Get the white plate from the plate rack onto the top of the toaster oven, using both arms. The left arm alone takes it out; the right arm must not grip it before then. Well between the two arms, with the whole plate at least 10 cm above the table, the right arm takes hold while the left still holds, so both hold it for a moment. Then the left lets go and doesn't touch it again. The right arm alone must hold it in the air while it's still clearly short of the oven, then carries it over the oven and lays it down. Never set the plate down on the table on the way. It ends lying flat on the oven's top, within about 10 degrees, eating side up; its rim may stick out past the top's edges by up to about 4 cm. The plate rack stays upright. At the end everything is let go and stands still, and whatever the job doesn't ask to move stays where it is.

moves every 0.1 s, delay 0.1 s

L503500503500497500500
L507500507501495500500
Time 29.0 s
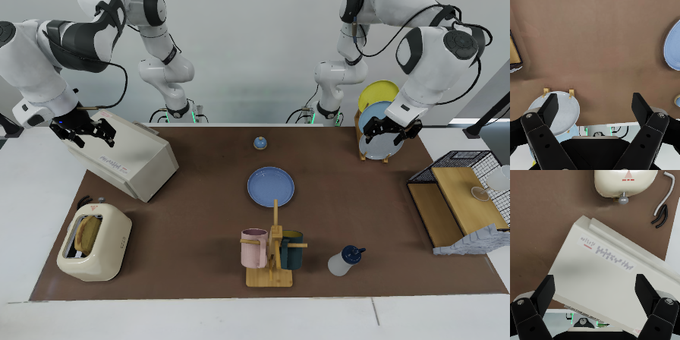C555 R385645372502600505400502499088e399594485 L605649382500600508400499507088e606593495

L516501516502487499500
L523501525503481499500
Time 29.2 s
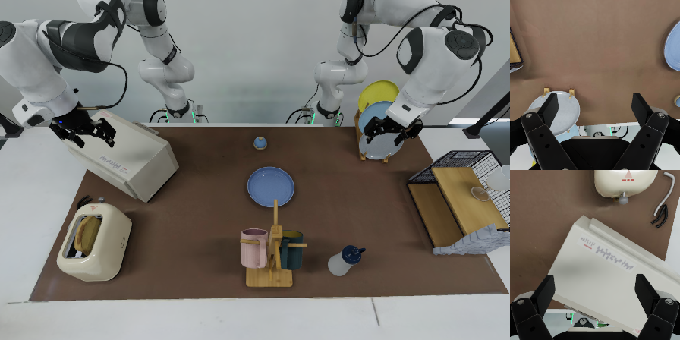C555 R385645372502600505400502499088e399594485 L606649382500600509400499504088e606593495

L533501537505473498500
L540501548505468498500
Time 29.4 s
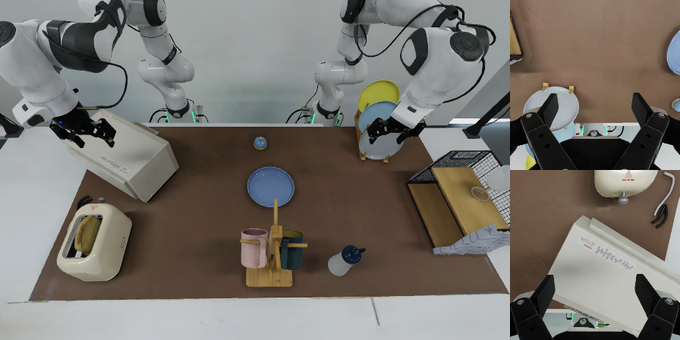C555 R385645372502600505400502499088e399594485 L611650385499599511400500493088e607593496

L544501555505464498490
L545502559505462497490
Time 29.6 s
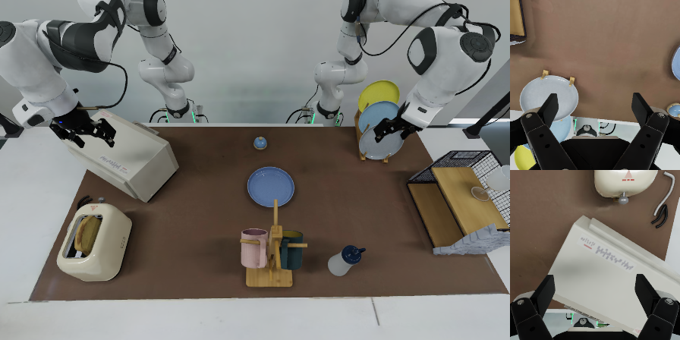C555 R385645372502600505400502499088e399594485 L618650390498599514403502476087e607592499

L543504561505462497482
L541507561505462497491
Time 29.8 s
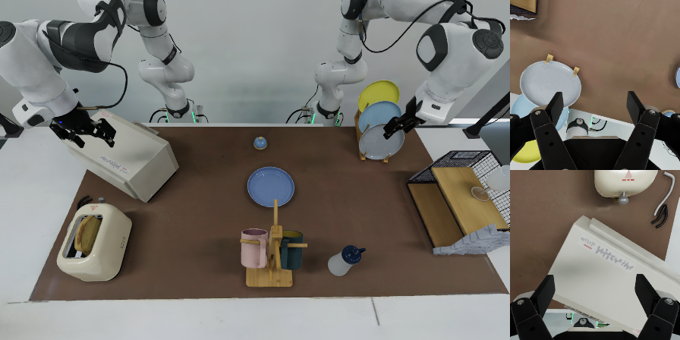C555 R385645372502600505400502499088e399594485 L625650397497599517409504458077e608591503

L540511560505462497484
L539514560506461497492
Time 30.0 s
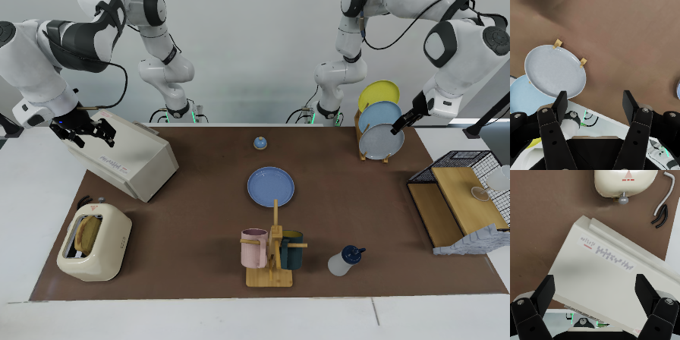C555 R385645372502600505400502499088e399594485 L632652405495598519419507442068e608591507

L538518560506461497485
L536521559506462497492
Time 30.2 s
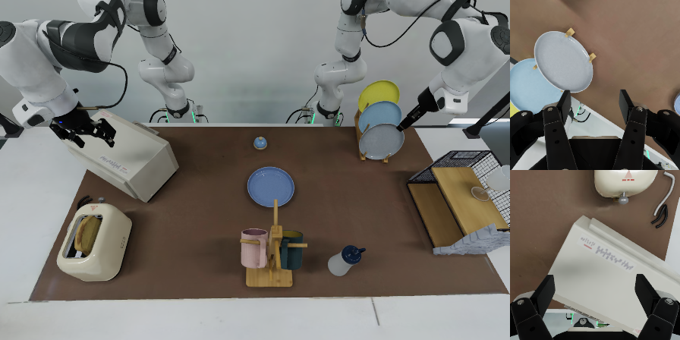C555 R385645372502600505400502499088e399594485 L639654412492598521432510427061e609591511

L532527558505464497489
L530532557505465496500
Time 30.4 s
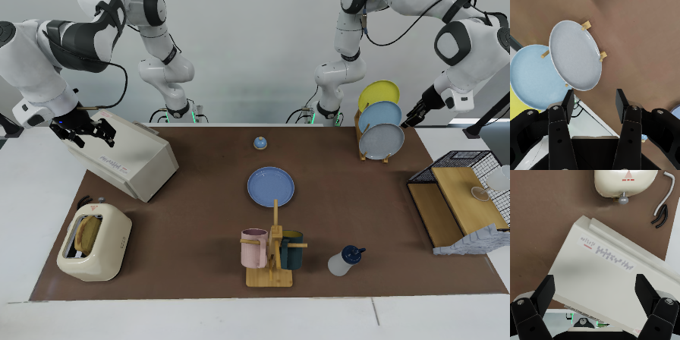C555 R385645372502600505400502499088e399594485 L645657419488597523447513416053e608591514

L524536551504471496495
L519538545502476496500
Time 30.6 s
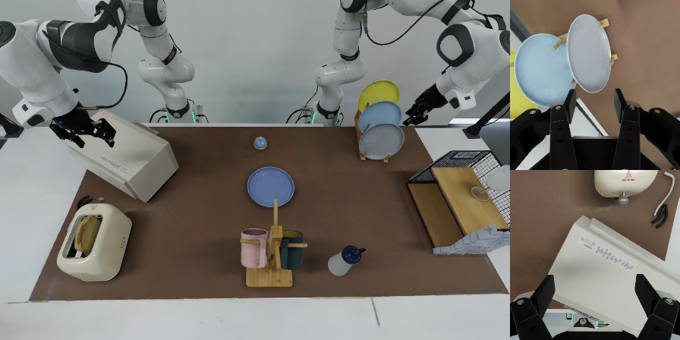C555 R385645372502600505400502499088e399594485 L649662427485596524462516409050e608591517

L512532535501484496500
L507526528500490496500
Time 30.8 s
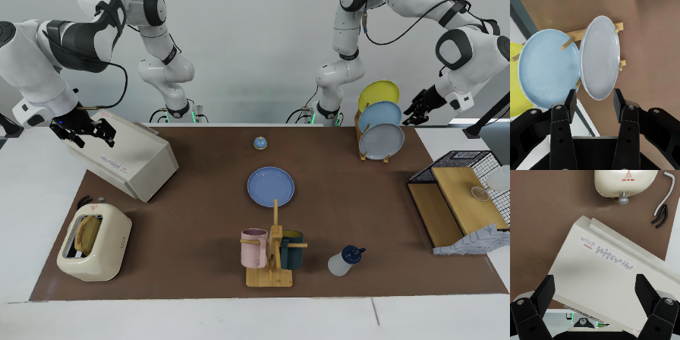C555 R385645372502600505400502499088e399594485 L652668431482596523471518406048e607591519

L503515519499495496500
L501507513499497496500
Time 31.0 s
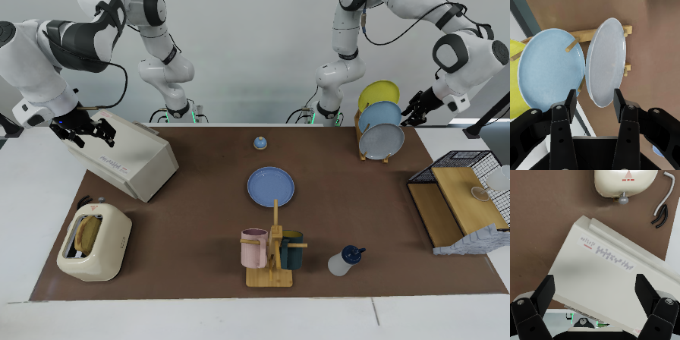C555 R385645372502600505400502499088e399594485 L653671434482595524473518405048e607591521

L500501509499498496500
L500499507499498496500
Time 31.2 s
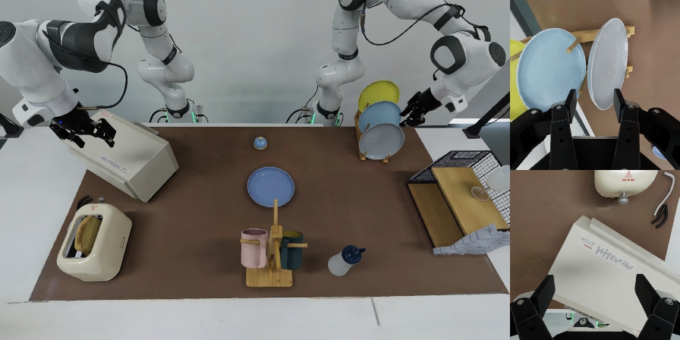C555 R385645372502600505400502499088e399594485 L653672434482595523474518405048e607591521

L501499507499498496500
L501499507499499496500
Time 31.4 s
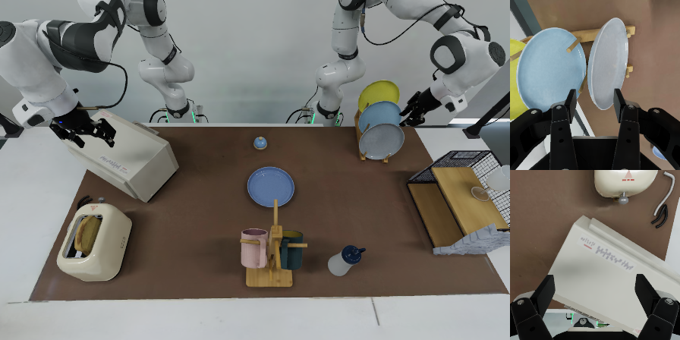C555 R385645372502600505400502499088e399594485 L653672435482596523475519405048e607591522

L500499506499499497500
L498499504
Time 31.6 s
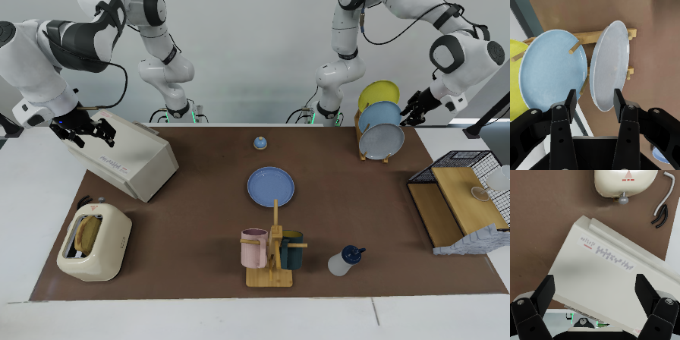C555 R385645372502600505400502499088e399594485 L653672436484596523476519405048e606591523

L498500502
hold
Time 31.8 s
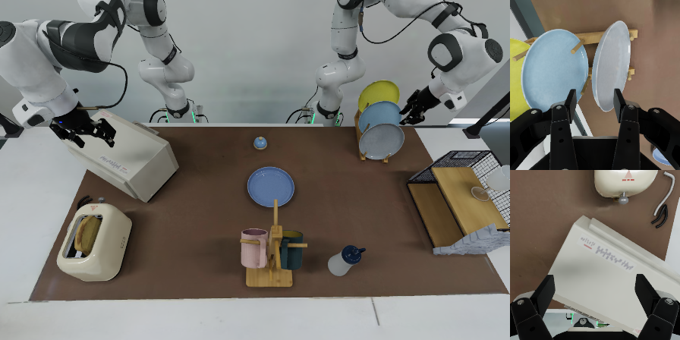C555 R385645372502600505400502499088e399594485 L653671436485596522476518405048e606591525

hold
L501501499
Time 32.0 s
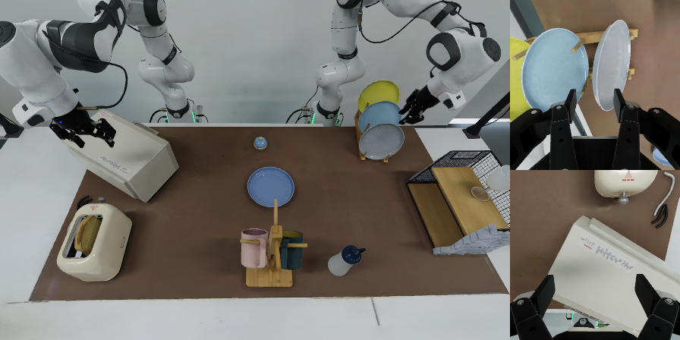C555 R385645372502600505400502499088e399594485 L652671437485596522476518405048e605591525

hold
L501500498
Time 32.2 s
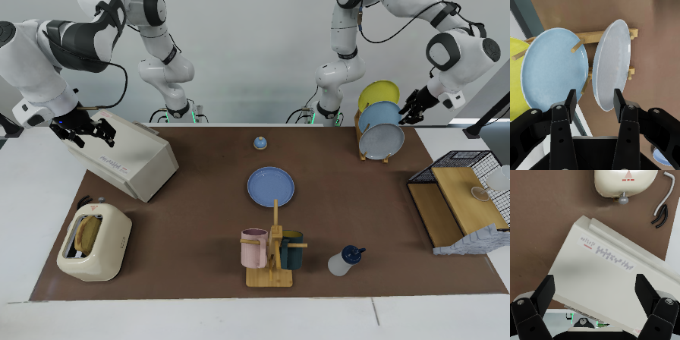C555 R385645372502600505400502499088e399594485 L653672437485596522476518405048e606591525

hold
hold
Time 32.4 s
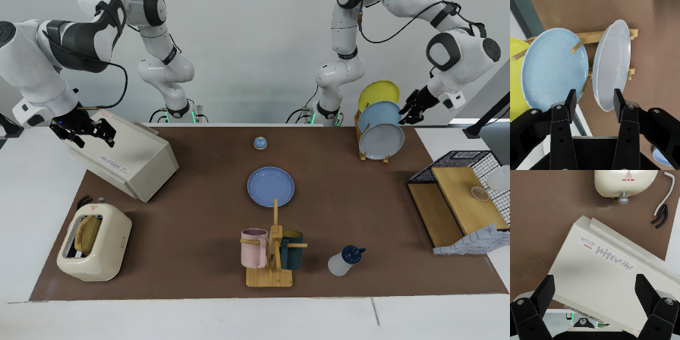C555 R385645372502600505400502499088e399594485 L652672437485596522476518405048e606591525

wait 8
L501499498
L501499499
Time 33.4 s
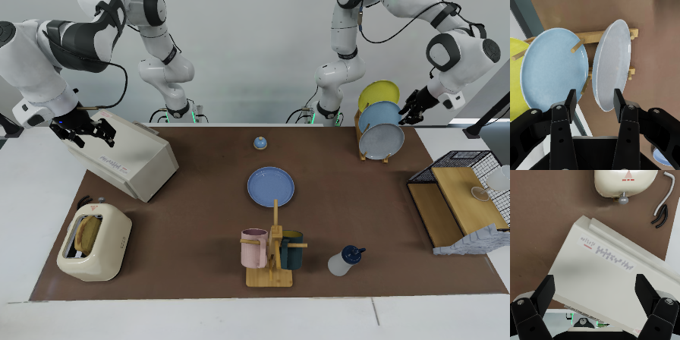C555 R385645372502600505400502499088e399594485 L653672436485596522476518405048e606591525

hold
hold
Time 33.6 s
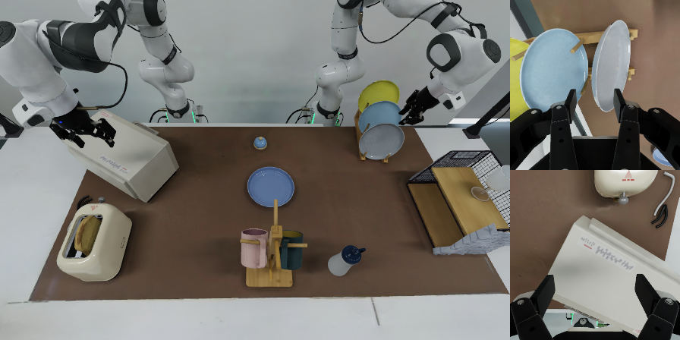C555 R385645372502600505400502499088e399594485 L653672436485596522476518405048e606591525

hold
hold
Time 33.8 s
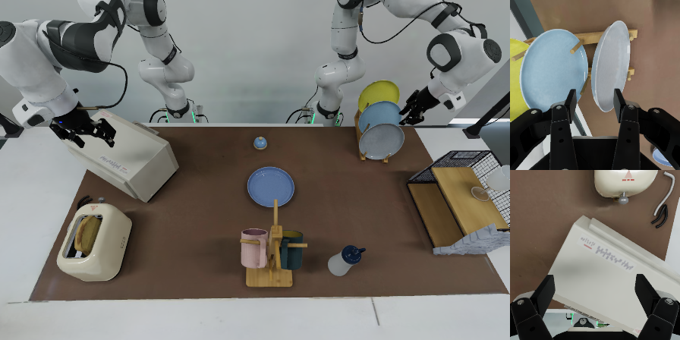C555 R385645372502600505400502499088e399594485 L653672436485596522476518405048e606591524

hold
L499504502
L498508503
L497519506
L495529509
L494538511
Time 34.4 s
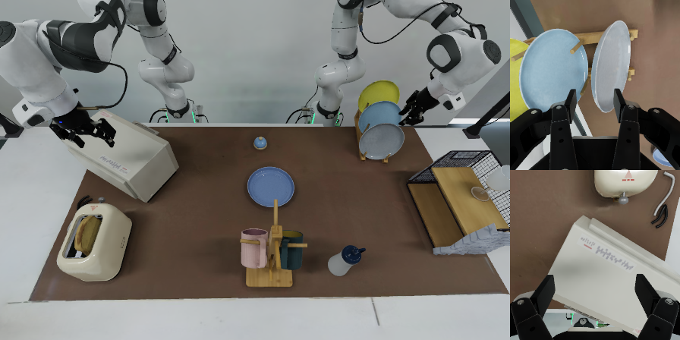C555 R385645372502600505400502499088e399594485 L653674436485596523476519405048e606591524

L493542513
L493538513
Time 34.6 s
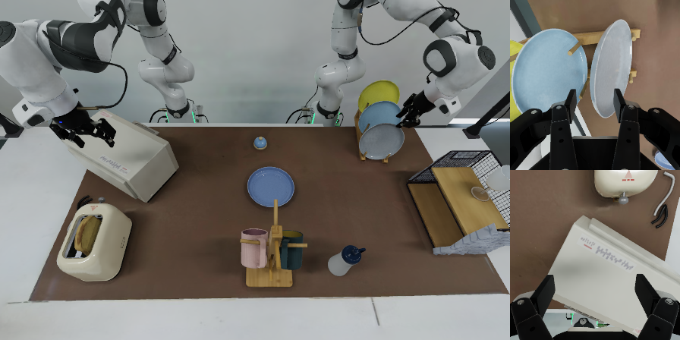C555 R385645372502600505400502499088e399594485 L652679437484596524476519405048e606591524

L494533513
L496524511
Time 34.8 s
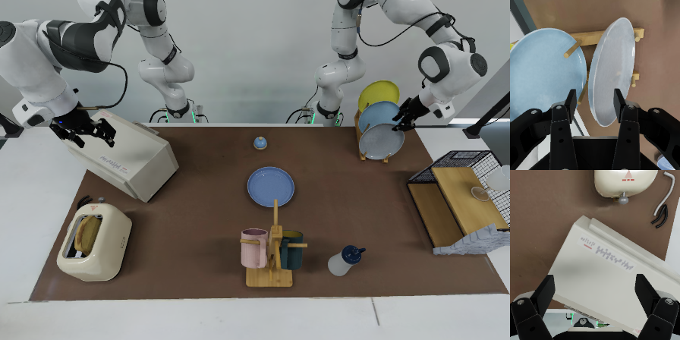C555 R385645372502600505400502499088e399594485 L651684438484596524475520405048e606591524

L497517510
L499510508498499499460
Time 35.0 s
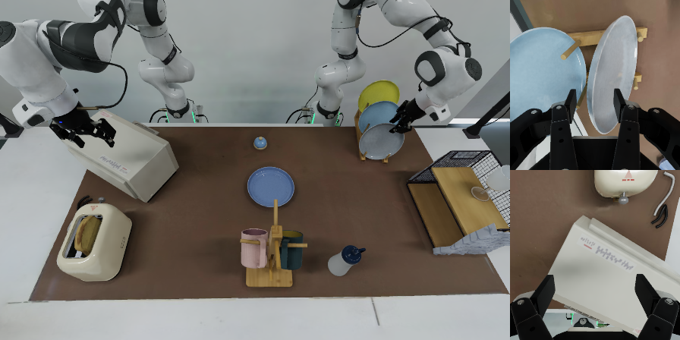C555 R385645372502600505400502499088e399594485 L650687439484596524475520405048e606591524

L499507507498499499460
L500505507498499499460
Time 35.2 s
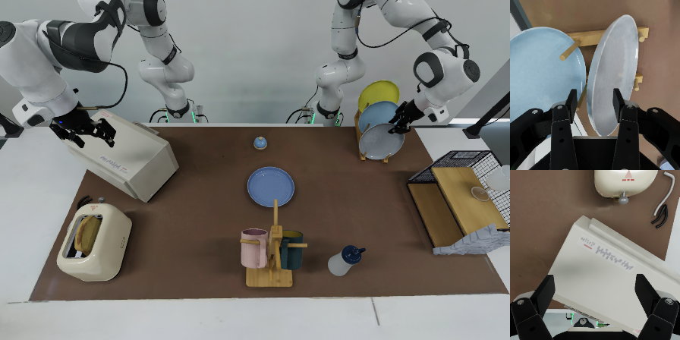C555 R385645372502600505400502499088e399594485 L650687439484596524475520405030e606591524

L500505507498499499470
L499505507498499499486
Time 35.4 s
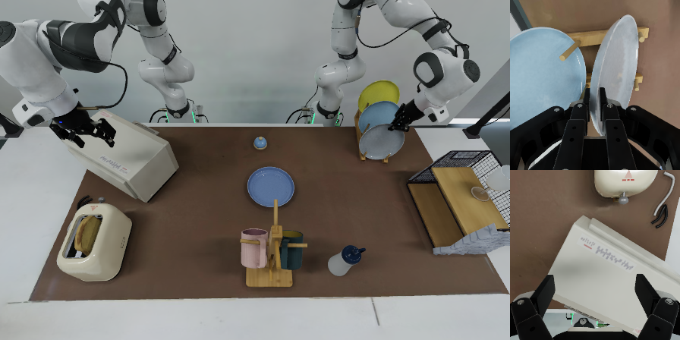C555 R385645372502600505400502499088e399594485 L650687439484596524475520405009e606591524

L499504507498499499491
L499504506498499499491
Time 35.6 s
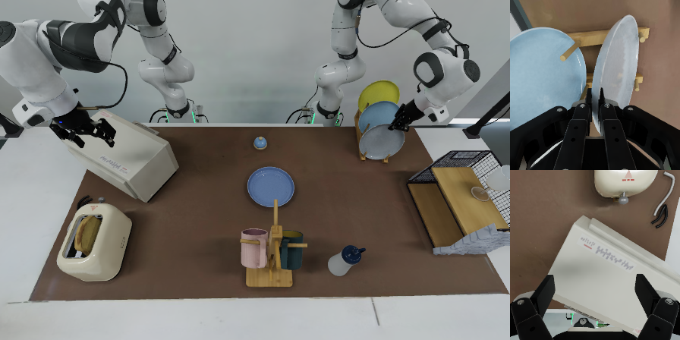C555 R385645372502600505400502499088e399594485 L650687439484596524476520405009e606591524

L499504506498499499491
L499504505
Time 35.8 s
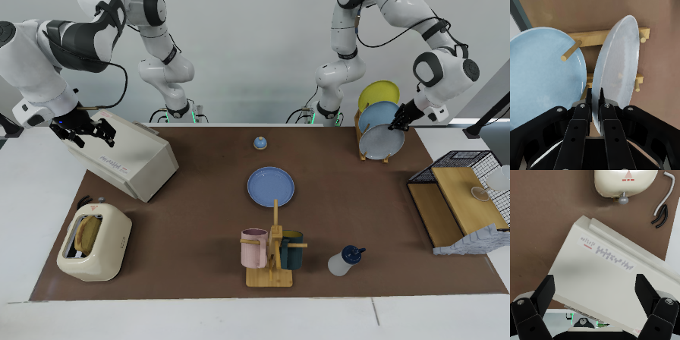C555 R385645372502600505400502499088e399594485 L650688440484596523476519405009e606591526

L499503504
L499503502
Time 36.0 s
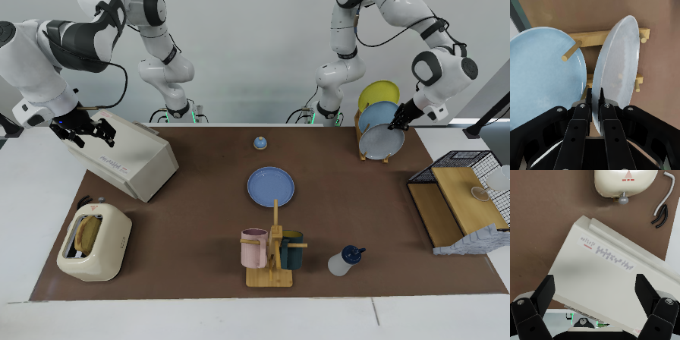C555 R385645372502600505400502499088e399594485 L650688440484596522477518404009e605592527

L499503502
L499500502
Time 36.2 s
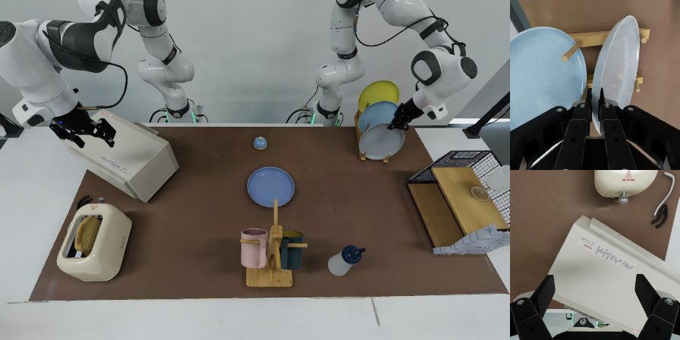C555 R385645372502600505400502499088e399594485 L650688440484596521477518404009e605592527

L499497502
L499487504
L500477505
L498459506
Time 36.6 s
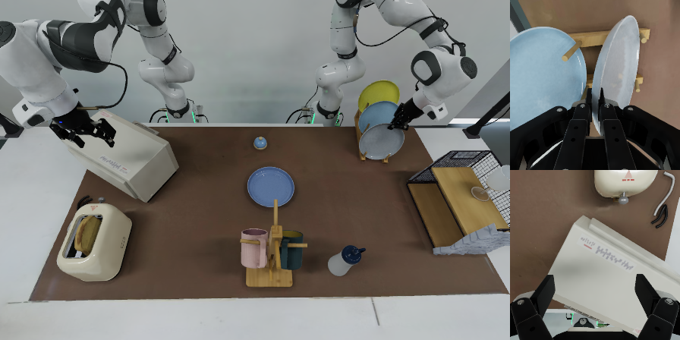C555 R385645372502600505400502499088e399594485 L650688440484596521477518404009e605592527

L496442507500501501491
L485430503498504503491
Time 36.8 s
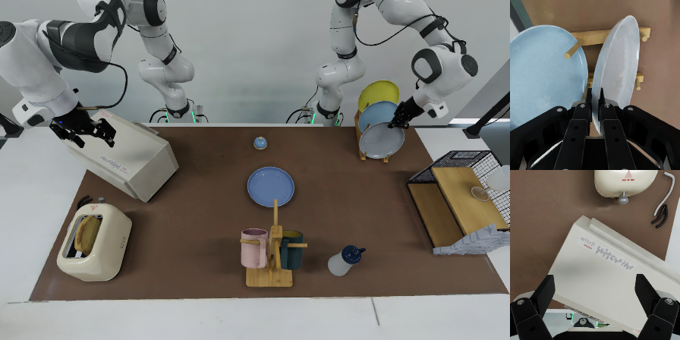C555 R385645372502600505400502499088e399594485 L650683442484596522477518404009e604592529

L475426498495507505491
R506499502500500498500 L454433489490512509491
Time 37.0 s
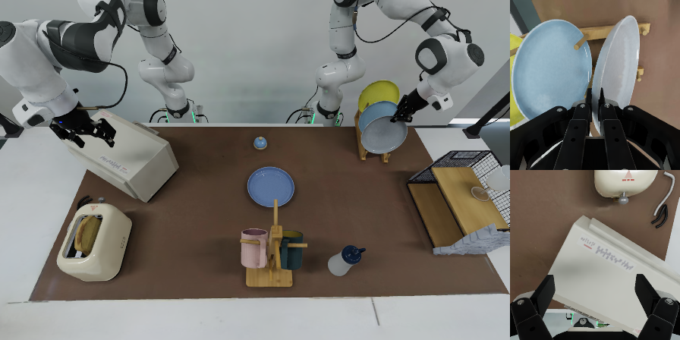C555 R385645372502600505400502499088e399594485 L649674443484597520476516404009e603593533

R512498504500500496500 L436441481485517514491
R529496510500499490500 L420453476482521518491
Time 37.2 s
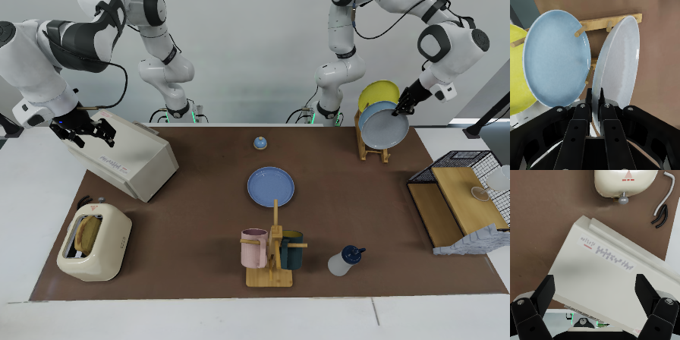C555 R385645372503600505400503499088e399594485 L642667440481597515471509405009e602594537

R545494516500499485500 L412461475480523520491
R563492525500499479500 L408469475479525520491
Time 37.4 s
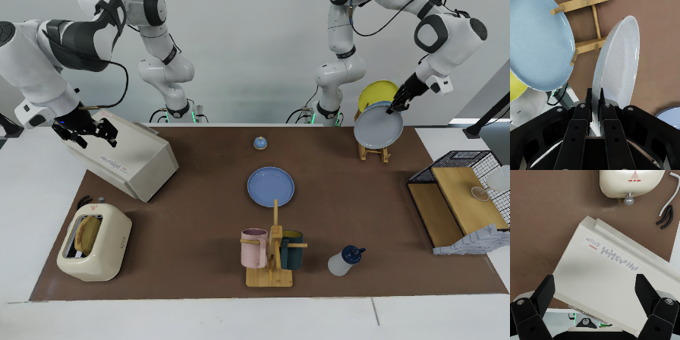C555 R390645372508600505400509499088e399594485 L631661436474596507462497408009e602595541

R575489534501499476500 L406476476478525520491
R583489540501499473489 L406481476477525520491
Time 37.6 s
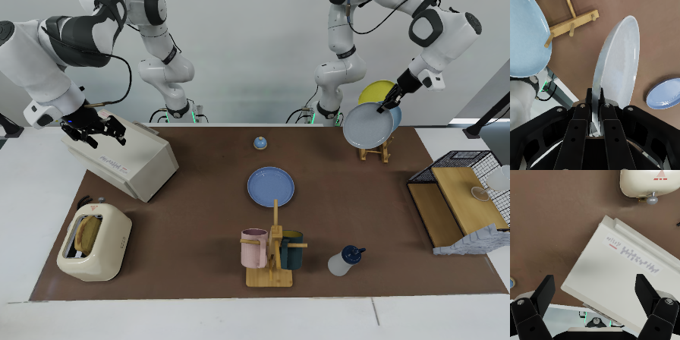C555 R400644374520598505402520497088e399593487 L618658432466594501452484414009e603596544

R587489543501499472489 L405484476476525520491
R587491544501500471482 L405485477476525520491
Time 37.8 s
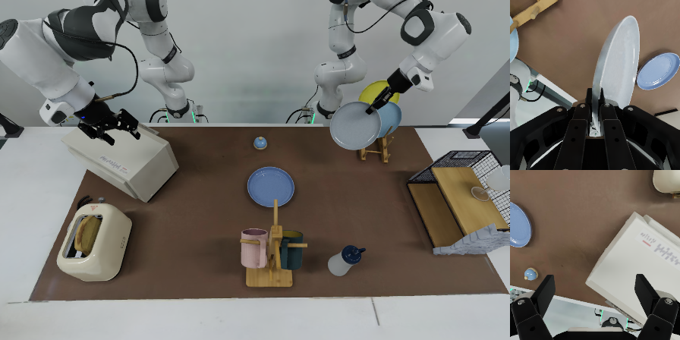C555 R413642378533594507406533496077e399592491 L605657428457590496445470422009e604597547

R587493542500500471492 L405485477476524520491
R586495540500501471484 L406485477476524520491
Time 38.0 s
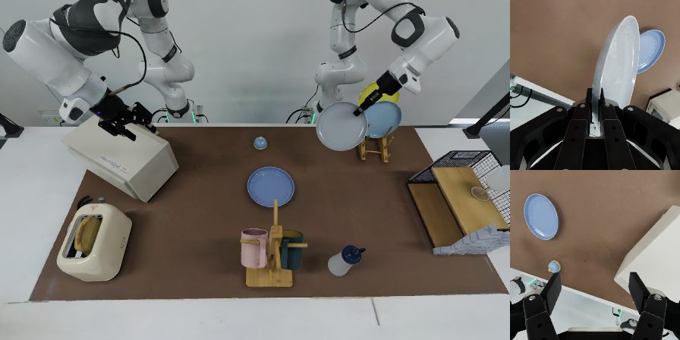C555 R426641383547588508412547495069e400591496 L592657425448585491440457432009e606598548

R586498539500501471491 L406484477476524520491
R586500538500501472484 L406484477476524520491
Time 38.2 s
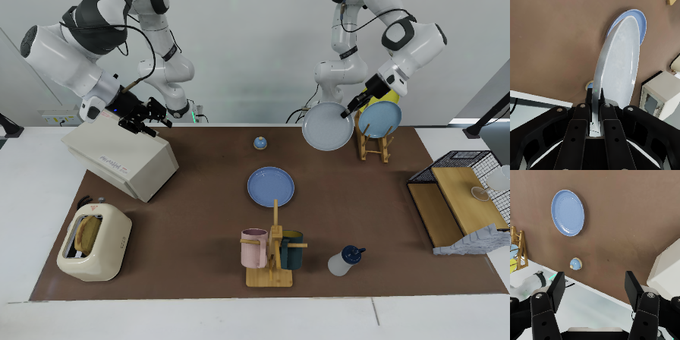C555 R436640386556582508418556495064e400590499 L582656422442580489439447441009e608598549

R585502537500501472492 L406484476476524520491
R583505536499500474490 L407486473477523520491
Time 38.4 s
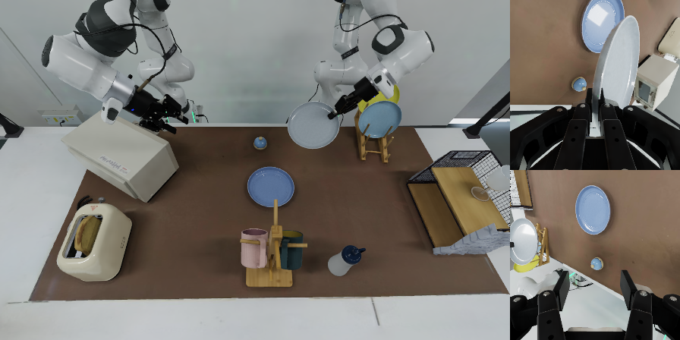C555 R453640391570571509429570496052e400590504 L566655419431571486439433459009e612598548

R581508535499500475500 L408488470479523519491
R571510531498500480500 L416490470482520516491
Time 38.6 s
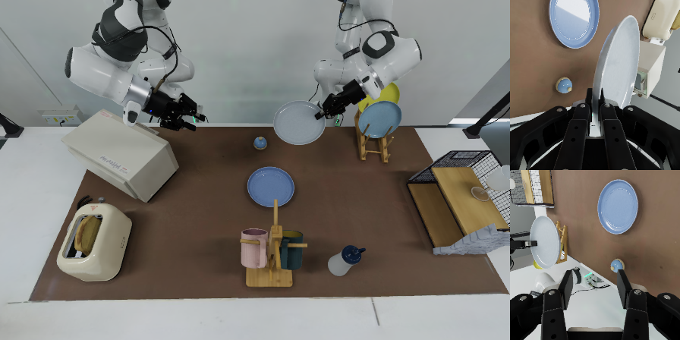C555 R466641395578561510439579496050e400590506 L554654417424563486442423473009e614597544

R562510527498500485500 L423491470485518514491
R544508521498501490500 L439488472488514511491
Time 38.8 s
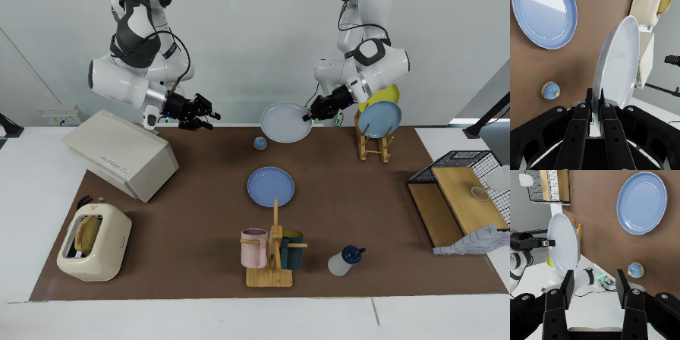C555 R477643399583555511445584496050e401590508 L543656415419557488445418483009e615595539

R531504516498501494500 L451484474490510509491
R515499511498502496500 L466482478493507507491
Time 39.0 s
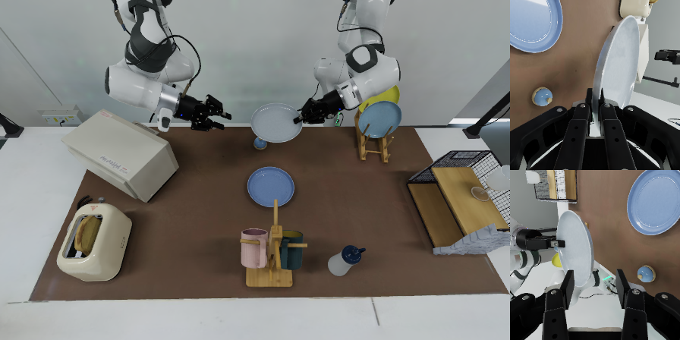C555 R483645401584553511448585496050e401590508 L537657413417554490447416489009e615593534

R505496508498502497500 L476481482495505506491
R500494506498502497500 L482481486496504505491
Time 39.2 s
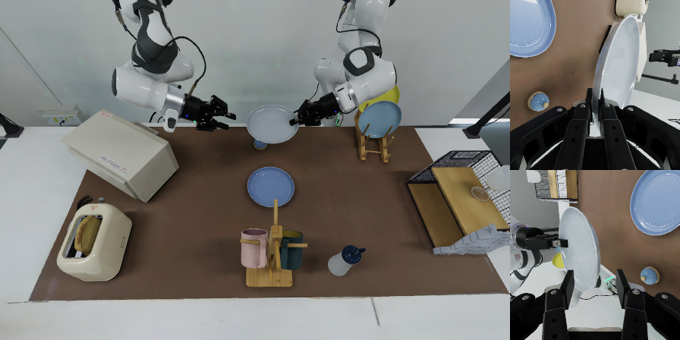C555 R485646401585552511448585496050e401590508 L535657412416554490447416490009e614593532

R499494506498501497500 L483481487496503505491
R499494506498501497500 L484481488496503505491
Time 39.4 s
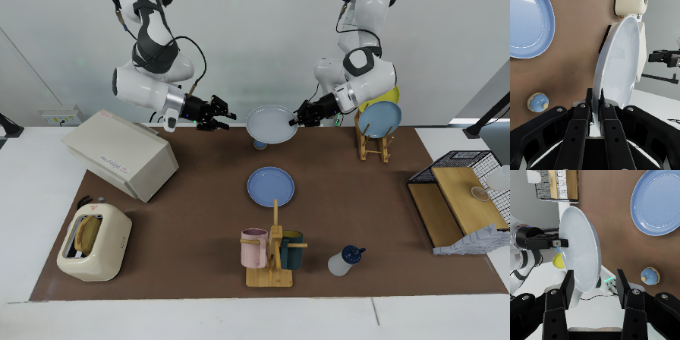C555 R485646401585552511448585496050e401590508 L535657411416554490447416491009e614593531

R499495506498501497500 L484481488497503505491
R499496505498501498500 L485484489497503504491
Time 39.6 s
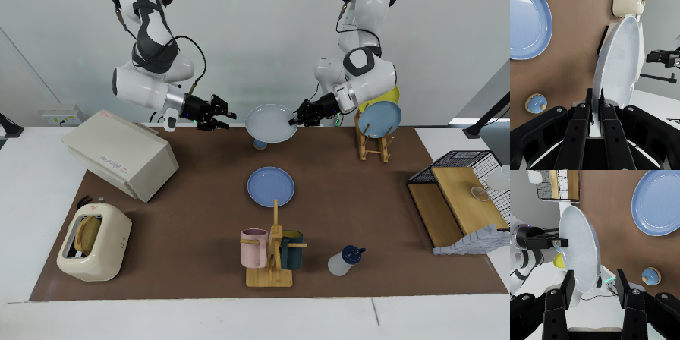C555 R485645402585551510449586495050e401590509 L534655410415552490449414492009e614593531

R498497504 L489489492498503502491
R499498503 L493494495
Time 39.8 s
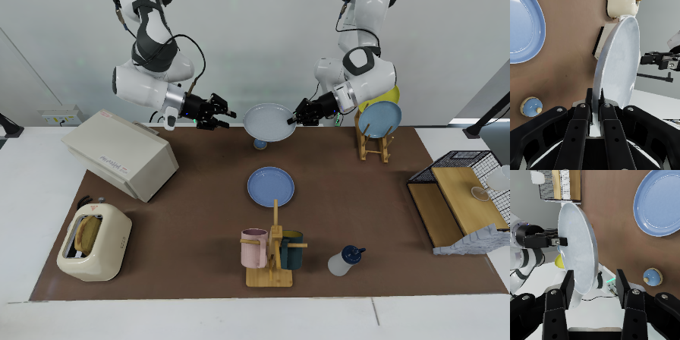C555 R485644402586551509450586495050e401590511 L532653409414550490450414494009e613592529

L497497498
hold
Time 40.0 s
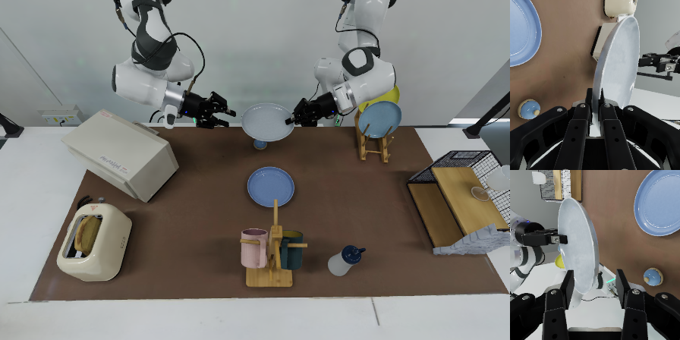C555 R485644403586550509450586494050e400590512 L531652408414550491450414495009e613592527

R500501498 L502499503
R501501498 L503499503
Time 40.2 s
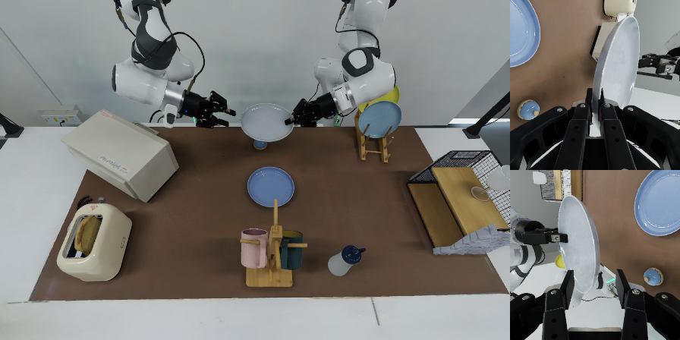C555 R485644403586550509450586494050e400590512 L531652408414550491450413495009e612592527

R501501497 L503499503
R501501497 L503499503
R501501497 L503499503
R501501498 L503499503
R501501498 L503499503
R501501498 L503499503
R501501498 L503500503
R501501498 L502500503
R501501498 L502500503
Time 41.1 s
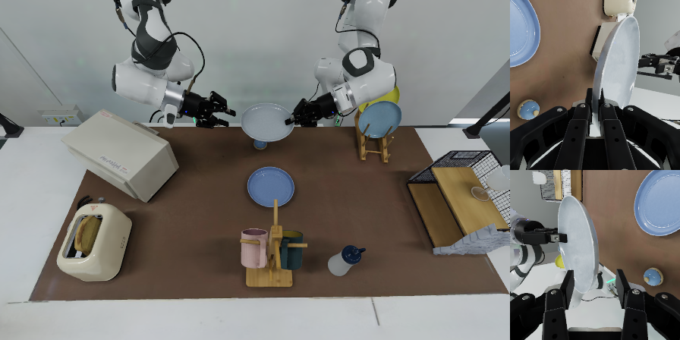C555 R485644403586550509450586494050e400590512 L531652407414550491450413495009e613592527

R500500498 L501501504
R500500498 L501501503
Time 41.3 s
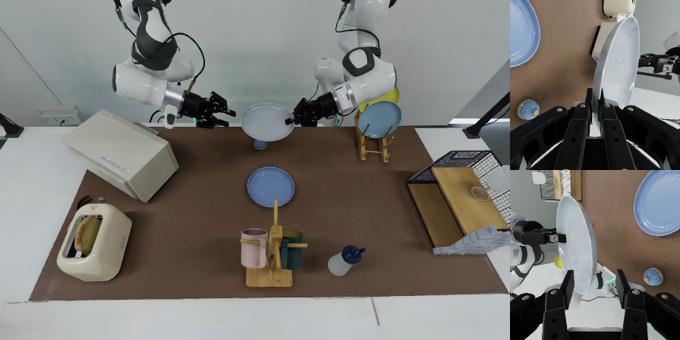C555 R485645403586551509450586495050e401590512 L531652408414550491450413495009e613592527

R500499498 L501501502
R501498498
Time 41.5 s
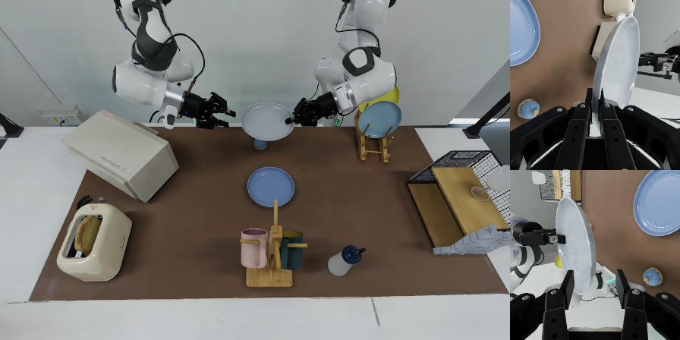C555 R485645403586551509450586495050e401590511 L531652408414550491450413495009e613592528

R501498499
hold
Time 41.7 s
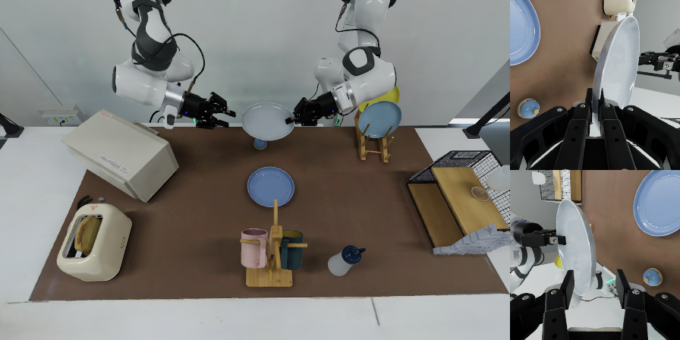C555 R485644403586551509450586494050e401590511 L531652409414550491450413495009e613592528

hold
hold
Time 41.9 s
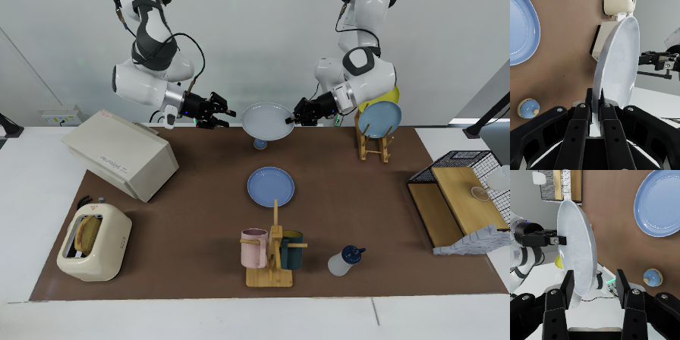C555 R485644403586551509450586494050e401590511 L531652409414550491450413495009e613592528

hold
R504503502
R509506504
R520512506
R529519508
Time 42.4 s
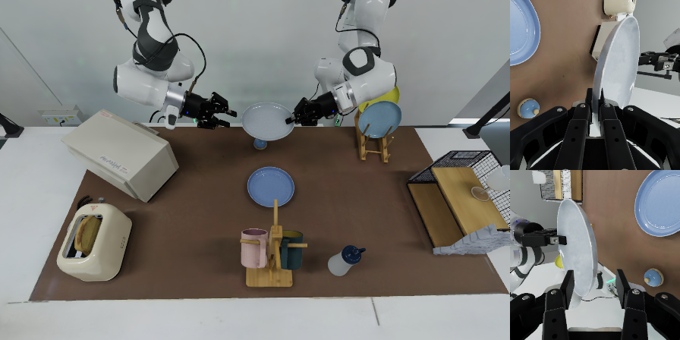C555 R487645403586550509450586494050e401590511 L531652409414550491450413495009e613592528

R533522509
R532524509
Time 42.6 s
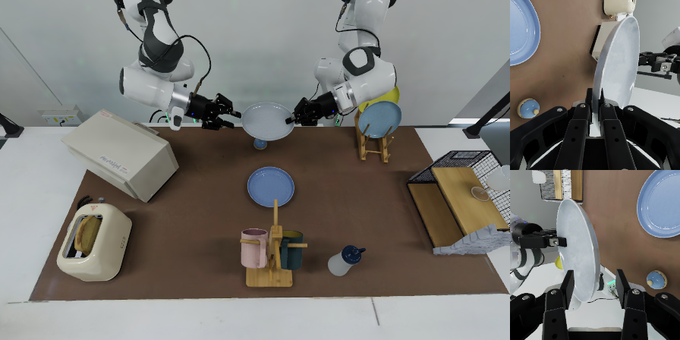C555 R492647403586550509450586495050e402590510 L531652409414550491450413495009e613592528

R523519508
R515514506
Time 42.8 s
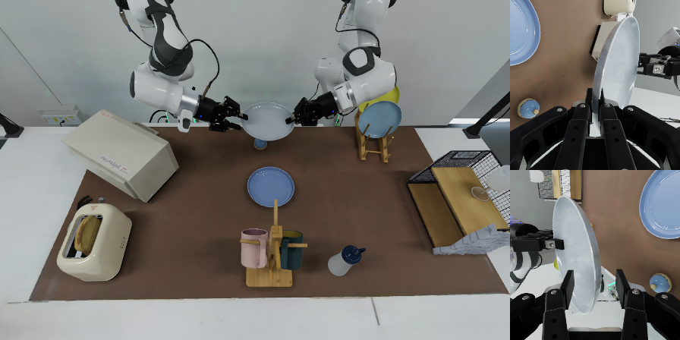C555 R497650404586551509450586495050e403590508 L531652409414550491450413495009e613592528

R506508505499501499460
R502504504499501499460
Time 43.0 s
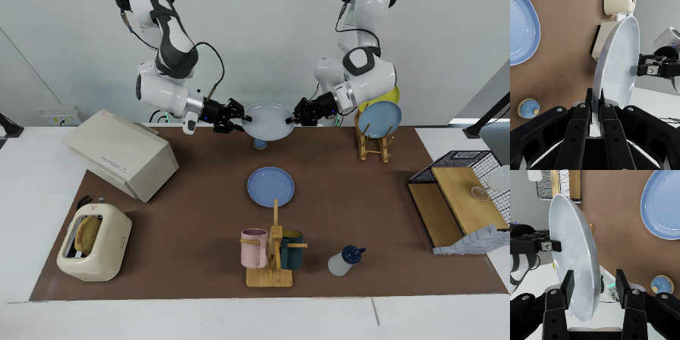C555 R498652404586550510450586495048e404590507 L531652409414550491450413495009e613592528

R500503505499501500460
R500503506499501500469
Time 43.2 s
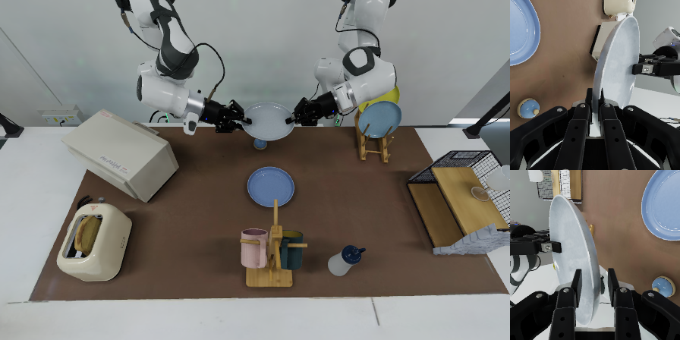C555 R499652404586550509450587495017e404590507 L531652409414550491450413495009e613592528

R500503506499500500484
R500502506499500500492
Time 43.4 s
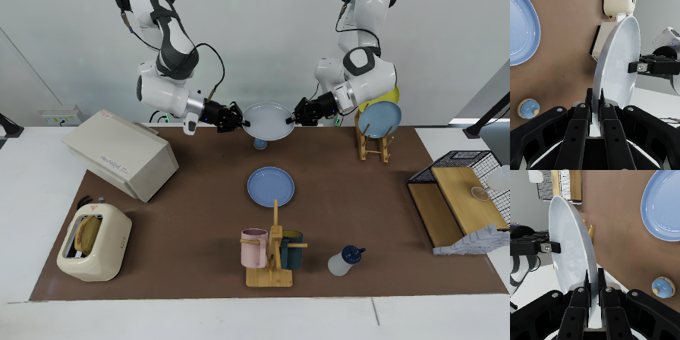C555 R498652404586550509450587495009e404590507 L532652408414550491450413495009e613592528

R500502507499500500492
R500502507499500500492
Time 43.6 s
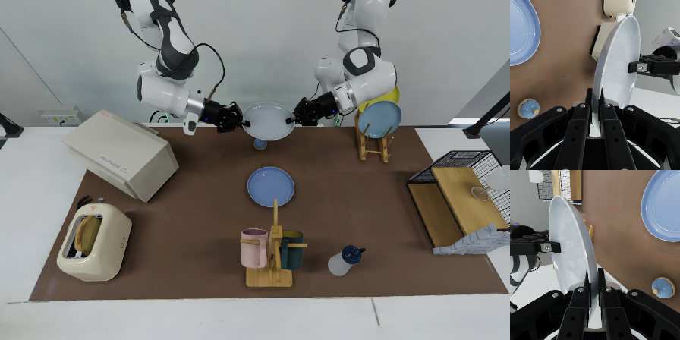C555 R499652404586550509450587495009e404590507 L532652408414550491450413495009e613592528

R500502507
R499501506
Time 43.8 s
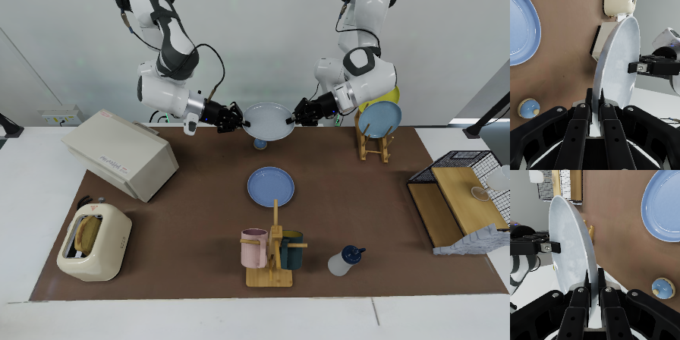C555 R499652404586550508451587494009e404590508 L532652408414550491450413495009e613592528

R499501506
R500500505
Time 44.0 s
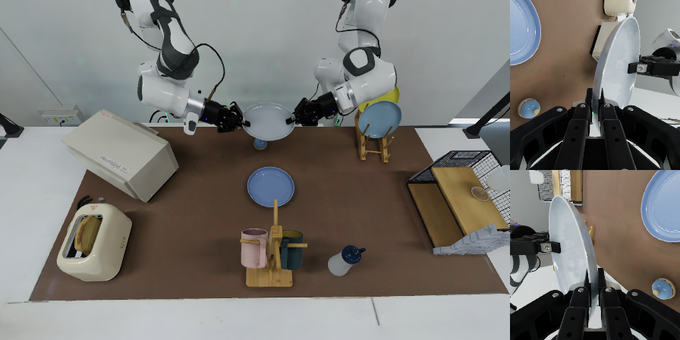C555 R499652404586550507451587494009e403590508 L532652408414550491450413495009e613592528

R500500504
R500501504
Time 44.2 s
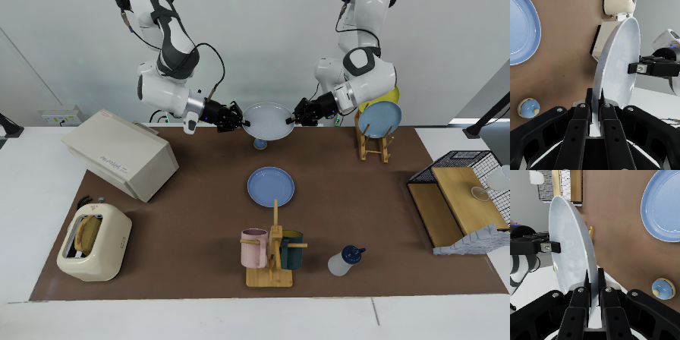C555 R498652405586550507451587494009e403590509 L532652409414550491450413495009e613592528

R500501503
R500501503
R501501503 L499500499500500500539
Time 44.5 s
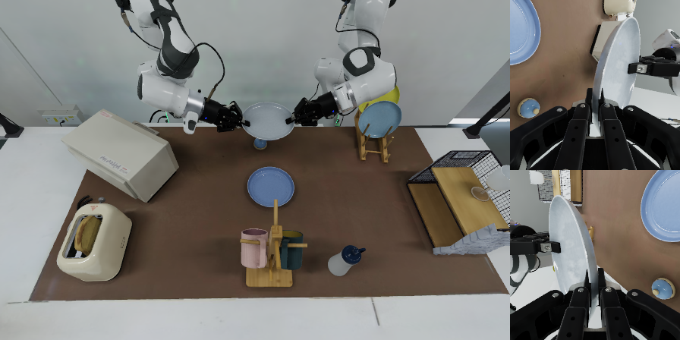C555 R498652405586550507451587494009e403590509 L531652409414550491450413495009e613592528

R501501503 L500500499500500500539
R501500503 L505496499500500500539
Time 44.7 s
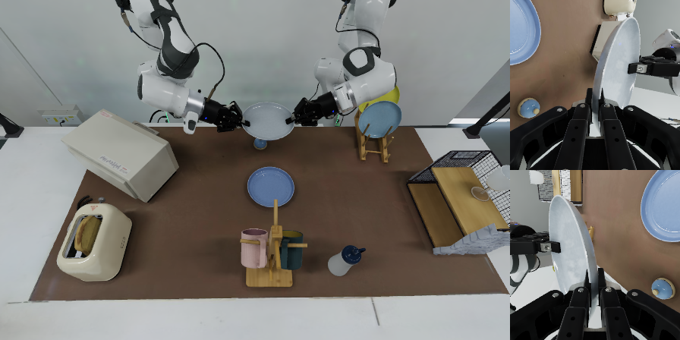C555 R499653406586550509451587494009e403590509 L531652409414550491450413495021e613592528

R498498497 L511494501501500500526
R489495492 L530486503501500500522
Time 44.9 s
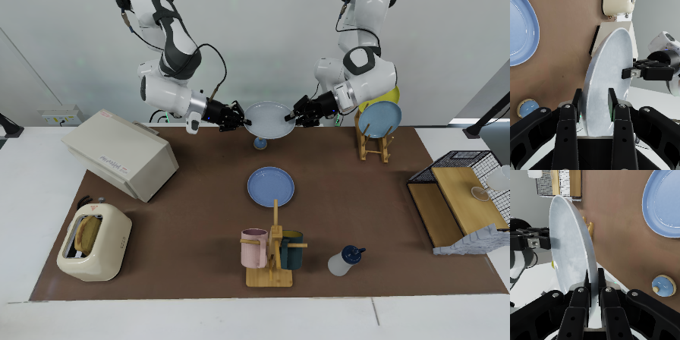C555 R500654408586550510451587494009e403590509 L531650408414549491451413496047e613592528

R481494490 L548478507502500500510
R464495488 L566468512502500500530
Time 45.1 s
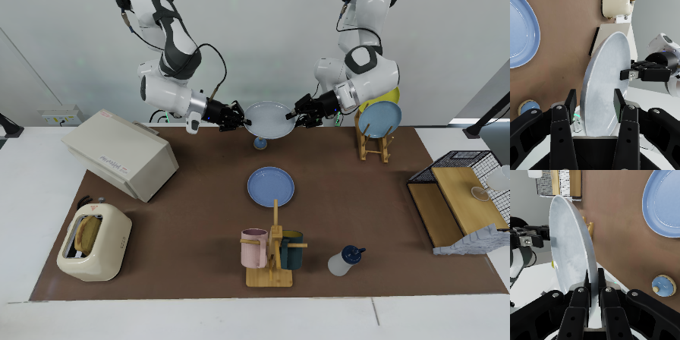C555 R499653407586550509451587494009e403590509 L536649407414550490450413496057e614592529

R449496487500502500492 L577460516502500500522
R429497487500504500492 L566464518502500500529
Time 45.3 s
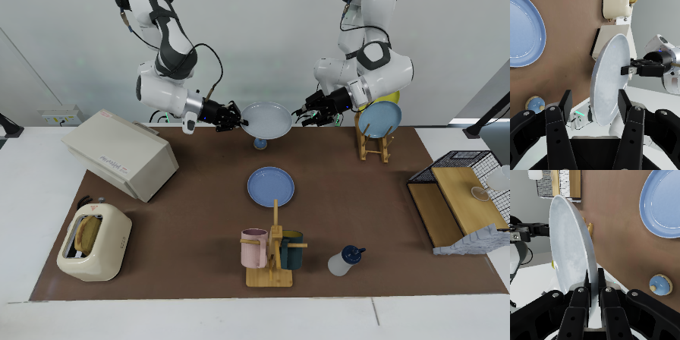C555 R493653405586550509451587494009e402590510 L546643407414550490450413496072e615593532

R415498488500506500492 L552472517502500500516
R407498492500509500492 L529486514502501500509
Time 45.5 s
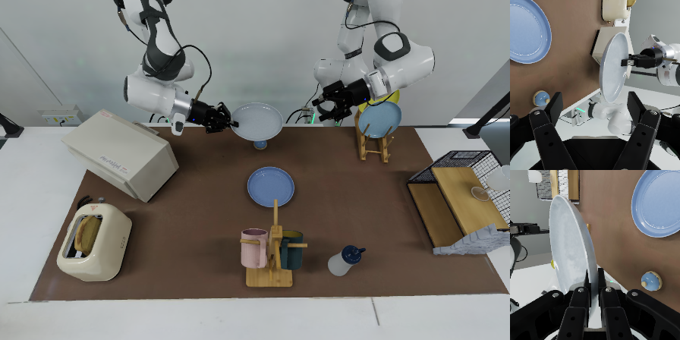C555 R482653403586550507450587495009e400590511 L556637408414550489450413496087e616594535

R404498496500511500492 L512497512
R404498501500512500492 L504503510502502500500
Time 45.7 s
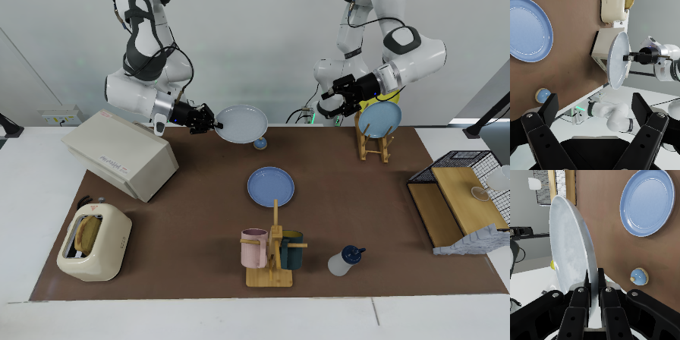C555 R468653402587550503450587497009e398590515 L559635409414550489451413496087e616594536

R405499505500512501492 L502505510503502500500
R406499508500512501492 L502505510503502500500
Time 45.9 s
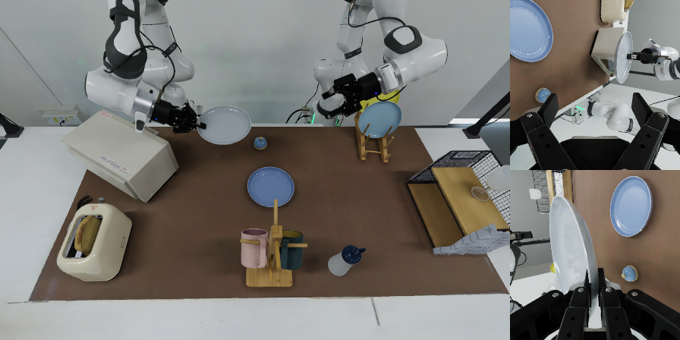C555 R453653402587550498450587500009e396590519 L559635409414549489451413496087e616594536

R406500509500513501492 L502505509502502500500
R407500511500513500492 L503504507
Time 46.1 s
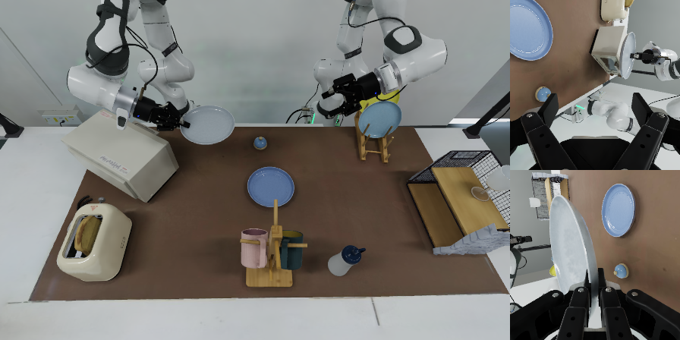C555 R439653403586550493450587504009e395591523 L559635410414550490450413496087e616594536

R406501512500513500492 L503503505
R407502515500513500492 L502503504
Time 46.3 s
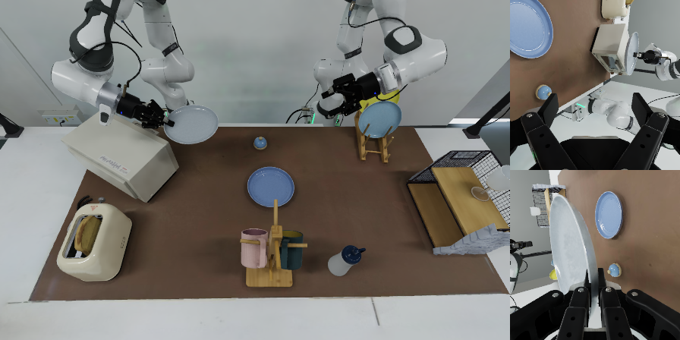C555 R426653405586550488451587507009e395591526 L559635410414550491450413496087e616594536

R406502516500513500492 L501502503
R407503518500513501492 L501502502
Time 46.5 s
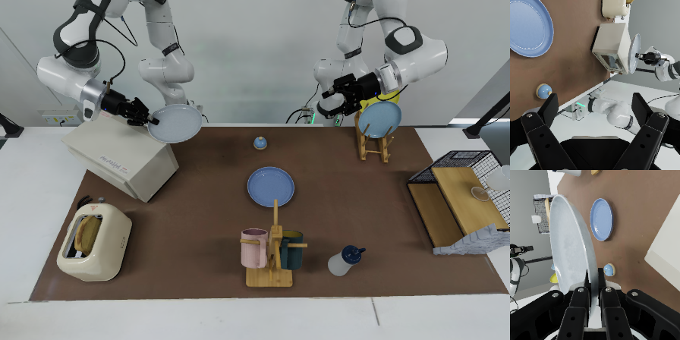C555 R412654408585549483452587510009e394592528 L559636411414550492450413495087e616594536

R407504519500513501492 L500501502
R407504520500513501492
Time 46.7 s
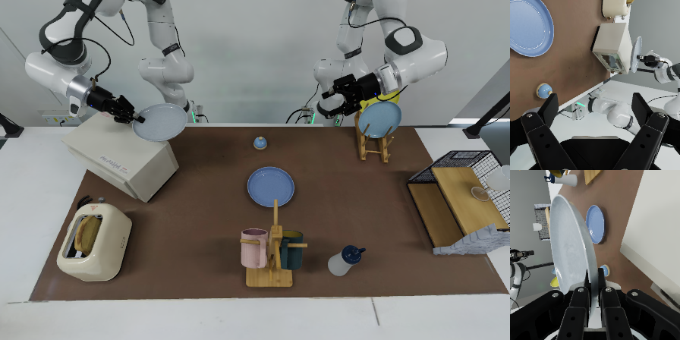C555 R399655411584549477453587513009e394592530 L559636411414550492450413495087e616594536

R406504520500513501492
R404506520501513502492
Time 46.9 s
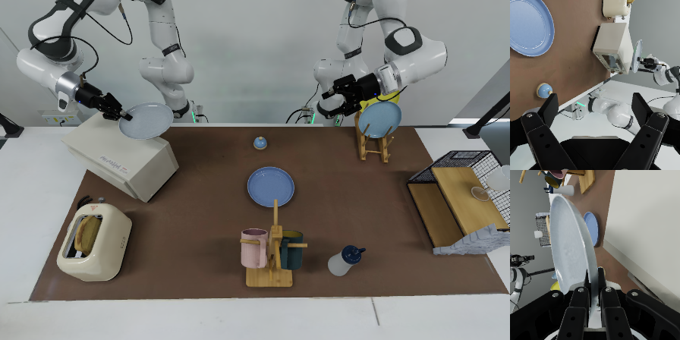C555 R386656416583548471454588515009e393593531 L559636411414550492450413495087e616594536

R402509520502513502492
R401516519503512502492
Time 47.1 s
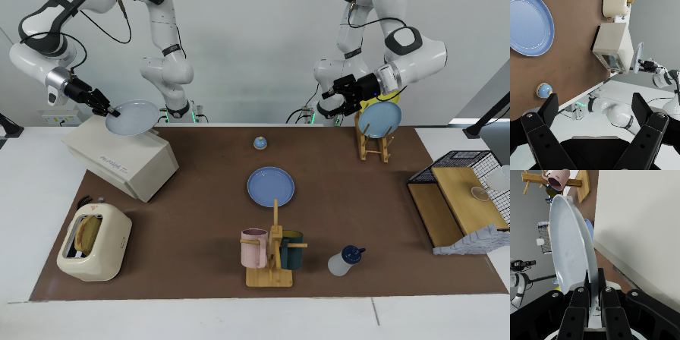C555 R374656420581547465456588517009e393593532 L559636411414550492450413495087e616594536

R400521519504511502492
R403527517504508503492
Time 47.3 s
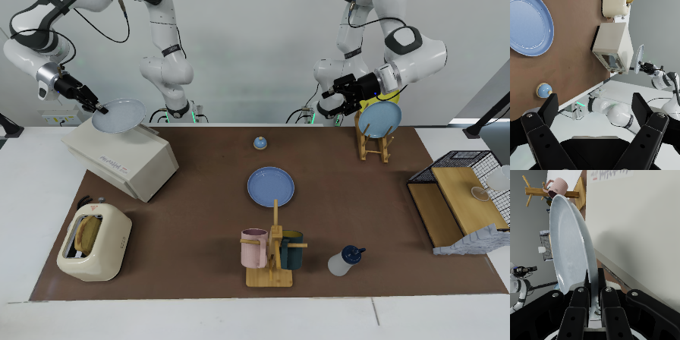C555 R361658424578546459458589519009e391592529 L559636411414550492451413495087e617594537

R407532516505506503492
R419533512506503503492
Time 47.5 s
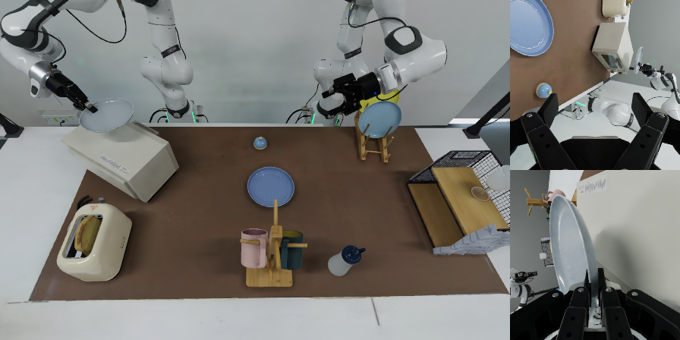C555 R349661428577546455458589520009e389592523 L559636412414550492451413495087e617594537

R430532507506502503492
R447526500505501502492
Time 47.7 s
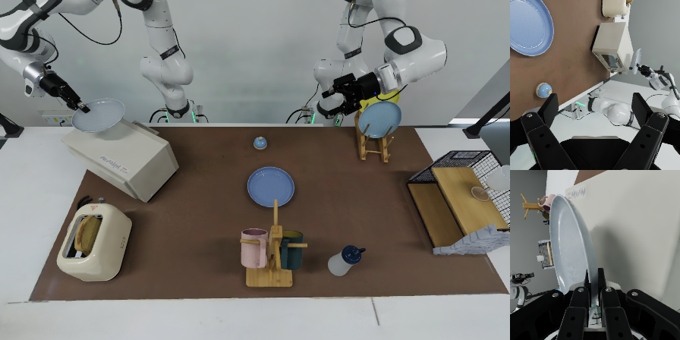C555 R340665432576547455458588522009e386591514 L559636412414550492451413495087e617594537

R459520496504501502492
R471512494503501502492
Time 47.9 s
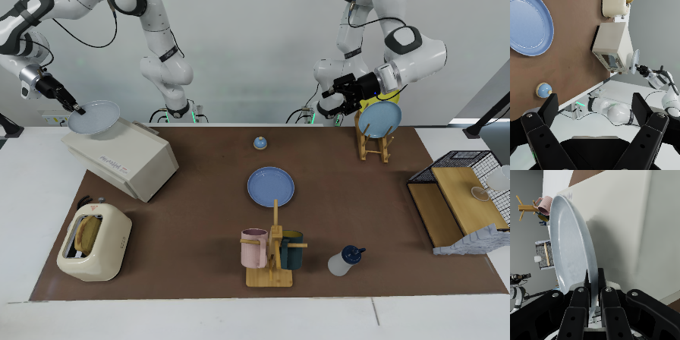C555 R335669432576548456457588523009e383592507 L559636412414550492451413495087e617594537

R479505494503501501492
R483500494
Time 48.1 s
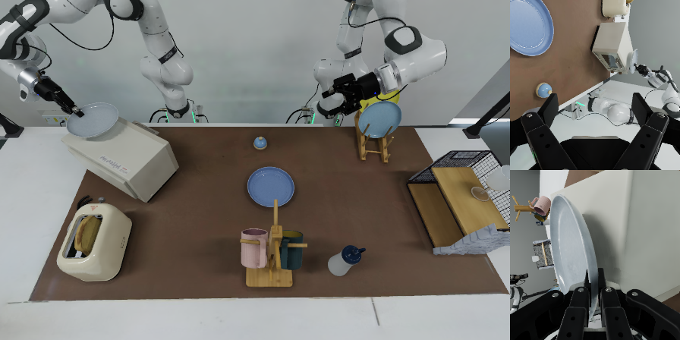C555 R334671432576549457457587524009e382592503 L559636412414550492451413495087e617594537

R485498495
R485498495
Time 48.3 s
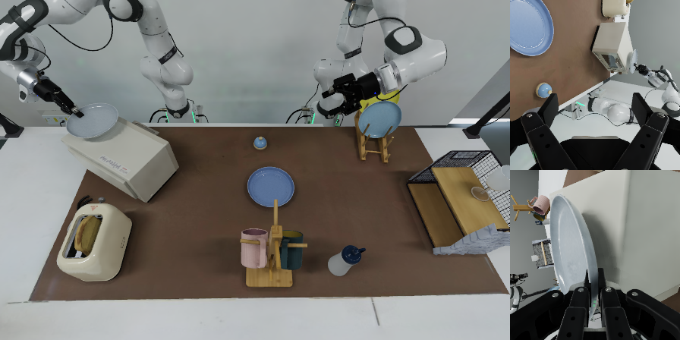C555 R333670432576549458457587524009e382592503 L559636412414550492451413495087e617594537

R485499495
R487501496
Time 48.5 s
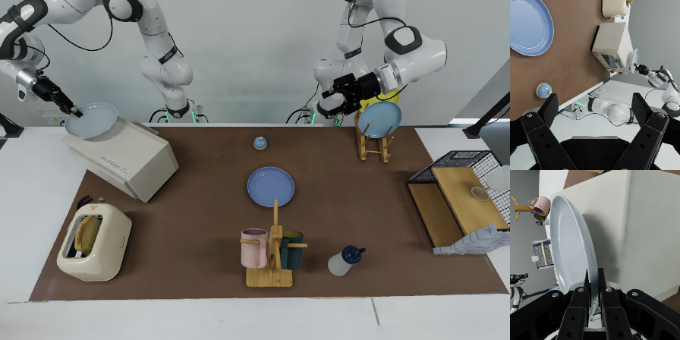C555 R332670431575549457457587524009e382592502 L559636411414550491451413495087e617594537

R491503497
R495503498
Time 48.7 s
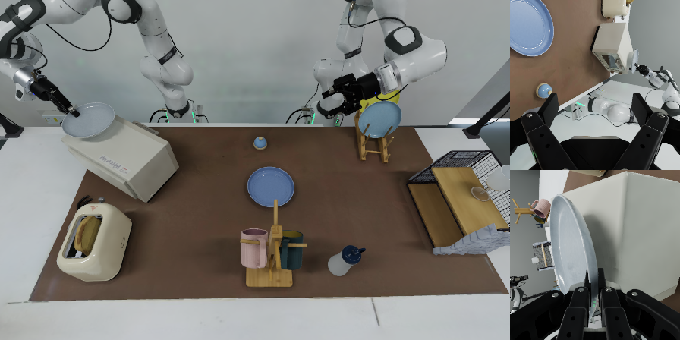C555 R330670431575550456457587525009e381593500 L559636411414550491451413495087e617594537

R499502499
hold
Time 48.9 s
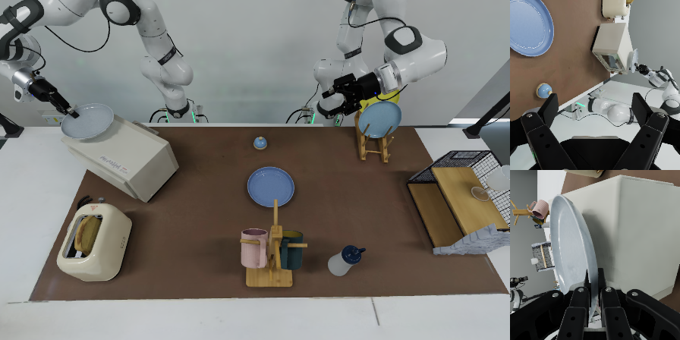C555 R329671430575550457457586526009e380593498 L559636411414550491451413495087e617594537

R502498501
R502497501
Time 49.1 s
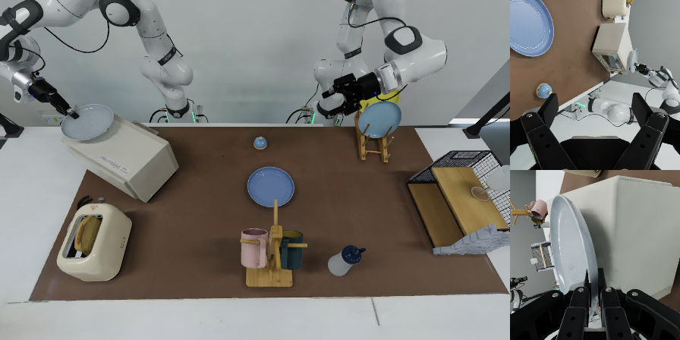C555 R329671430575550457457586526009e380593498 L559636411414550491451413495087e617594537

R502497501
R502497501
R502497501
R502497500
R502497500
R502497500
R502498500
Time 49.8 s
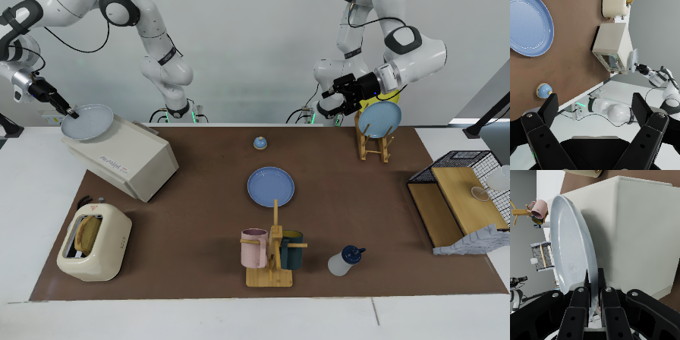C555 R329671430575550457457586526009e380593498 L559636411414550491450413495087e617594537

R502499500
R502500500
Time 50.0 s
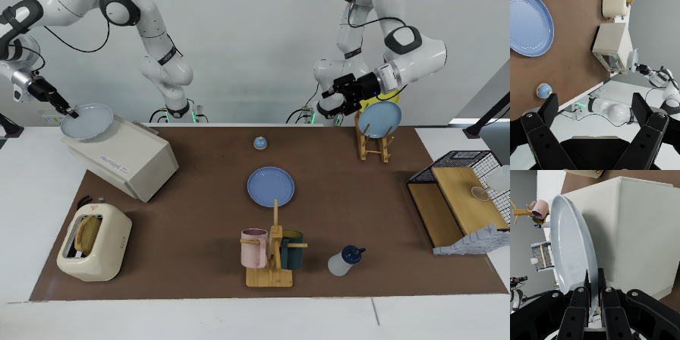C555 R329670430575550457457586525009e381593498 L559636411414550491450413495087e617594537

R502501500
R502502500
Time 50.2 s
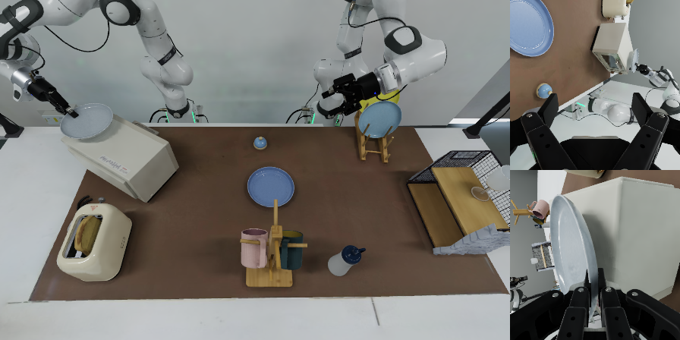C555 R329670430575550457457587525009e381593499 L559636411414550491450413495087e617594537

R502502500
R502505501500501500492
R502508501500503499492
R502513501499504499492
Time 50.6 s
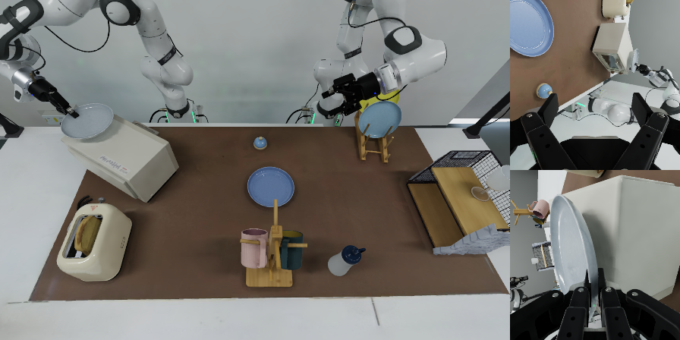C555 R330671431575550457457587525009e381593499 L559636411414550491450413495087e617594537

R501518501499505500492
R500518501499505500492
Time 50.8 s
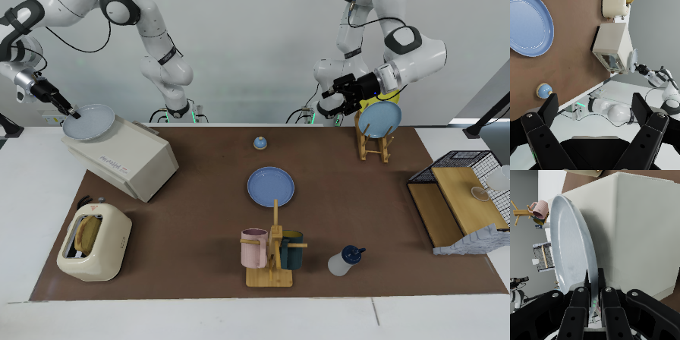C555 R331673431575549456459587526009e381593499 L559636411414550491450413495087e617594537

R499517500499503500492
R498512500
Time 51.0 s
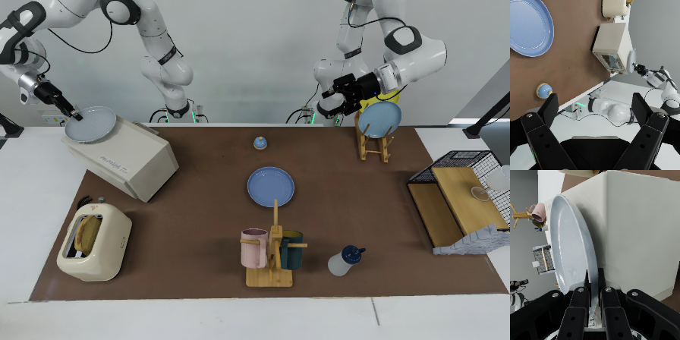C555 R331675431575549454460587527009e381593499 L559636411414550491450413495087e617594537

R496510499
R494508499
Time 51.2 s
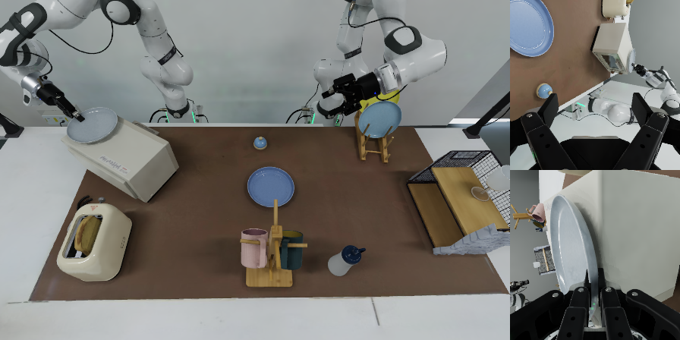C555 R332676431575548454460588527009e381593499 L559636411414550491450413495087e617594537

R494507499
R494506498499501502531
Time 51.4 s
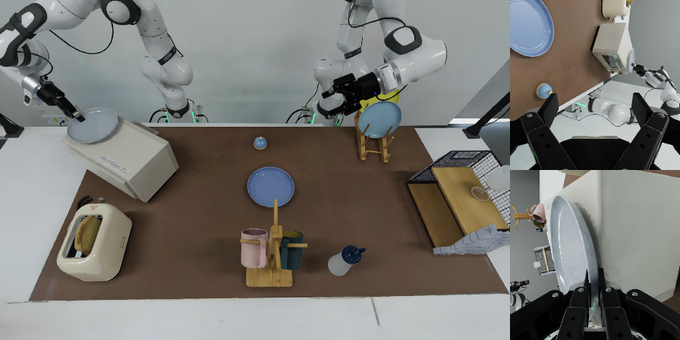C555 R332676431575548454460588527009e381593499 L559636411414550491450413495087e617594537

R494506498499501502531
R494506498499501502531
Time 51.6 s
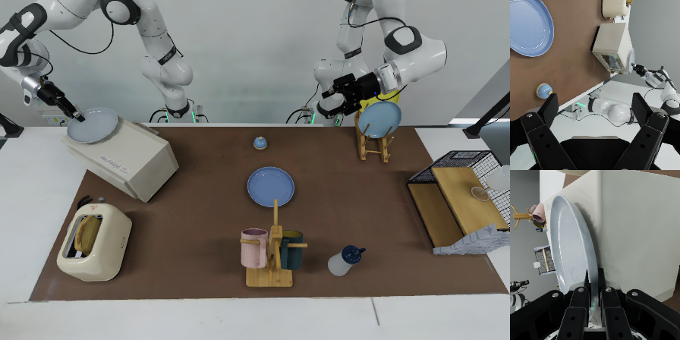C555 R332676431575548454460588526022e381593499 L559636411414550491450413495087e617594537

R494506499500501502519
R491504502500501502506
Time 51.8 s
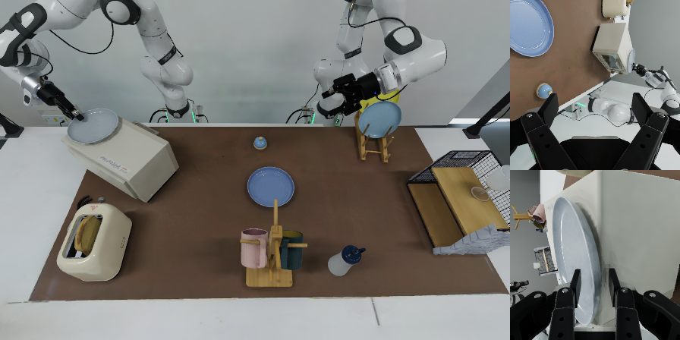C555 R331676431574548453460588526040e381593500 L559636411414550491450413495087e617594537

R489500504
R481493511
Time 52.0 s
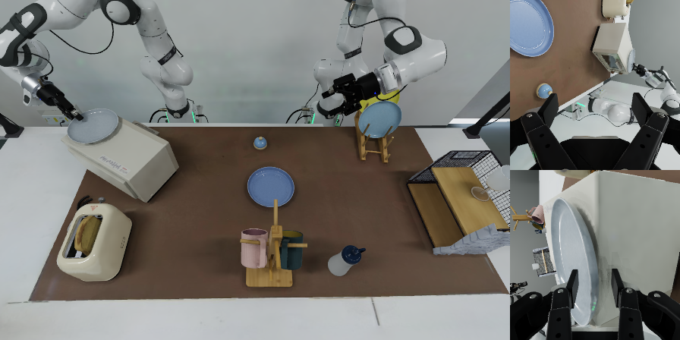C555 R330677431573549453459587526040e381593500 L559636411414550491450413495087e617594537

R473486515
R464475520501499500530
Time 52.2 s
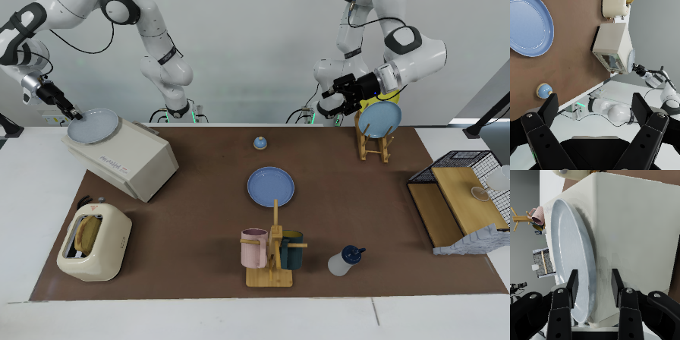C555 R328675433573548451459588526040e380593500 L559636411414550491450413495087e617594537

R458468523502498500530
R462471519503498500540
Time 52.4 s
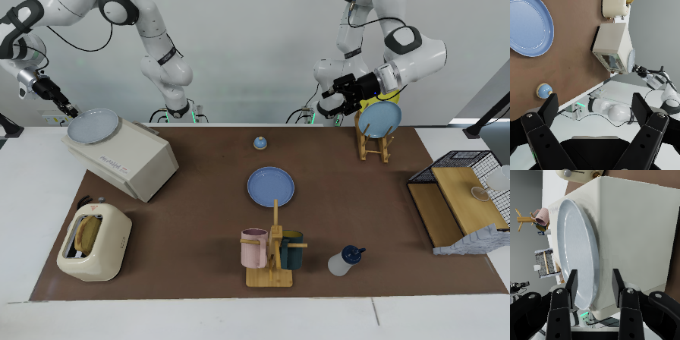C555 R324670437572547450460588525054e379593499 L559636411414550491450413495087e617594537

R467477514504497500534
R478489507504497500521
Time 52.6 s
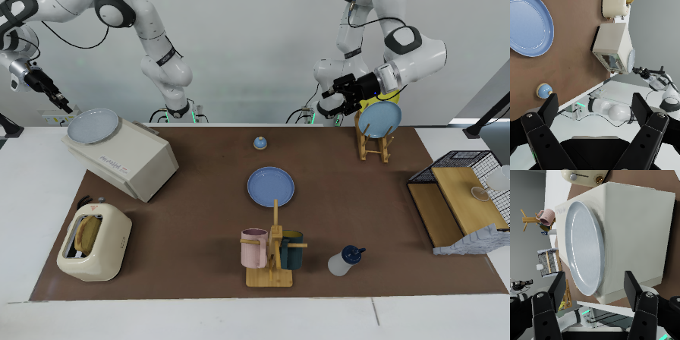C555 R319665440572547449460588525080e377594497 L559636411414550491450413495087e617594537

R487498502504497500508
R492503500504497500500
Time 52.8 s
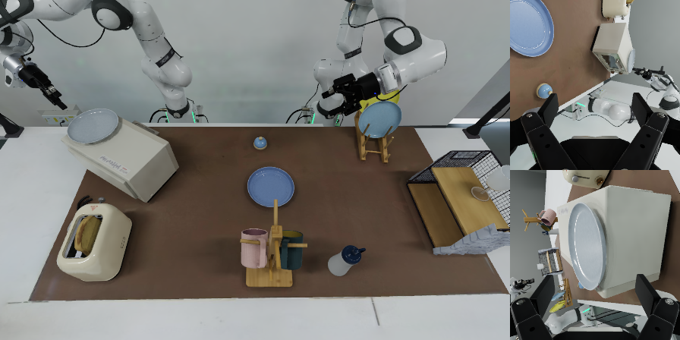C555 R317663441572548450459588525088e376595496 L559636411414550491450413495087e617594537

R495504499503497500500
R496502500503498500500
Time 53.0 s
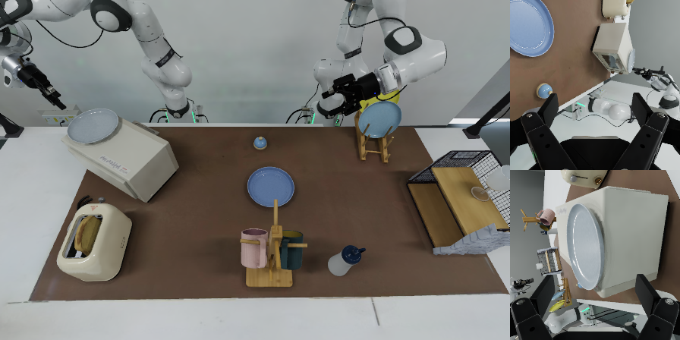C555 R316664441572548451459588526088e375595495 L559636411414550491450413495087e617594537

R496501500502498500500
R496501500
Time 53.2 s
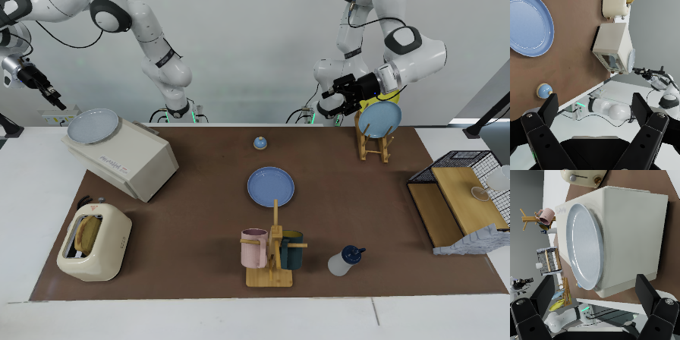C555 R316664440573548451459587526088e375596494 L559636411414550491450413495087e617594537

R497501500
R498501500
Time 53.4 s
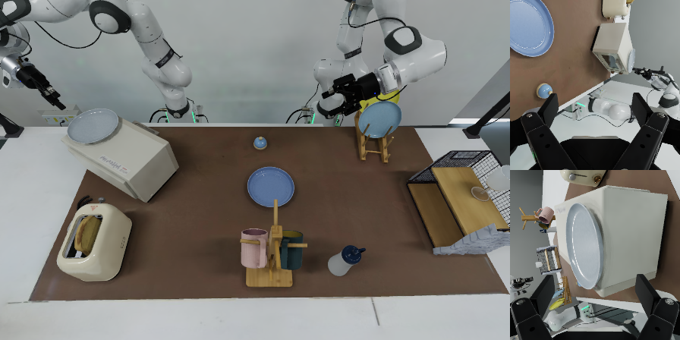C555 R316664441573549452459587526088e375596493 L559636411414550491450413495087e617594537

hold
hold
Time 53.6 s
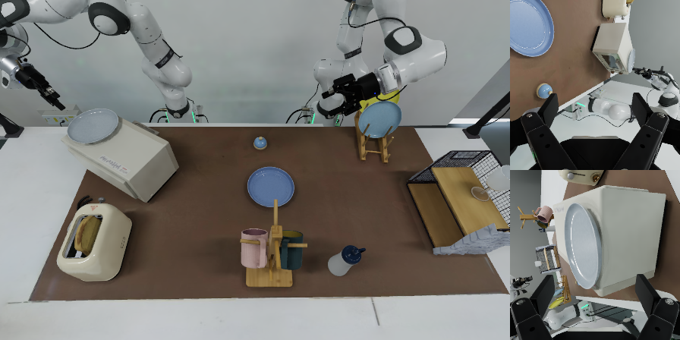C555 R315665440573549453458587527088e374596492 L559636411414550491450413495087e617594537

hold
hold
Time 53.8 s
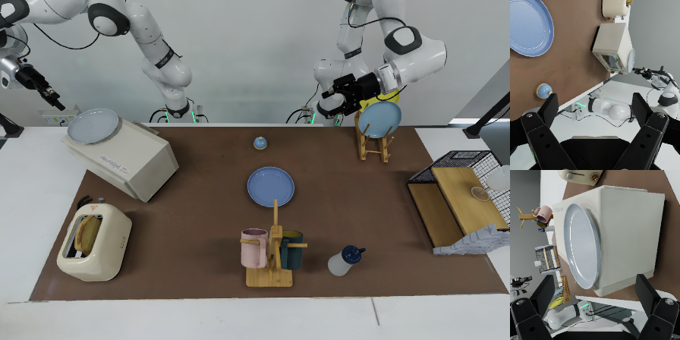C555 R315664441573549453458587527088e374596492 L559636411414550491451413495087e617594537

hold
hold
R502499500
R502499500
R502499500
R502499500
R502499500
R502499500
R502499500
R502499500
R502499500
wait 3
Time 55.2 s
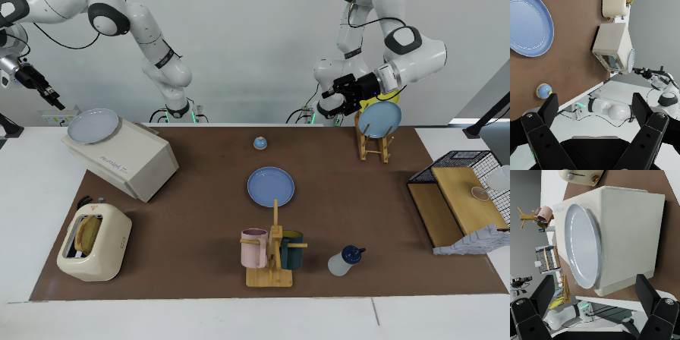C555 R315664441573549453458587526088e374596492 L559636411414550491451413495087e617594537

hold
hold
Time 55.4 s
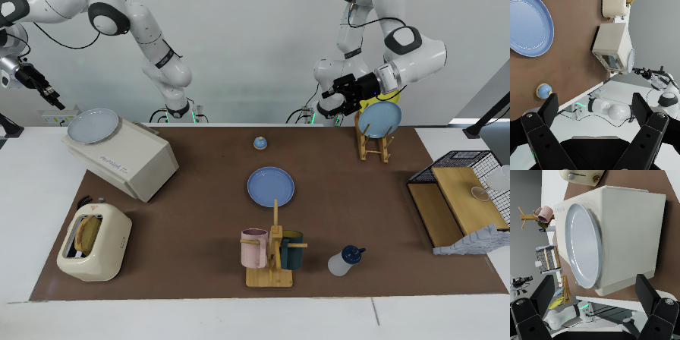C555 R315664441573549453459587526088e374596492 L559636411414550491451413495087e617594537

hold
hold
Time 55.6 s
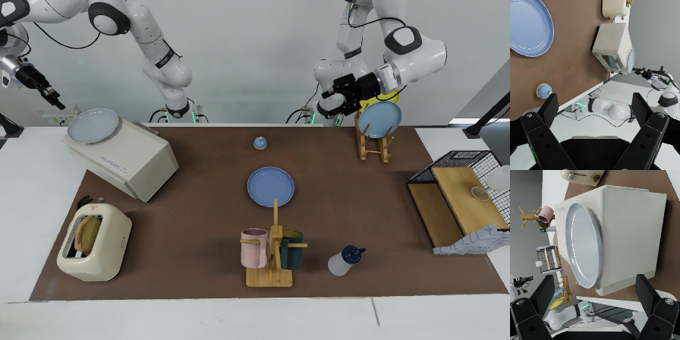C555 R316664441573549453459587526088e374596492 L559636411414550491451413495087e617594537

hold
hold
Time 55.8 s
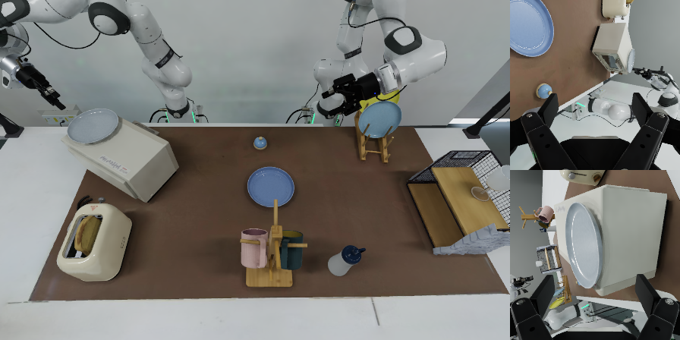C555 R316664441573549453459587526088e374596492 L559636411414550491451413495087e617594537

hold
hold
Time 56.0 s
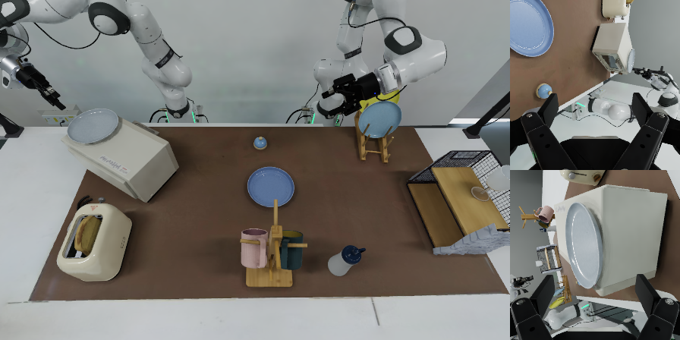C555 R316664441574549453459587526088e374596492 L559636411414550491451413495087e617594537

hold
hold
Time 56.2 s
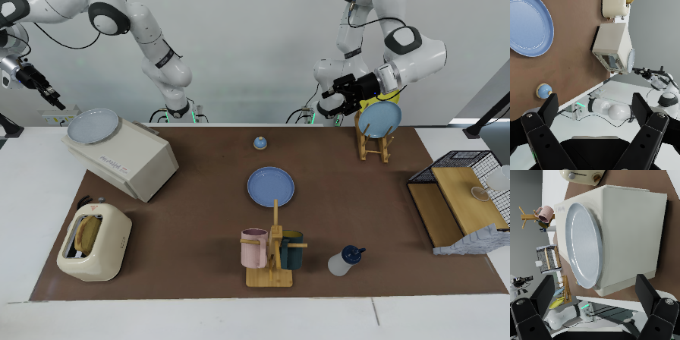C555 R316664441573549453459587526088e374596492 L559636411414550491451413495087e617594537

hold
hold
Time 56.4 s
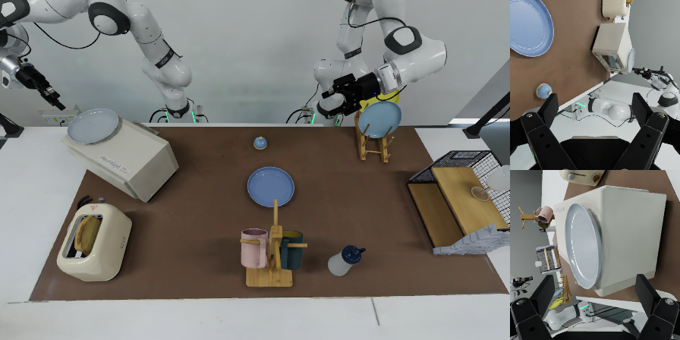C555 R316664441573549453459587526088e374596492 L559636411414550491451413495087e617594537

hold
hold
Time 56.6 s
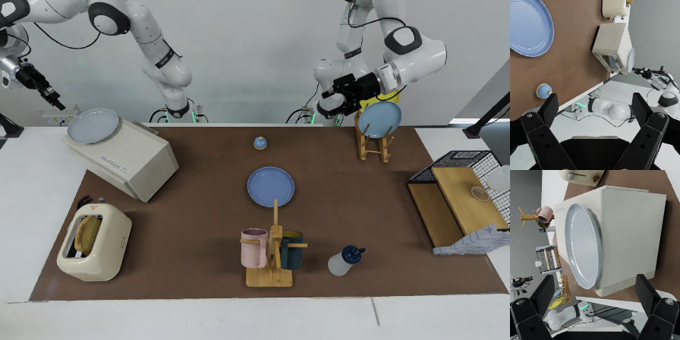C555 R316664440573549453459587526088e374596492 L559636411414550491451413495087e617594537

hold
hold
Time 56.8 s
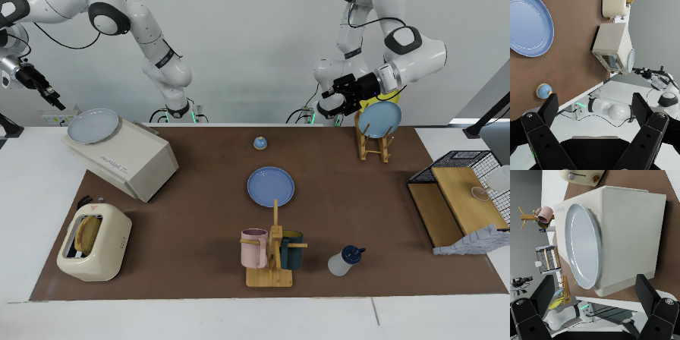C555 R316664440573549453459587526088e374596492 L559636411414550491451413495087e617594537

done
